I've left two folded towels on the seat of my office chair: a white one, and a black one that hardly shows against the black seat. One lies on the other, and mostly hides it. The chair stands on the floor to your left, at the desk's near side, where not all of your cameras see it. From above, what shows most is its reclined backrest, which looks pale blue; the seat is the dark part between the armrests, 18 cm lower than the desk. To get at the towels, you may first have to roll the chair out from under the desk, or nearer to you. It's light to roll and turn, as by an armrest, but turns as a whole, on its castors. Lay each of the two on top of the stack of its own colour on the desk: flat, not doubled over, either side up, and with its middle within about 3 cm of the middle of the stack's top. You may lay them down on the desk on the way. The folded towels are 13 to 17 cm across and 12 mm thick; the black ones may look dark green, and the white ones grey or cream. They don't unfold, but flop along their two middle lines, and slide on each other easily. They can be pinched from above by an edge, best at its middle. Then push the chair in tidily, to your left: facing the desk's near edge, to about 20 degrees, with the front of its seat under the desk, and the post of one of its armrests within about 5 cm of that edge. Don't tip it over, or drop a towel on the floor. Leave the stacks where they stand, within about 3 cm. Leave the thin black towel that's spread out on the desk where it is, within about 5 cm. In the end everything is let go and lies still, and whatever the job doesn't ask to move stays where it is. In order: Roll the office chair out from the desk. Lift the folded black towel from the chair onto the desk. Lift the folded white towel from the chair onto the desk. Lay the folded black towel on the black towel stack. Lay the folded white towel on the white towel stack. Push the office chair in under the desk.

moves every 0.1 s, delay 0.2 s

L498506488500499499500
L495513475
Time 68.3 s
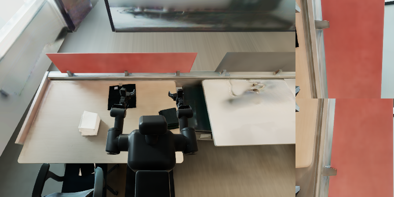C562 R563790432489531594599499512107e572784296 L452785435518524595598498482107e433785296

L491522461498498498500e484498457
L489524453498497497500e479494449
L486527443497497497500
L484529437496497497500
L480526434494496497500e484477435
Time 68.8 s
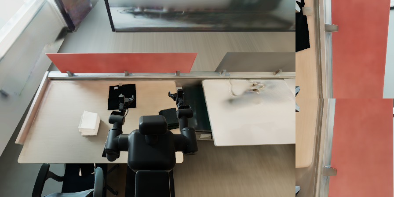C562 R563790432489531594599499512107e572784296 L448793416515524596599493486107e429782278

L479524433493496497500e481470438
L477520434492498499500
L476519433490498499500
L474514434489497499500
L473513433488497499500
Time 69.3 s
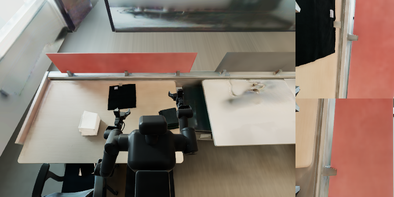C562 R563790432489531594599499512107e572784296 L438803384512535593599487492107e423768249

L472510433486498499500e484443456
L471509433484498500500e482437462
L471506434483500502500
L472505433481500501500
L471502433480500501500
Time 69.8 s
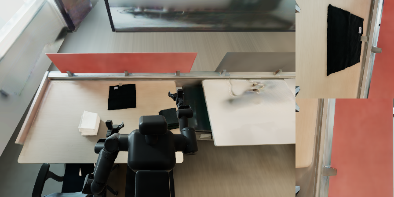C562 R563790432489531594599499512107e572784296 L425808351510556582599484499107e419742228

L470501433479500502500e492432487
L471499434477501503500e489432494
L473498434476502503500
L475496436476501502500
L476496437476500502500
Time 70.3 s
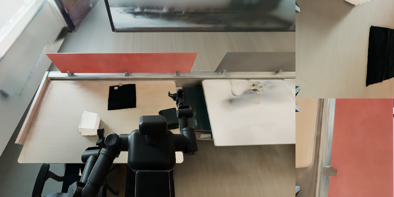C562 R563790432489531594599499512107e572784296 L412809318510583555599486504107e416712221

L478494440477501503500
L480493441477501503500e490455515
L482494440476500502500e488460518
L482495438475500502500
L482497438476500502500
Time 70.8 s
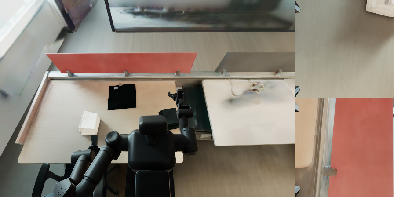C562 R563790432489531594599499512107e572784296 L402807287507598517599491510107e413691226

L483499438477500502500
L486503441479499501500
L489506445481498501500
L493508455485498501500
L495509464488499500500
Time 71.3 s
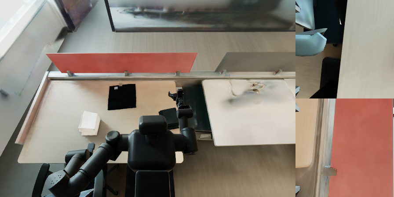C562 R563790432489531594599499512107e572784296 L394807257505597478599498513107e407683232

L498507477493499499500e495510499
L499505486496499500500e499509497
L500503494
L500501498
hold
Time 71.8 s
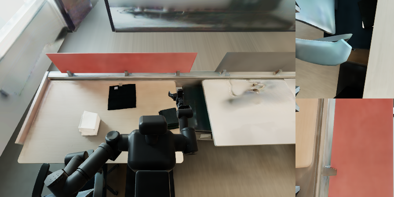C562 R563790432489531594599499512107e572784296 L393810245504594466599501515107e403687233

hold
L503514495
L506528490
L508529490
L507526492
L504524494
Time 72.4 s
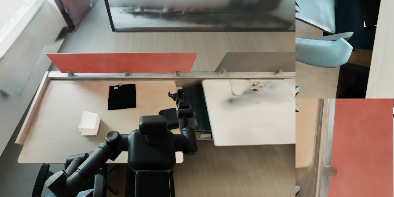C562 R563790432489531594599499512107e572784296 L394818242504594466599501515107e402692232

L504521496
L503516497
L502513499
L501511500
L500510501
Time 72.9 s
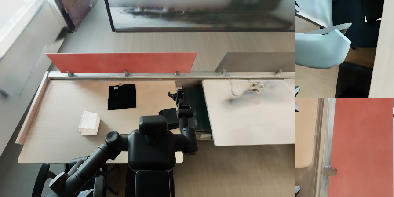C562 R563790432489531594599499512107e572784296 L396827240505594466599500515107e400700232

L500509500
L500508500
L500508500
L499508501
L499505501
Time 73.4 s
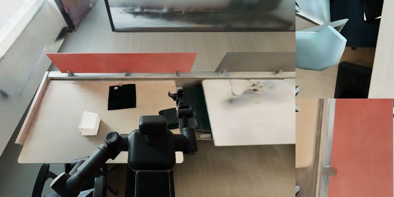C562 R563790432489531594599499512107e572784296 L396831240505594466599500515107e399703232

L500502501500500500460
L500501500500500500460
L500501500500500500460
L500500500500500500460
L501500500500500500460
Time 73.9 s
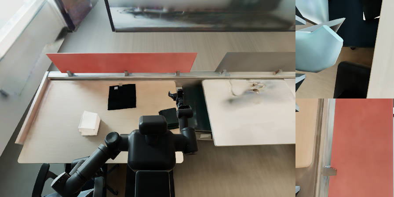C562 R563790432489531594599499512107e572784296 L395833240505594466599500515072e398705232

L501500500500500500460
L501500500500500500460
L501500500500500499460
L501500500500500499460
Le503502497
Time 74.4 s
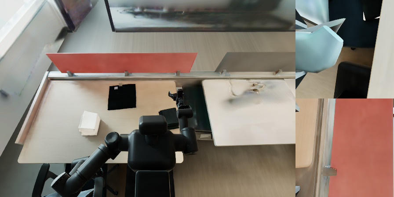C562 R563790432489531594599499512107e572784296 L396833240505594466599501515067e399705232

Le504502497
hold
hold
hold
L502499491501502500490
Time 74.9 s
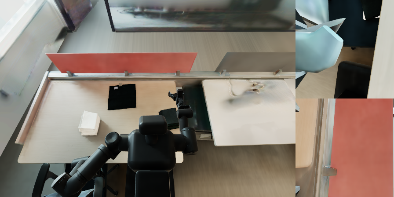C562 R563790432489531594599499512107e572784296 L396832240505594466599500515067e399704232

L503499481500505500490
L505499467499508500490
L505499457498509500490
L505498464498507500490
L504498465498507500490
L505499463499509500490
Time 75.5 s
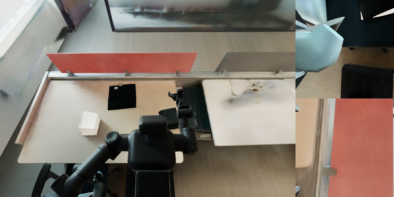C562 R563790432489531594599499512107e572784296 L397833229500594467600500502067e401699231

L505498463498509500490
L504498461498509500490
L503498461499510500490
L502498463498509500490
L501498463498508500490
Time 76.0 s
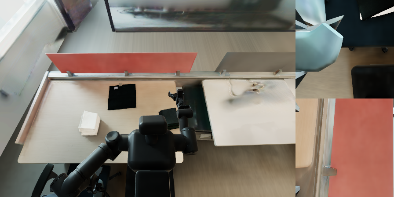C562 R563790432489531594599499512107e572784296 L398833214495595468599500485067e403695231

L500498462499509500490e508500494
L500498464498508501490e509501493
L499498464498507501490
L499499461499507500490
L499499464498507500490
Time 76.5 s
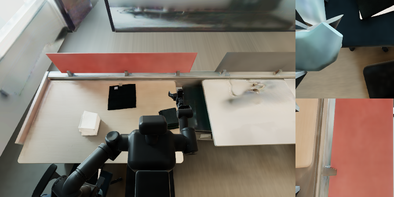C562 R563790432489531594599499512107e572784296 L399833198490595469596500471067e405696229

L498499464498507501490
L499499463499508500490
L499499466499507500490
L497499466499507500490
L497499466499507501490
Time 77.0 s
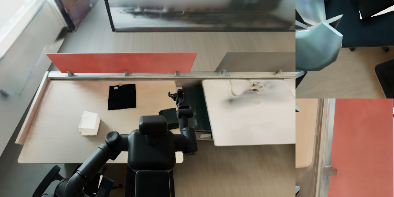C562 R563790432489531594599499512107e572784296 L397832182486594470591500458066e408699226

L497499467499507501490
L498499480499504500490
L498499484499503500490
L497499484500503500490
L497499482499504500490
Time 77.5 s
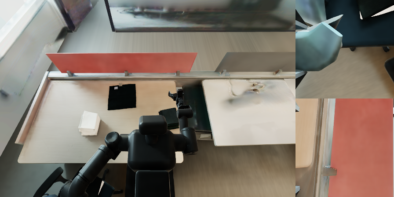C562 R563790432489531594599499512107e572784296 L396832170483594472586500449066e410704224

L498499485499503501490
L499499488
L499499490499502500490
L499499490
L499499489499502500490
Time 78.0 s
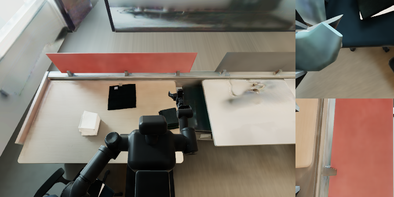C562 R563790432489531594599499512107e572784296 L395832165481594472583500445066e412707223

L499499489500502500490
L500499492
L501499496
L501499497
L501499497
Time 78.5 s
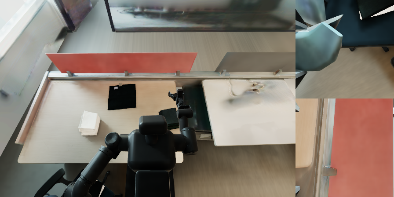C562 R563790432489531594599499512107e572784296 L394832162481594473582500443066e412709223

L501499497
L501499498
L501499498
L501499498
L501499498
L500498498499500500514
L500497498499500500512
L500494499499500500527
L501493502500500500519
L500478505502500500518
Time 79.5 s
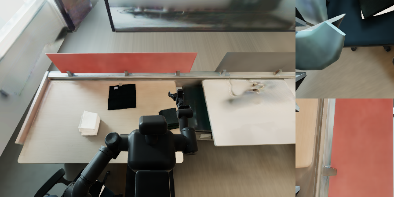C562 R563790432489531594599499512107e572784296 L395831160480594471582500443081e412706223

L497464506502499500509
L498466526506493501505
L499477552511488501500
L499496568513488502493
L499507569512490503493
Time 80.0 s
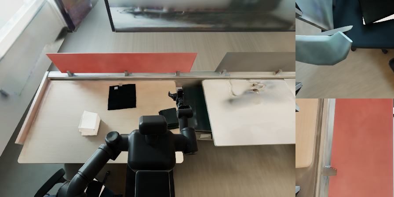C562 R563790432489531594599499512107e572784296 L396818169482596477588505452099e411695225

L499524568512491504484
L497533563512491505488
L493548553510492505484
L489558543508493505490
L486565530506494504490
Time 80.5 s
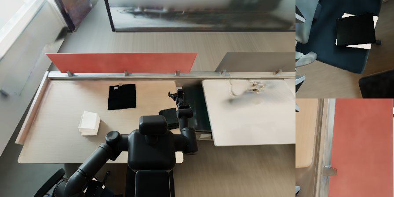C562 R563790432489531594599499512107e572784296 L395829196477597489594519470081e411695226

L486567520504495503494
L486562513502496502500
L487556511502497502500
L488545508
L491537507
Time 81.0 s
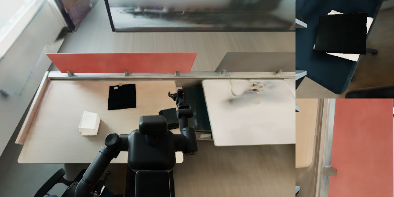C562 R563790432489531594599499512107e572784296 L388859202473596490595525479071e413720223

L493525507
L496516506501499501500
L497508506
L498504506
L498501506
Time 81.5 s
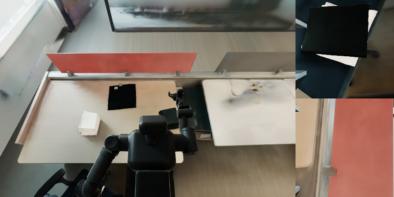C562 R563790432489531594599499512107e572784296 L386869202472595490595526481071e415733225

L498501506
L498501506
L498501504
L498501504
L498500502
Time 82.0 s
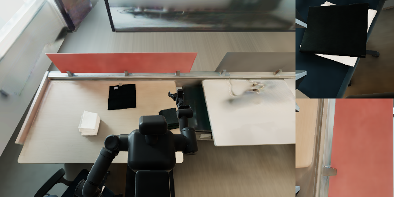C562 R563790432489531594599499512107e572784296 L386870203472595490595526481071e415734225

hold
hold
hold
L500503502500501500492
L500505503500501500492
L501506503500501499495
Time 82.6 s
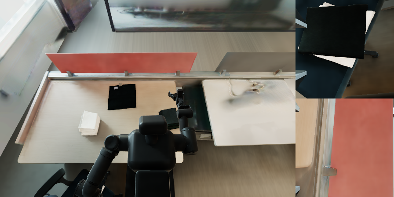C562 R563790432489531594599499512107e572784296 L385870204472595491595526481069e415734225

L502506502500501499492
L502506503500502500492
L502506503500502500494
L502506502500501500491
L502506502500501500493
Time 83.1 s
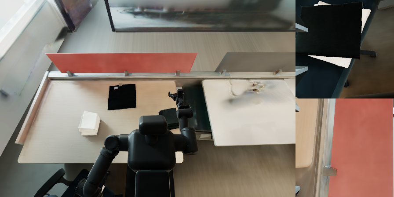C562 R563790432489531594599499512107e572784296 L385873206472596492594526479057e415737226

L502506502500501499495
L502506502500501499491
L502506502500501500492
L502506502500501500494
L503506502500501500491
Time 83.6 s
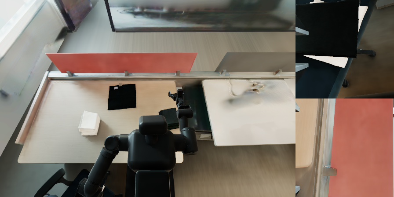C562 R563790432489531594599499512107e572784296 L385876207472596492594526478044e416740227

L503507502500501500492
L503506502500501500495
L502506502500501499494
L503507501500501499495
L502506501
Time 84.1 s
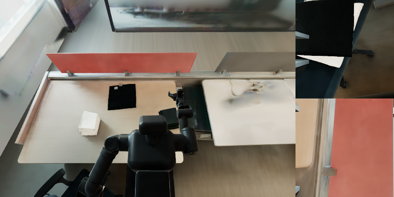C562 R563790432489531594599499512107e572784296 L385878209472596493594526477035e416743228

L503507500
L503508499
L503507499
L503507500
L503507499
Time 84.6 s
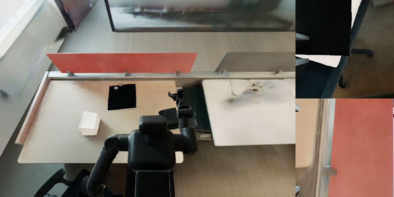C562 R563790432489531594599499512107e572784296 L385881209472596493594526476032e417746230

L504505499
L503505499
L503506499
L503506499
L503505499
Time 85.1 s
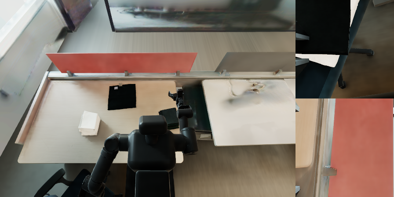C562 R563790432489531594599499512107e572784296 L385884209472596493594526476032e418749231

L503505499
L500500500
L500500500
hold
hold
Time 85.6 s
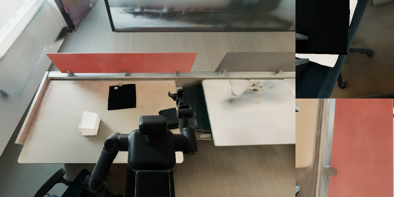C562 R563790432489531594599499512107e572784296 L385885209472596493594525476032e418751232

hold
hold
L501501500500500500468
L501500500500500500468
L501501501500500500478
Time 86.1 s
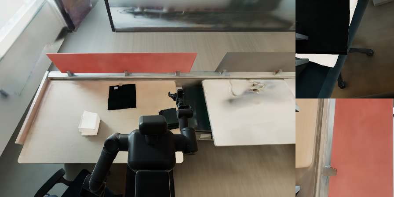C562 R563790432489531594599499512107e572784296 L385885209472596493594526476023e418751232

L500500503501500500487
L500500502501500500488
L501500502501500500488
L500490502
L500480502
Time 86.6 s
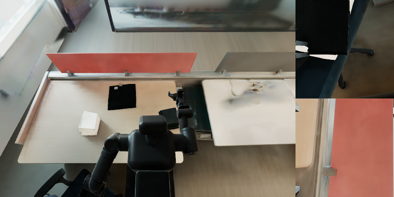C562 R563790432489531594599499512107e572784296 L385885209472596493594526476011e417748231

L490467501500500500491
L482459502499500501491
L474456504499501501491
L472456505
L466457505
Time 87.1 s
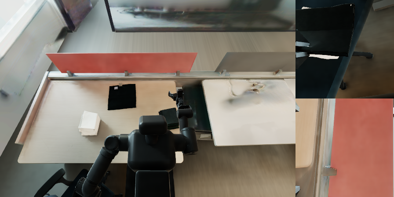C562 R563790432489531594599499512107e572784296 L379870212472596494594526476010e411733228

L462457506
L463454507
L465451507500500502491
L475446504500500504491
L483443502501501506491
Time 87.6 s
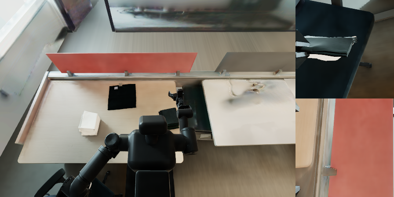C562 R563790432489531594599499512107e572784296 L363848216471596494594527477010e403714229

L492464499500500504491
L497486496
hold
hold
hold
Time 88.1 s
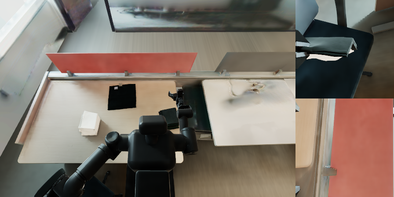C562 R563790432489531594599499512107e572784296 L358834216466594494592531477010e402701230

hold
hold
hold
hold
hold
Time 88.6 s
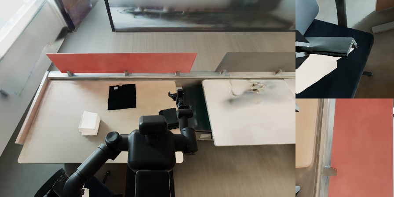C562 R563790432489531594599499512107e572784296 L358834216466594494592531477010e402700230

hold
hold
L501476504501496500491
L502452508501492500491
L501440509499491501491
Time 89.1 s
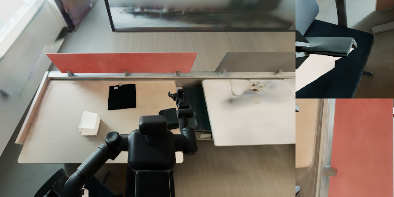C562 R563790432489531594599499512107e572784296 L359831217467594495593532479010e403695231

L502440513499491501491
L504445524499490501491
L505449531499489501491
L506463536500492501491e515466515
L505474533499494501491e511478512
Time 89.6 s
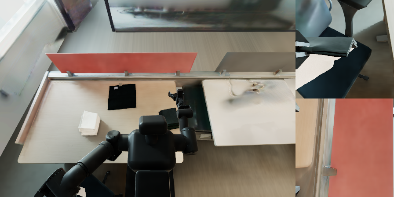C562 R563790432489531594599499512107e572784296 L361803227467594488594533498010e409673237

L506481533500494500491
L503487524500497500491
L502491524500497501491
L504492530500495501491
L504491537500496500491
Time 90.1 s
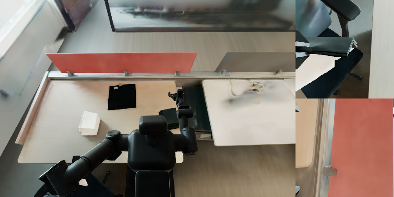C562 R563790432489531594599499512107e572784296 L363794240467593483594534508010e412663243

L502494524
L501499525500500500491
L503503530500497500491
L503504539
L501508538501499500491
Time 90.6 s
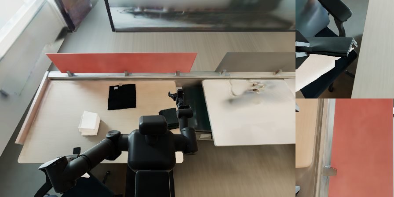C562 R563790432489531594599499512107e572784296 L365792254468593481593535515010e408663247

L499513537
L499512531
L497515528
L495520528
L497515521
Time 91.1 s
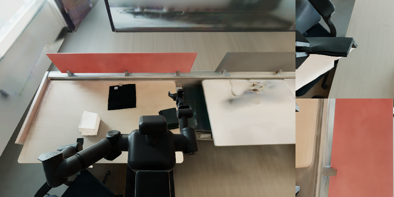C562 R563790432489531594599499512107e572784296 L365797270468593481592535516010e397669252

L497510523e484518505
L496509528e482521508
L497509538
L497508537
L503507536
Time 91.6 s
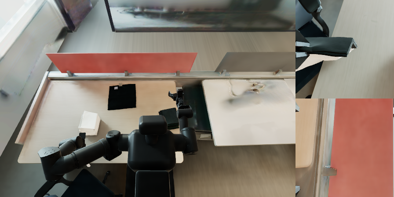C562 R563790432489531594599499512107e572784296 L364803283469593480592535516010e387679257

L508507535
L516508530
L521509526
L528510520
L531510516e491520508
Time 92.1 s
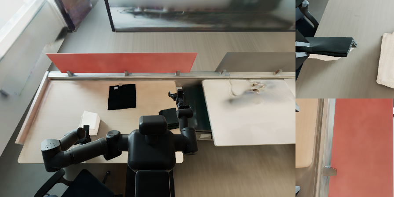C562 R563790432489531594599499512107e572784296 L369807298468593481592535516010e380687266

L533512510e492521508
L534514509
L533516506
L533517505
L531520503
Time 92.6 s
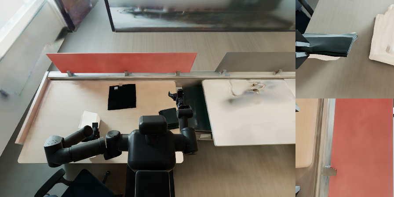C562 R563790432489531594599499512107e572784296 L384812305468593482592535516010e375696272

L530522502
L528524502
L527525502
L523524501
L518521500
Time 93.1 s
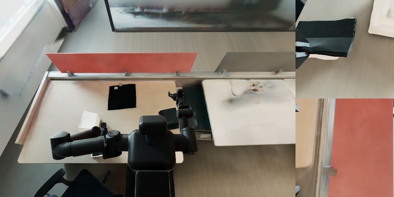C562 R563790432489531594599499512107e572784296 L398823307468593482592535516010e372707282

L514518500
L508510499
L506508499
L506509500
L506510500
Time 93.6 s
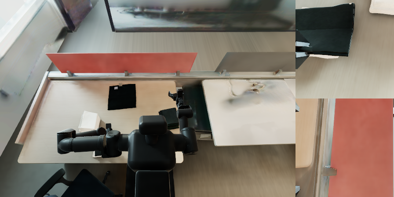C562 R563790432489531594599499512107e572784296 L404830308468593481592535516010e372716289

L505508499
L504507499
L505507499
L504507500
L504507500
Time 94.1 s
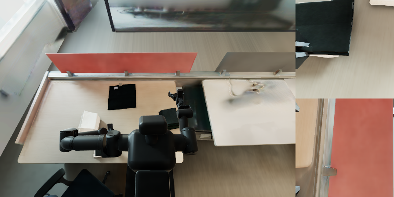C562 R563790432489531594599499512107e572784296 L406834308468593481592535516010e372720292

L502504499
L501502499
hold
hold
hold
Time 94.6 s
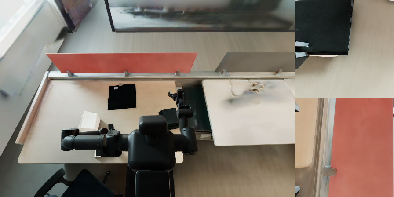C562 R563790432489531594599499512107e572784296 L408835308468593481593535516010e372721293

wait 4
L500499500500499500514
L501498500
L503485501500500500517
L504474503500501499509
L503477512503514496505
L501485518506527493500
L499491518507531492500
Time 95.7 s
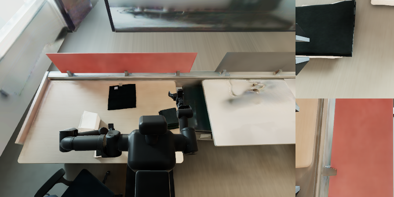C562 R563790432489531594599499512107e572784296 L408829309469594484594532508027e372717291

L497493517506531493500
L496495516504532493500
L496497517503532493500
L494498516503532494500
L494499515502532495500
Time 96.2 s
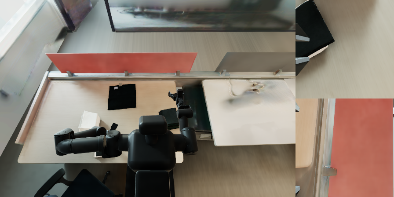C562 R563790432489531594599499512107e572784296 L408826317482598507587520455027e372711285

L494500510501532495500e502491486
L495501510500532495500e502489486
L495502507499532496500
L495503506499532497500
L492503504499532498500
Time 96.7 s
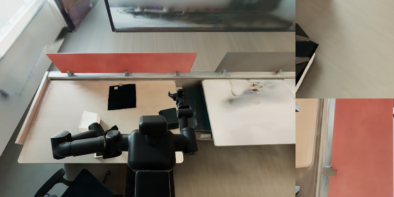C562 R563790432489531594599499512107e572784296 L406827325499599516547515413027e372705281

L491503504500532498500
L490503504500532498508
L490503504499533499508
L490502504500533500509
L492502505501532499505e499507501
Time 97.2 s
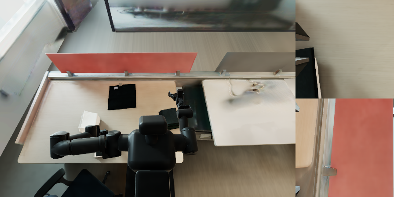C562 R563790432489531594599499512107e572784296 L403828327513598512490513401034e373702282

L492502505501532499507e499509501
L492500507502532499505
L493499507502532500507
L493498507502533500505
L495497506502533499507
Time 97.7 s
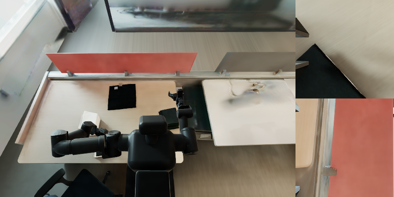C562 R563790432489531594599499512107e572784296 L400829328520598503435516425043e372705284

L495496507503532498505
L495495507503532498507
L496495507503533498505
L497494506503533498507
L498494505502532498505
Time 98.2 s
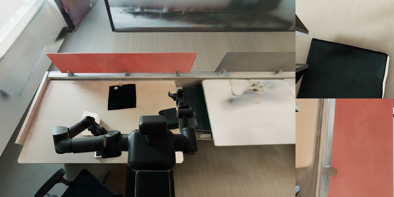C562 R563790432489531594599499512107e572784296 L398828328522597493405520477052e372709289

L499493505502533497507
L500493505503533497505
L500493503503533497507
L501493501502533497505
L502494500501533497507
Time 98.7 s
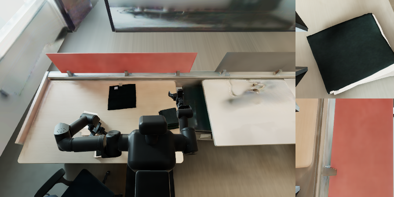C562 R563790432489531594599499512107e572784296 L396826328519597483410524535061e372712292

L502495499501533497505
L502497498501533497505
L501498496501533497500e500499491
L501500496501530497500e500499491
L502501496501526497500
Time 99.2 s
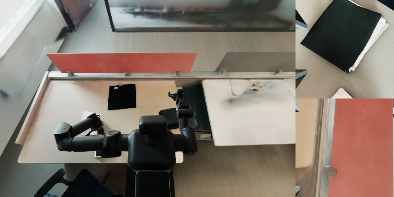C562 R563790432489531594599499512107e572784296 L395824328510596476448526581069e372711292

L501501497501521498500
L501502495500517498500
L501502496499511499500
L500502497499506499500
L500501499500503499500
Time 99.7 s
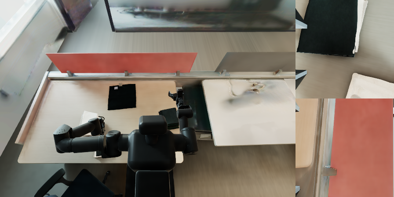C562 R563790432489531594599499512107e572784296 L395824327505597474481526595069e372710289

hold
hold
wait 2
L498502499500500500493
L497505499500501501493
L496505499500501501494
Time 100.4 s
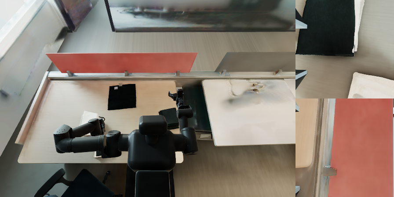C562 R563790432489531594599499512107e572784296 L395825327505597474483526595068e372710289

L497505499500500500490
L496506499500500500491
L497505499500500500494
L497505499500501500490
L497506500500501500491
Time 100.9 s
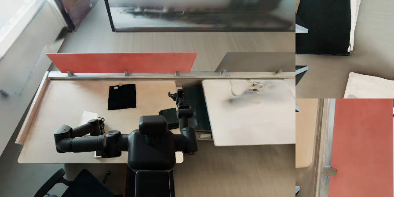C562 R563790432489531594599499512107e572784296 L393827326504597474484526595055e372711290

L497506499500500500494
L497506499500500500490
L497506499500500500491
L497505500500501500493
L497505500500501500491
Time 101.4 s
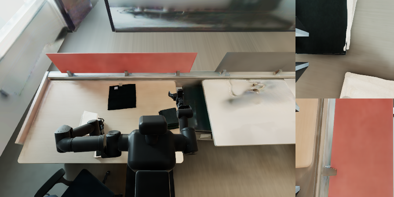C562 R563790432489531594599499512107e572784296 L391830326504597474484526595040e372712290

L497506499500500500493
L498506499500500500495
L499507499
L500508500
L501507500
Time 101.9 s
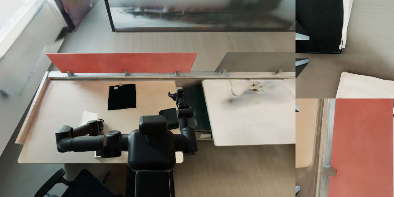C562 R563790432489531594599499512107e572784296 L389833326503597474485526595032e372713291

L501506500
L501507500
L501505500
L501505500
L500506501
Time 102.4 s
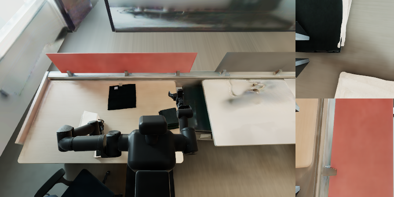C562 R563790432489531594599499512107e572784296 L389836325503597474485526595032e372715292

L501506501
L501505500
L501505500
L500505500
L501505500
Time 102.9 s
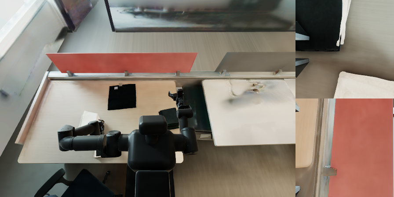C562 R563790432489531594599499512107e572784296 L389838326503597474485526595032e372716293

L501505500
L500500500
L500500500
hold
hold
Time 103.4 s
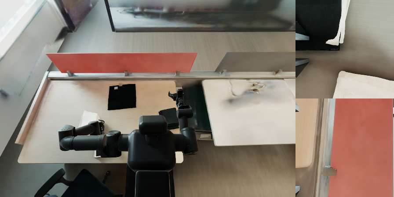C562 R563790432489531594599499512107e572784296 L389839326503597474485526595032e372717294

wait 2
L501500500500500500468
L501500500500500500468
L500500501500500500480
L500500500500500500492
L500500500500500500492
L500500500500500500492
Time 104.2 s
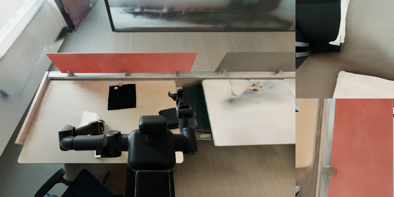C562 R563790432489531594599499512107e572784296 L389839326503597474485526595009e372717293

L500489499
L500477499
L500463497
L501455494
L502451489
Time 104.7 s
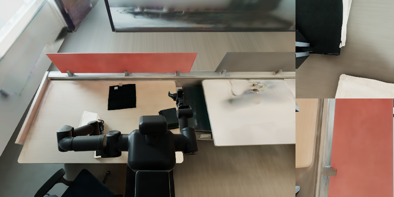C562 R563790432489531594599499512107e572784296 L390831324503596473485527595009e372711289

L502450488
L503448484
L503447480
L503445479e524445469
L503444480499500500492e530445471
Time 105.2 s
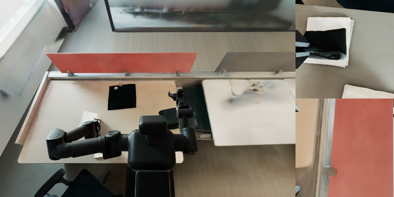C562 R563790432489531594599499512107e572784296 L391806315504596473485527595009e377691276

L501442485497501501492
L500440491496500500492
L499464499
L497488504
L500498502
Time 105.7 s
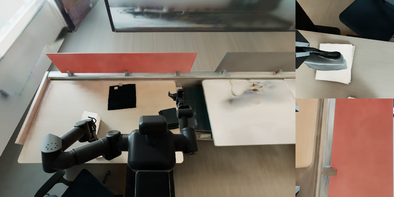C562 R563790432489531594599499512107e572784296 L392780308505595469485531594009e388672263

L500499502
hold
hold
hold
hold
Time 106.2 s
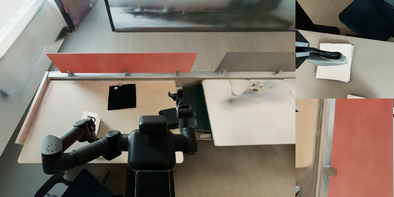C562 R563790432489531594599499512107e572784296 L392780308505595469485531594009e390671262

hold
hold
hold
hold
hold
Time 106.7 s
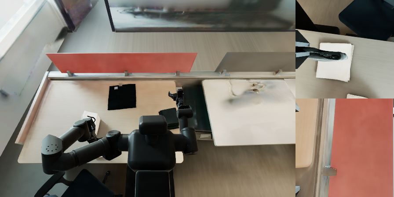C562 R563790432489531594599499512107e572784296 L392780308504595469485531594009e390671262

hold
hold
hold
hold
hold
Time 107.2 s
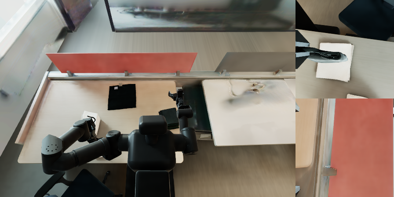C562 R563790432489531594599499512107e572784296 L392780308504595469485531594009e390671262

hold
hold
hold
hold
hold
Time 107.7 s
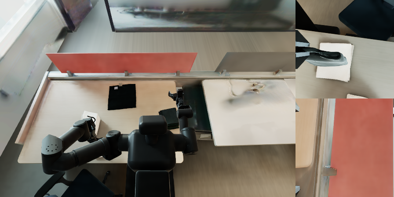C562 R563790432489531594599499512107e572784296 L392780308504595469485531594009e390671262

hold
hold
hold
hold
hold
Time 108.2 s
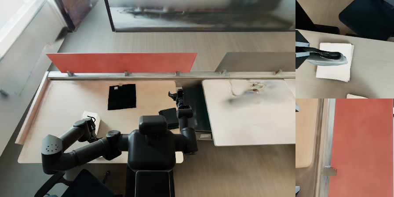C562 R563790432489531594599499512107e572784296 L392780308504595469485531594009e390671262

hold
hold
hold
hold
hold
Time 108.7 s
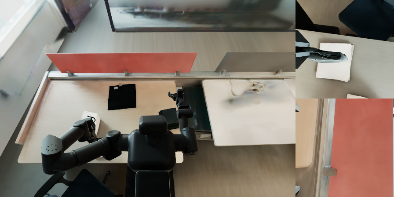C562 R563790432489531594599499512107e573784296 L392780308504595469485531594009e389671262

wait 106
R509500500500502500500 L503501498498497500492
R519500501500504500500 L507502497497494500492
R534500500500507500500e519496499 L512504496495491499492
R544501500500509500500e524495498 L515506496494488498492
R554502497500511499500 L519506497493485497492
R557502495499512500500 L522506497492483497492
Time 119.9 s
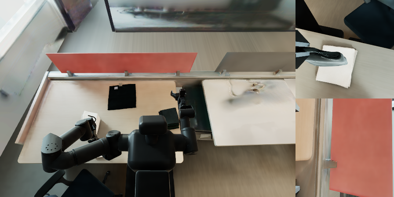C562 R574790433496530595600499504107e576783296 L396782307510593464473537589009e386674265

R559502492499512500500e516496494 L524505501493482496492
R559501491500512499500e519495493 L526504503494482496492
R559502487500512499500 L526502507494482496492
R558502485499512500500 L527501509494482495492
R558502483499512500500 L529500513495482495492
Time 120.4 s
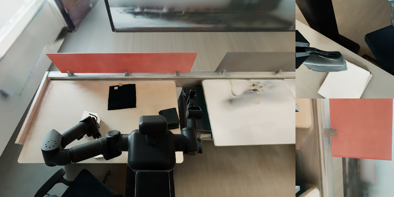C562 R602790429516530594599499484107e584781293 L409784306530586458449552569009e379685271

R557501481500512500500 L531498514496481495492
R556502478500512500500e513495488 L534496518497481495492
R555502475500513500500e514495488 L536495520497481495492
R554502473499512499500 L541492525497481494492
R552502471499512500500 L545490527497481494492
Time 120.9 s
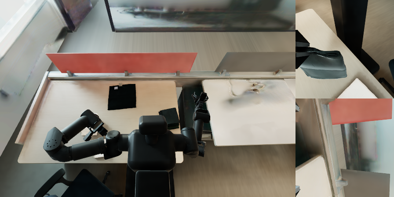C562 R630790420535530588593499463107e587780289 L427783313551578465435562543009e374698279

R548501471500512500500 L547488530498482495492
R543501472500510500500 L549488531498483496492
R533502477499508500500 L549487531499485497492
R528501480499507500500 L550486530499487497492
R518501486500505500500e506497492 L551485529499489497492
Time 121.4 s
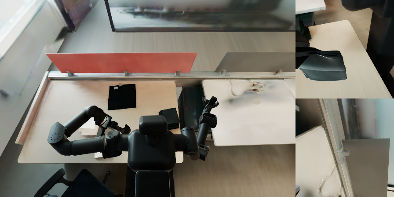C562 R652790407551531581585499447107e589779285 L452776328566573482430569519009e372706290

R513502489500504500500e507496492 L551485528499490498492
R506502494 L552484528500491499492
R502502498 L553483528500493499492
R502501499 L553482528500494499492
L553482528501494499492
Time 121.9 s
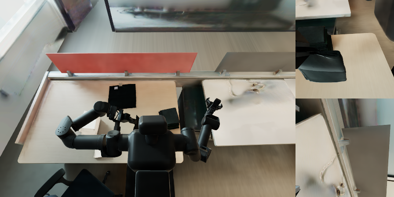C562 R657790403555531578582499443107e591778283 L478769344570572494428570504009e375719306

L554483527501495500492e526524552
L555484526500496500492e532518556
L555487526500496502492
Re505497497 L555488525500496502492
Re506497496 L556491524500497501492
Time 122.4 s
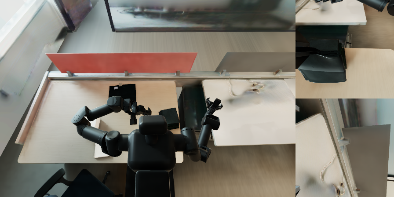C562 R658790403555531578582499443107e591778282 L505762359569573502427569497009e389732330

L557493524500497501492e550498546
L558497523500497502492e552492542
L557500522501497503492
L557507519500497503492
L558511516500497502492
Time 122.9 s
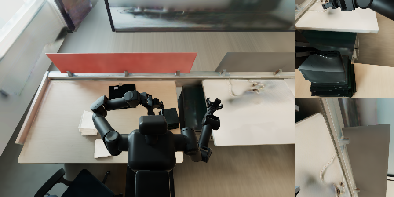C562 R658790403555531578582498443107e592777282 L534758371566574506426567492009e414735352

L553516512500497502492e550491518
L547518509500497502492e545488513
L537519508500498502492
L531519505500498501492
L523517504
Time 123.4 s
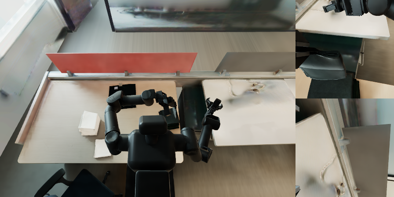C562 R658791403555531578582499443107e593777282 L560765377564576509425565489009e438733361

L518515501
L511510501500499501492e511496502
L506507500e507494502
L502503501
L500502501
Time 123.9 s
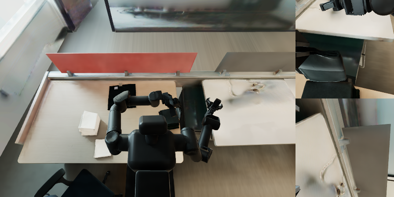C562 R658791403555531578582499443107e593777282 L568771377564576510425564488009e447733362

hold
hold
hold
hold
hold
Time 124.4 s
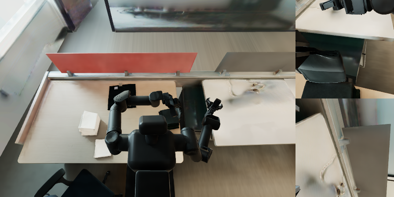C562 R658791403555531578582499443107e593777282 L568771378563577511424564488009e447732362

hold
hold
hold
hold
hold
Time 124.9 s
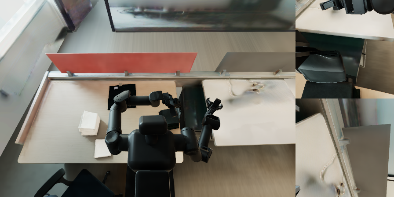C562 R658791403555531578582499443107e593777282 L568771378563577511424564488009e447732362

hold
hold
hold
hold
hold
hold
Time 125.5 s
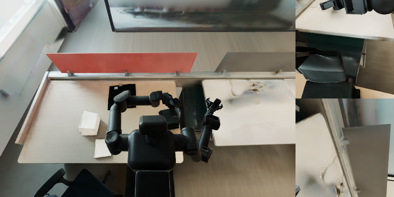C562 R658791403555531578582499443107e593777282 L568771378563577511424564487009e447732362

hold
hold
hold
hold
hold
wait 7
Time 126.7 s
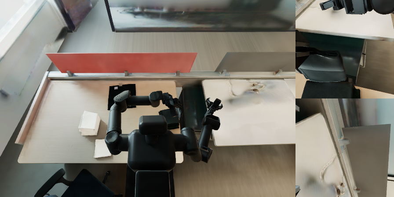C562 R658791403555531578582499443107e593777282 L568771378563577511424564487009e447733362

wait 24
L496504499
L492509497499499500492
L489514496
L489516495
L488519496
L489521496
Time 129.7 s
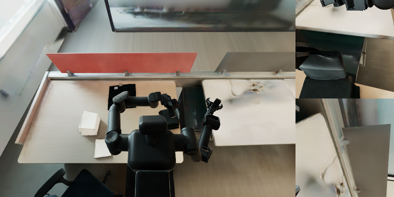C562 R658791403555531578582499443107e593777282 L564775377563577511425564486009e443734361

L482520494500500502492
L475518493499500503492
L469515493499500504492e474495498
L466513493499500504492e473491498
L467514494500501504492
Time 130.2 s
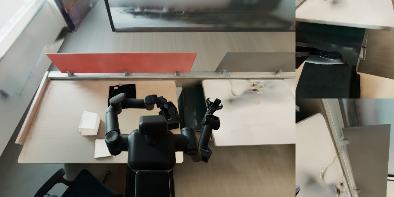C562 R658791403555531578582499443107e593777282 L554784375561579510423562485009e435737359

L468518494499500504492
L471523493499500505492
L473526493499500505492
L477530493499501505492
L480532494499501505492
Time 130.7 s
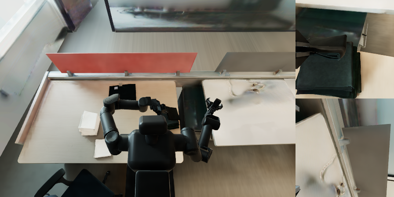C562 R658791403555531578582499443107e593777282 L539793373555583510418555485009e425736357

L489521496499500503492
L493520498e499499500
L494521499500500501492e501500500
L491523498499500503492
L496513498
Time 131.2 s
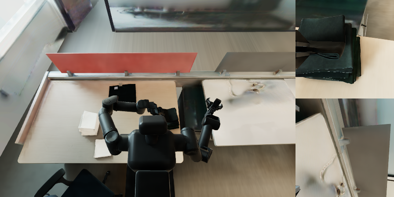C562 R658791403555531578582499443107e593777282 L533805371551586509416552484009e422737356

L499512498
L501512498
L500513497
L500511497
L500509498
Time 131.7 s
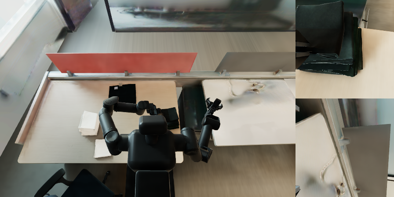C562 R658791403555531578582499443107e593777282 L532811371550586509415551484009e422739355

L500509498
L500509498
L500509498
L501506498
L501503497
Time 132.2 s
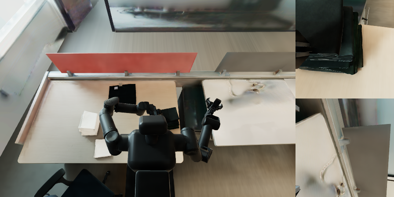C562 R658791403555531578582499443107e593777282 L531815371550586509415550484009e423740355

L501501497
L500501498
L500501498
L501501498
L501500498
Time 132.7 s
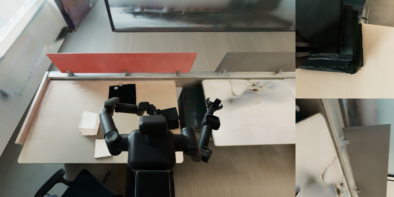C562 R658791403555531578582499443107e593777282 L532816371550586509415550484009e423741355

hold
hold
hold
hold
L499499500500500501514
L499498500
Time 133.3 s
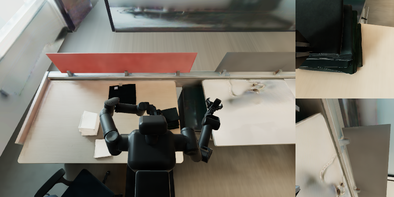C562 R658791403555531578582499443107e593777282 L532816371550586508415550484009e423740355

L498490500501500500515
L495482500501500500507
L476473497498498499506
L458469492495496498500
L442477487494493499500
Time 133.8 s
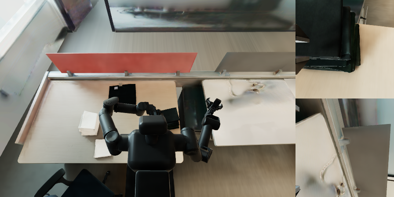C562 R658791403555531578582499443107e593777282 L528810369549587507415550483026e417738352

L437486482494491499500e441478467
L434496478494489500500e443479459
L433502476495489501500
L435506473496488501500
L436507472496487501500
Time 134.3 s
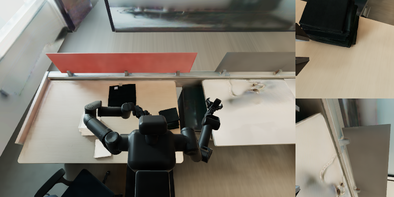C562 R658791403555531578582499443107e593777282 L497804359550587506420548465027e391729335

L437509468495485502506
L437509467496484502506
L439509465496483502509
L439509463496483503507
L441508461497482504510
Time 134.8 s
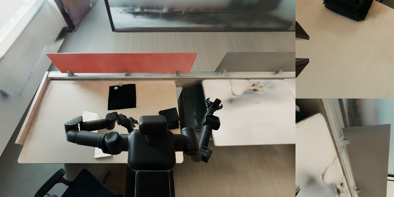C562 R658791403555531578582499443107e593777282 L465808344545588514430544443034e375720300

L441508460497481504507
L443507457496481504510e520474415
L442507456496480504507e529474419
L444505458497478504510
L443505456497479505507
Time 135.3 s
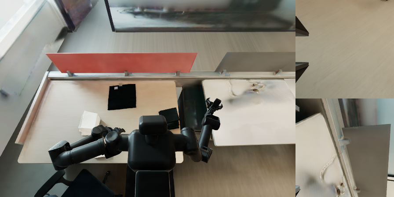C562 R658791403555531578582499443107e593777282 L436811324534592522450537422048e379706262

L445506452497479506510
L445507451496478506507
L448510449496478506511
L448512449496478506508e530489474
L454516453496479506509e524499478
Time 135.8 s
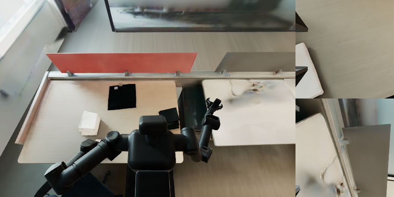C562 R658791403555531578582499443107e593777282 L409814302516595528479531407061e394694239

L460519461498480505505
L472522472499484504500
L479523478499488503500
L488517488499492502500
L492511494499495501500
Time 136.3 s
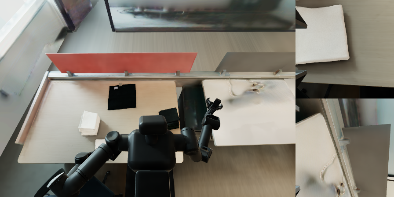C562 R658791403555531578582499443107e593777282 L391824284500597526505526404069e402694231

L497505499
L498502499
hold
hold
L501504500501499500494
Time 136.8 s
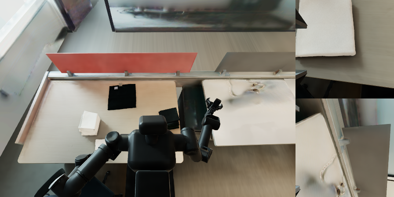C562 R658791403555531578582499443107e593777282 L389826282498597525509525404069e402697231

L502506500501499500494
L502506500500499500495
L502506501500499500491
L503507500500500500492
L502506500500500500494
L502506500500499500491
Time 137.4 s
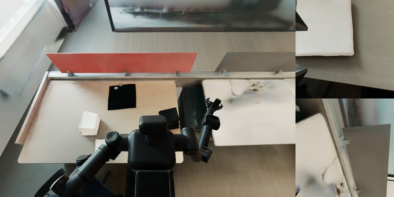C562 R658791403555531578582499443107e593777282 L391829282498597526510526404058e402700230

L502506501500499501492
L502505500500500500495
L503506501500500500492
L503507501500499500492
L503506500500499500494
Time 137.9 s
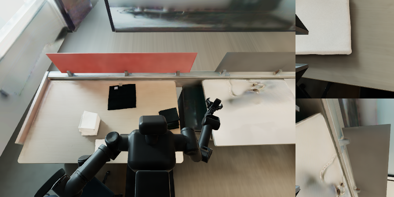C562 R658791403555531578582499443107e593777282 L392832283497597526510526404048e402702230

L502506500500500500491
L502506500500500500492
L502506500501500500495
L502506500501499500494
L501507500500499500495
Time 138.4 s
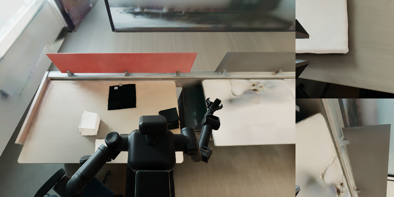C562 R658791403555531578582499443107e593777282 L393835283497596526511526404036e401705230

L501506501
L500506500
L500507500
L500507500
L500507500
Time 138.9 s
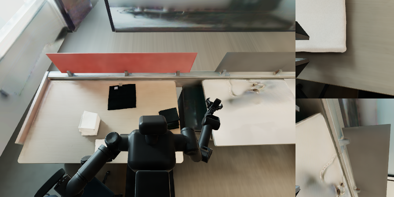C562 R658791403555531578582499443107e593777282 L394838283497596526512526404032e401708230

L499507500
L499507501
L499506501
L499505500
L499505500
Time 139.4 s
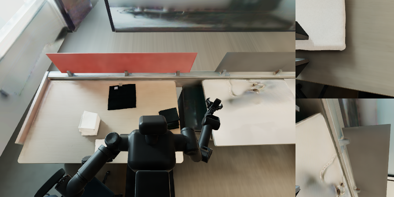C562 R658791403555531578582499443107e593777282 L394841283497596526512526404032e400710230

L500500500
L500500500
hold
hold
hold
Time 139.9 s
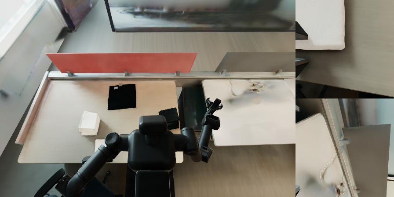C562 R658791403555531578582499443107e593777282 L394841283497596526512526404032e400711230

L500500500500500500468
L500500500500500500468
L500500499500500500479
L500501497499500500489
L500501497499500500490
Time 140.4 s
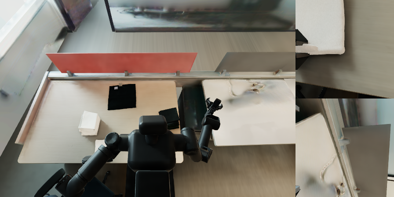C562 R658791403555531578582499443107e593777282 L394841283497596527512527404011e400711230

L500501498499500500490
L500490498
L500479499
L498465506
L497457512
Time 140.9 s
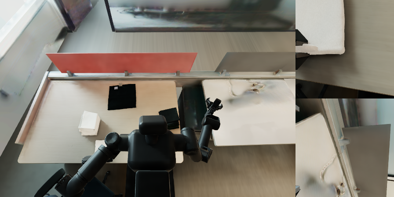C562 R658791403555531578582499443107e593777282 L395838282498597526512526404011e401707230

L496452516
L496451518
L495450523
L495449526
L495446527502501501490
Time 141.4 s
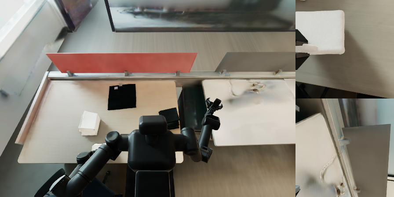C562 R658791403555531578582499443107e593777282 L394815289498597525513525404011e407691229

L495445525
L495443518504501502490
L496442513505501502490
L496465506503501502490
L497488503
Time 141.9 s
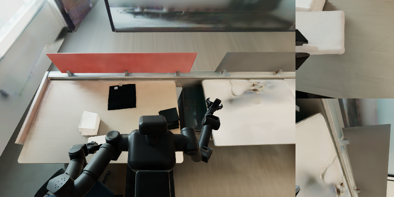C562 R658791403555531578582499443107e593777282 L393788299498595530513530406011e417677229

L500498502
L500498502
L500499502
L501499502
hold
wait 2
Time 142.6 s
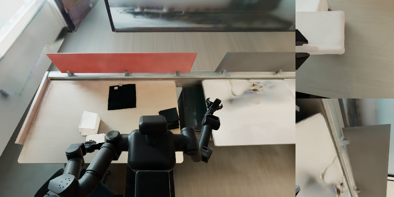C562 R658791403555531578582499443107e593777282 L392785300497595531511531406011e422673230

hold
L495490506501500500490
L491480511502501500490
L482474520503503501490
L477473528504504502490
L473476540505505502490e472500514
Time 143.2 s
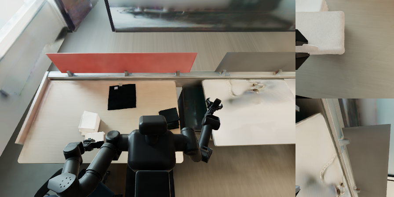C562 R658791403555531578582499443107e593777282 L389778305498594534510534406011e419672232

L471479547506506501490e464506517
L471483551505506500490
L471485553506505501490
L474489555506505501490
L474492556505504500490
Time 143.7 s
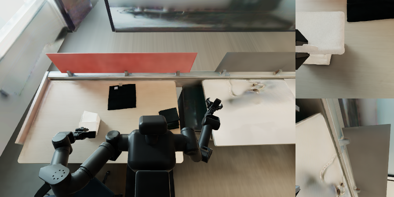C562 R658791403555531578582499443107e593777282 L375768328500591542501542409011e404675240

L475495557504503500490e459527529
L476498557504503500490e462529531
L478503558504502500490
L477508556503502500490
L480515549
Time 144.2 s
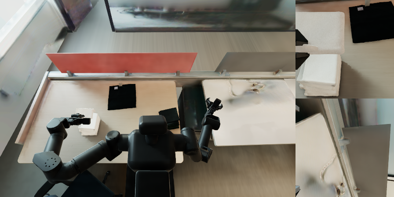C562 R658791403555531578582499443107e593777282 L363767356502587549496549413011e386686255

L483519543
L487519532
L490517525e489522523
L493513515e494516514
L497509510
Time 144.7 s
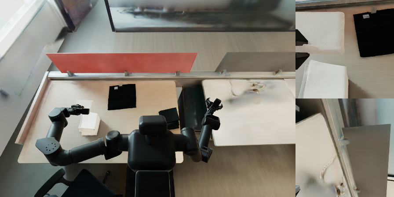C562 R658791403555531578582499443107e593777282 L355775375503587550495550413011e375696271

L498504504
L500502501
hold
hold
L500514492495500500490
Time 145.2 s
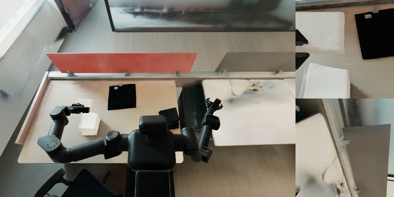C562 R658791403555531578582499443107e593777282 L354777377503587550495550413011e374700275

L500528485490501500490
L500525487491501500490
L500524486490500500490
L500529483488500501490
L501524487491500500490
L500522486493500500490
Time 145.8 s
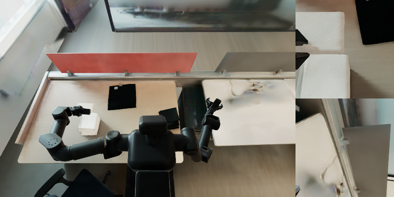C562 R658791403555531578582499443107e593777282 L354789371502594534494535406011e373701278

L499525482493500500490
L500526479495500500490
L499521480
L498516477
L499513475
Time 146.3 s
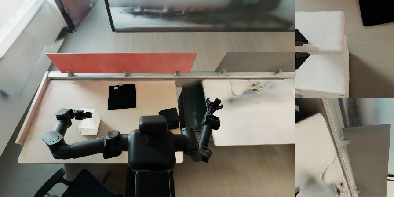C562 R658791403555531578582499443107e593777282 L354800363502596527494528404011e373702279

L499510473e503498486
L499509472e503498485
L499509474
L499511474
L500517476
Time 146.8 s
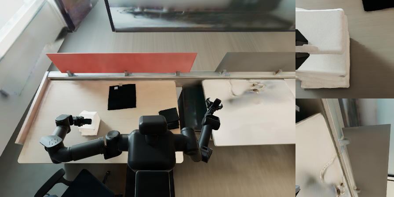C562 R658791403555531578582499443107e593777282 L353805351502596527494527404011e374701274

L500520478
L500514486
L500514494
L501516500
L501516499
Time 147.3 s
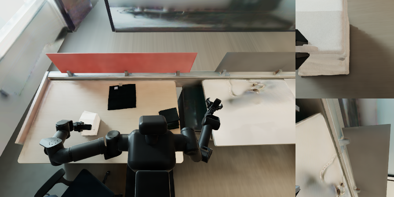C562 R658791403555531578582499443107e593777282 L352812344502596527494527404011e374700273

L500511499
L500509500
L500508501
L500508501
L500508502
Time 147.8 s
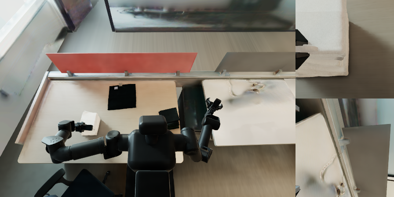C562 R658791403555531578582499443107e593777282 L353817344502596527494527404011e373703275

L500508502
L500507501
L500505500
L500503499
L500502499
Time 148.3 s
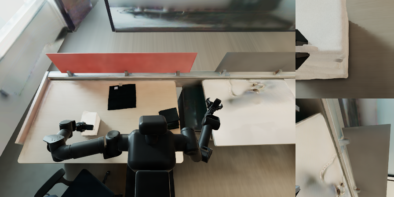C562 R658791403555531578582499443107e593777282 L353820346502596527494527404011e373705277

L500501498
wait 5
L500499500500500500514
L500498499
L500490499500500500513
L500482498500501500505
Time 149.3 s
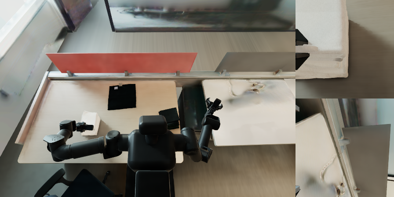C562 R658791403555531578582499443107e593777282 L353820345502596527494527404020e373703276

L506477484501493502505
L512477469503485505500
L522486450502482506500
L528494441501481506500
L530500435500482505500e527482455
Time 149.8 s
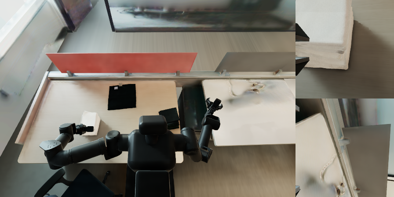C562 R658791403555531578582499443107e593777282 L355811333490595528509529405027e379695264

L530502433499484504500e528487458
L529503435499485503512
L528504435498487503512
L526504433497489503516
L525504432496490503510
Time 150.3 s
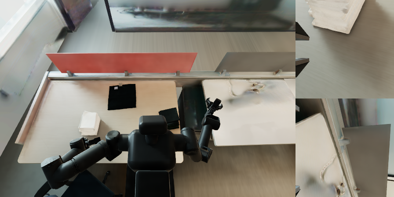C562 R658791403555531578582499443107e593777282 L368811300474594523532531410037e392685246

L524504430495491502515
L524503430495492501511e526488482
L522501429495492501515e527488483
L522501431496492501510
L520500430495493500515
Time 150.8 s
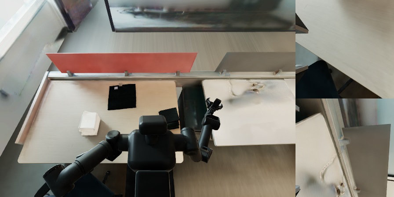C562 R658791403555531578582499443107e593777282 L379812267467593512544527414058e403678238

L519499428494492499510
L516497428494492499515
L516496428494492500510
L514496428493492499515
L514496428494491498510
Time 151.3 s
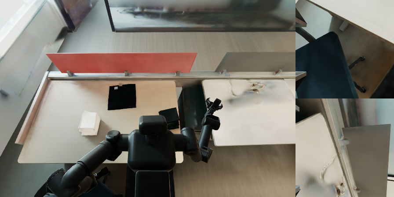C562 R658791403555531578582499443107e593777282 L387811232466594500554520419079e411674234

L511495429494490498515e512502492
L510496428494489498510
L507498430494487498515
L506500429494486497511
L504503436495485497508
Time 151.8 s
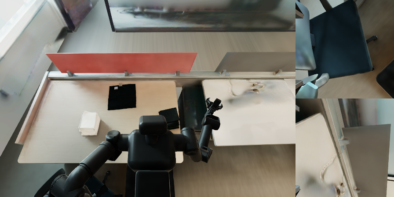C562 R658791403555531578582499443107e593777282 L393809196471594484569510429098e416676231

L502506442495485497500
L501508456497488497500
L500509466498490498500
L499508478498493498500
L499506488499495499500
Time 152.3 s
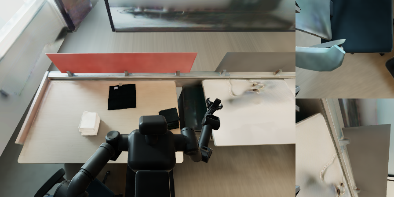C562 R658791403555531578582499443107e593777282 L395811169481594472585501447106e417684226

L499504496
L500502499
hold
hold
hold
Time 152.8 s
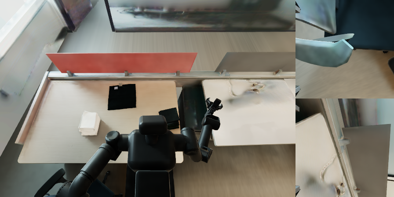C562 R658791403555531578582499443107e593777282 L395812166483594470587500451106e417689224

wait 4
L500514494
L499527489
L500528491
L499525494
L499522495
L500520498
L500515498
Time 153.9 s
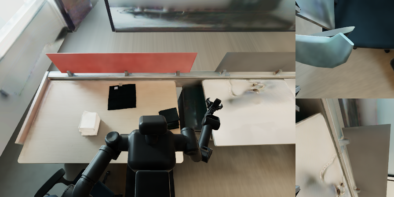C562 R658791403555531578582499443107e593777282 L394824162483594470587500451106e417699221

L500512499
L500510500
L500509501
L500508500
L500508499
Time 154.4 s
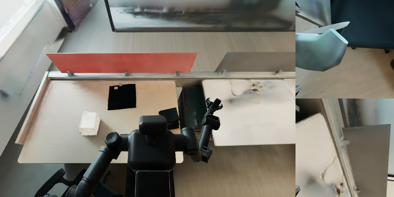C562 R658791403555531578582499443107e593777282 L394830162483594471587500451106e418706220

L500508499
L501507500
L501504500500500500460
L500501499500500500460
L500499499500500500460
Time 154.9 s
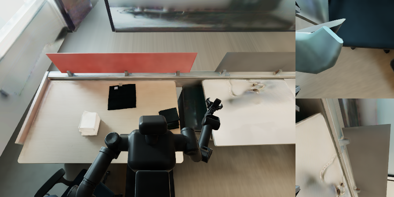C562 R658791403555531578582499443107e593777282 L394833162483594471587500451099e418709220

L500500500500500500460
L500500501500501500460
L500501501500501500460
L500501501500500500460
L500501501500500500460
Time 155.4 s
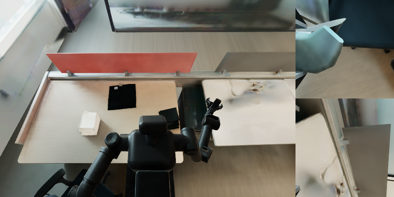C562 R658791403555531578582499443107e593777282 L394833161483594470587500451069e418709220

hold
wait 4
L502500510500497500490
L503500520500494500490
L504500528501492499490
L503500529501492500490
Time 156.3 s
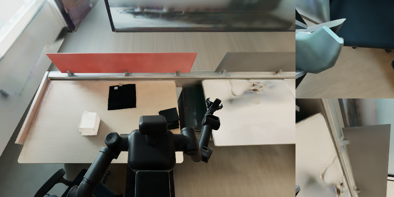C562 R658791403555531578582499443107e593777282 L395833164485594468589499455068e418706220

L502500534502490500490
L502500539502488501490
L501500536501490501490
L501500536501490501490
L501501538501489500490
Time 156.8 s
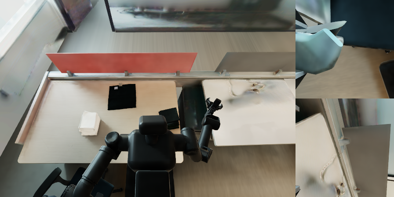C562 R658791403555531578582499443107e593777282 L398833178491594466596499471068e417700221

L500501535502491500490
L500501535502492500490
L500501539501491500490
L500501537502492500490
L498501537502493500490
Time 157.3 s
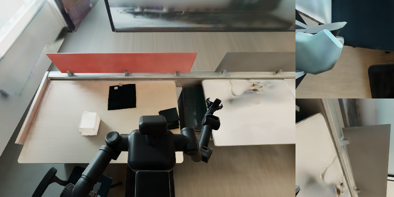C562 R658791403555531578582499443107e593777282 L398832194497594465599499489068e415697222

L498501540501493500490e492502504
L498501538501494500490
L497501537502494500490
L495501539502493501490
L495501537502494501490
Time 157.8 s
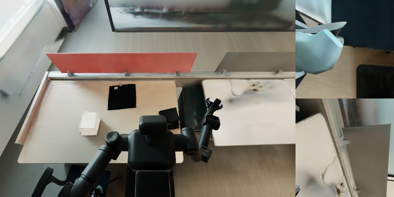C562 R658791403555531578582499443107e593777282 L399832209502594465600499502068e413698223

L495501538502495500490
L494501541501494500490
L493502539502494501490
L493502540502495501490
L492502542502494501490
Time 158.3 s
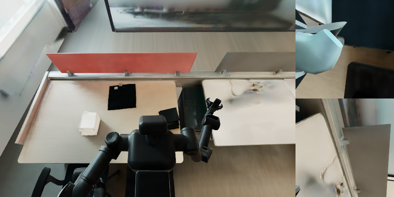C562 R658791403555531578582499443107e593777282 L397832225506593465599499515067e411704224

L492502541503495501490
L492502542503495501490
L492502541503495501490
L492502540503496501490
L494502528503498501490
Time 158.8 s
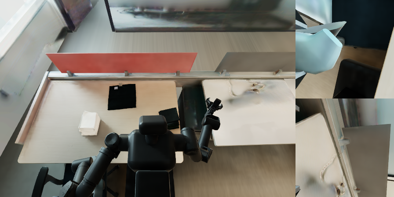C562 R658791403555531578582499443107e593777282 L395832240510593465597500526067e409714224

L495502524503499500490
L495502521502498501490e488507508
L495502522e486505510
L495502521
L496502517502499500490
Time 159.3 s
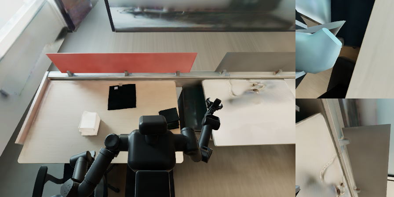C562 R658791403555531578582499443107e593777282 L394832249511593466595500530067e407722227

L496502516
L496502516e486495509
L497501515e483490511
L497501514502499501490
L498501508
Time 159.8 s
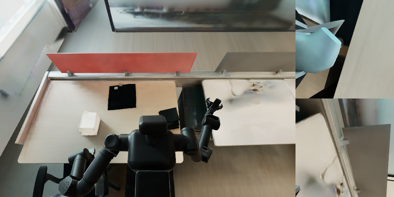C562 R658791403555531578582499443107e593777282 L393832255512594467595499532067e403722230

L498501505e491493506
L498501504e491491506
L498501503
L498501502
L498501502
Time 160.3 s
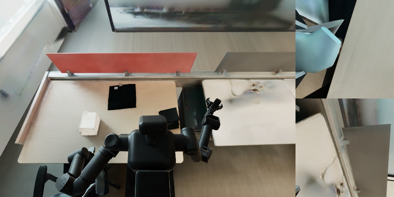C562 R658791403555531578582499443107e593777282 L393832256512594468594499533067e399720232

L498501502
L498501502
L498501502
L498500500
L499500498501502501490
L499500496e494487503
L499499494e493486505
L499499490499502500490
L499499486498503500490
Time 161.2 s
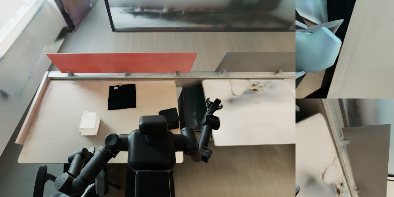C562 R658791403555531578582499443107e593777282 L393833256511595470595499532067e399717232

L500499483498504500490
L500499483498504501490
L499499487498502501490
L499499488498502501490
L499500486499503501490
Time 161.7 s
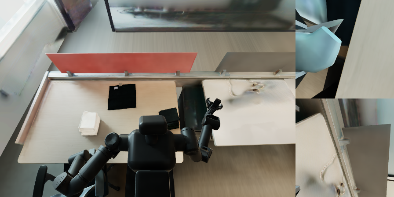C562 R658791403555531578582499443107e593777282 L394832252510594469596499528067e398713232

L499499486498503501490
L498499488498506501490
L498500492499508500490
L498499498499507500490
L498499503499504501490
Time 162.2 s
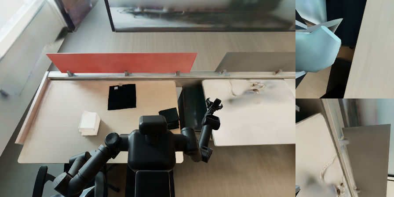C562 R658791403555531578582499443107e593777282 L394832248508594468598498521067e398711232

L497499506
L497500508
L497500511
L496500514
L496500512
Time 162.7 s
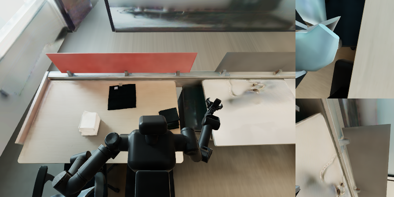C562 R658791403555531578582499443107e593777282 L394832249507594466598499519066e397711233

L497500509
L497500507
L497500506
L497500506
L497500506
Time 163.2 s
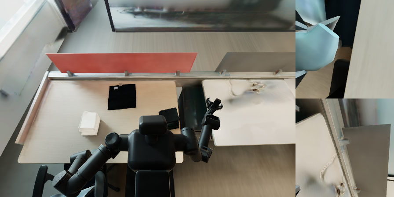C562 R658791403555531578582499443107e593777282 L394832251507594466598499519065e396712234

L497500506
L497500506
L498500505
L498500505
L498500505
L498500505
L498500507501504501490
L498500510501506501490
L498501512501506500490
L499501512501506500490
L499501510501504500490
L499501511501504500490
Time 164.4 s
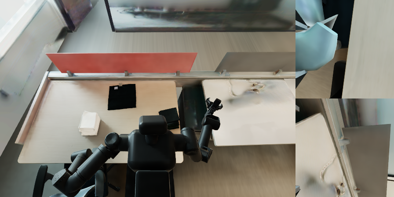C562 R658791403555531578582499443107e593777282 L393832253505594465599499512066e395712235

L499501512501505500490
L499501511502504501490
L499501509502503501490
L499501507
L498501505
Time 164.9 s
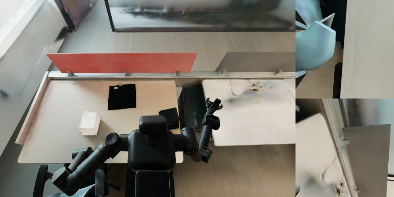C562 R658791403555531578582499443107e593777282 L393832255504594465600499508066e393713237

L498501505
L498501505
L498501505
L498501505
L498501505
L498500505501501500520
L498498505501501500520
L498489505501501501529
L500481499500500500517
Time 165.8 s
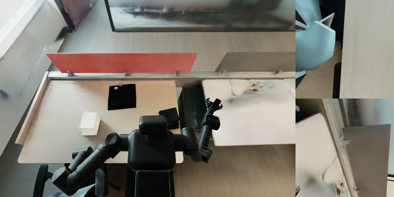C562 R658791403555531578582499443107e593777282 L393832257503594466600499507079e394711236

L499469497500500500513
L499460497499500501506
L498451497
L498446498
L497465497e510465501
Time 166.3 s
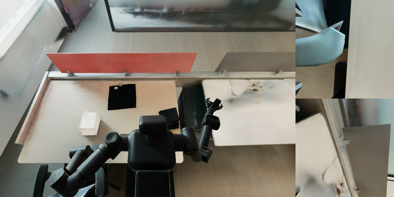C562 R658791403555531578582499443107e593777282 L394816257504594467600499507099e397702234

L497488497e501482504
L499498497
L499499498
hold
hold
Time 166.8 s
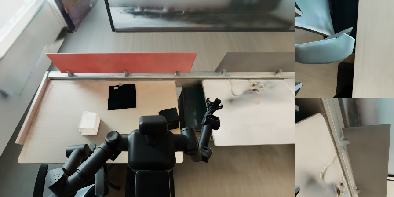C562 R658791403555531578582499443107e593777282 L393807257502594467600500507099e400692234

hold
hold
hold
hold
hold
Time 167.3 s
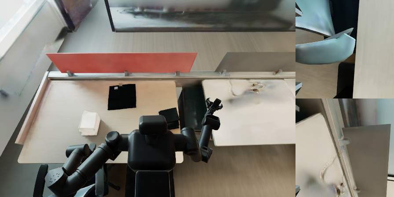C562 R658791403555531578582499443107e593777282 L393807257502594466600500507099e400692234

hold
hold
hold
hold
hold
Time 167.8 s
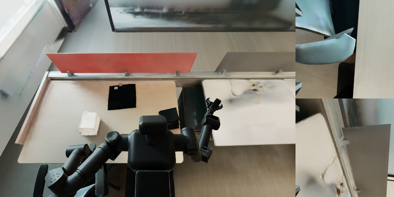C562 R658791403555531578582499443107e593777282 L393807256502594466600500507099e400692234

done
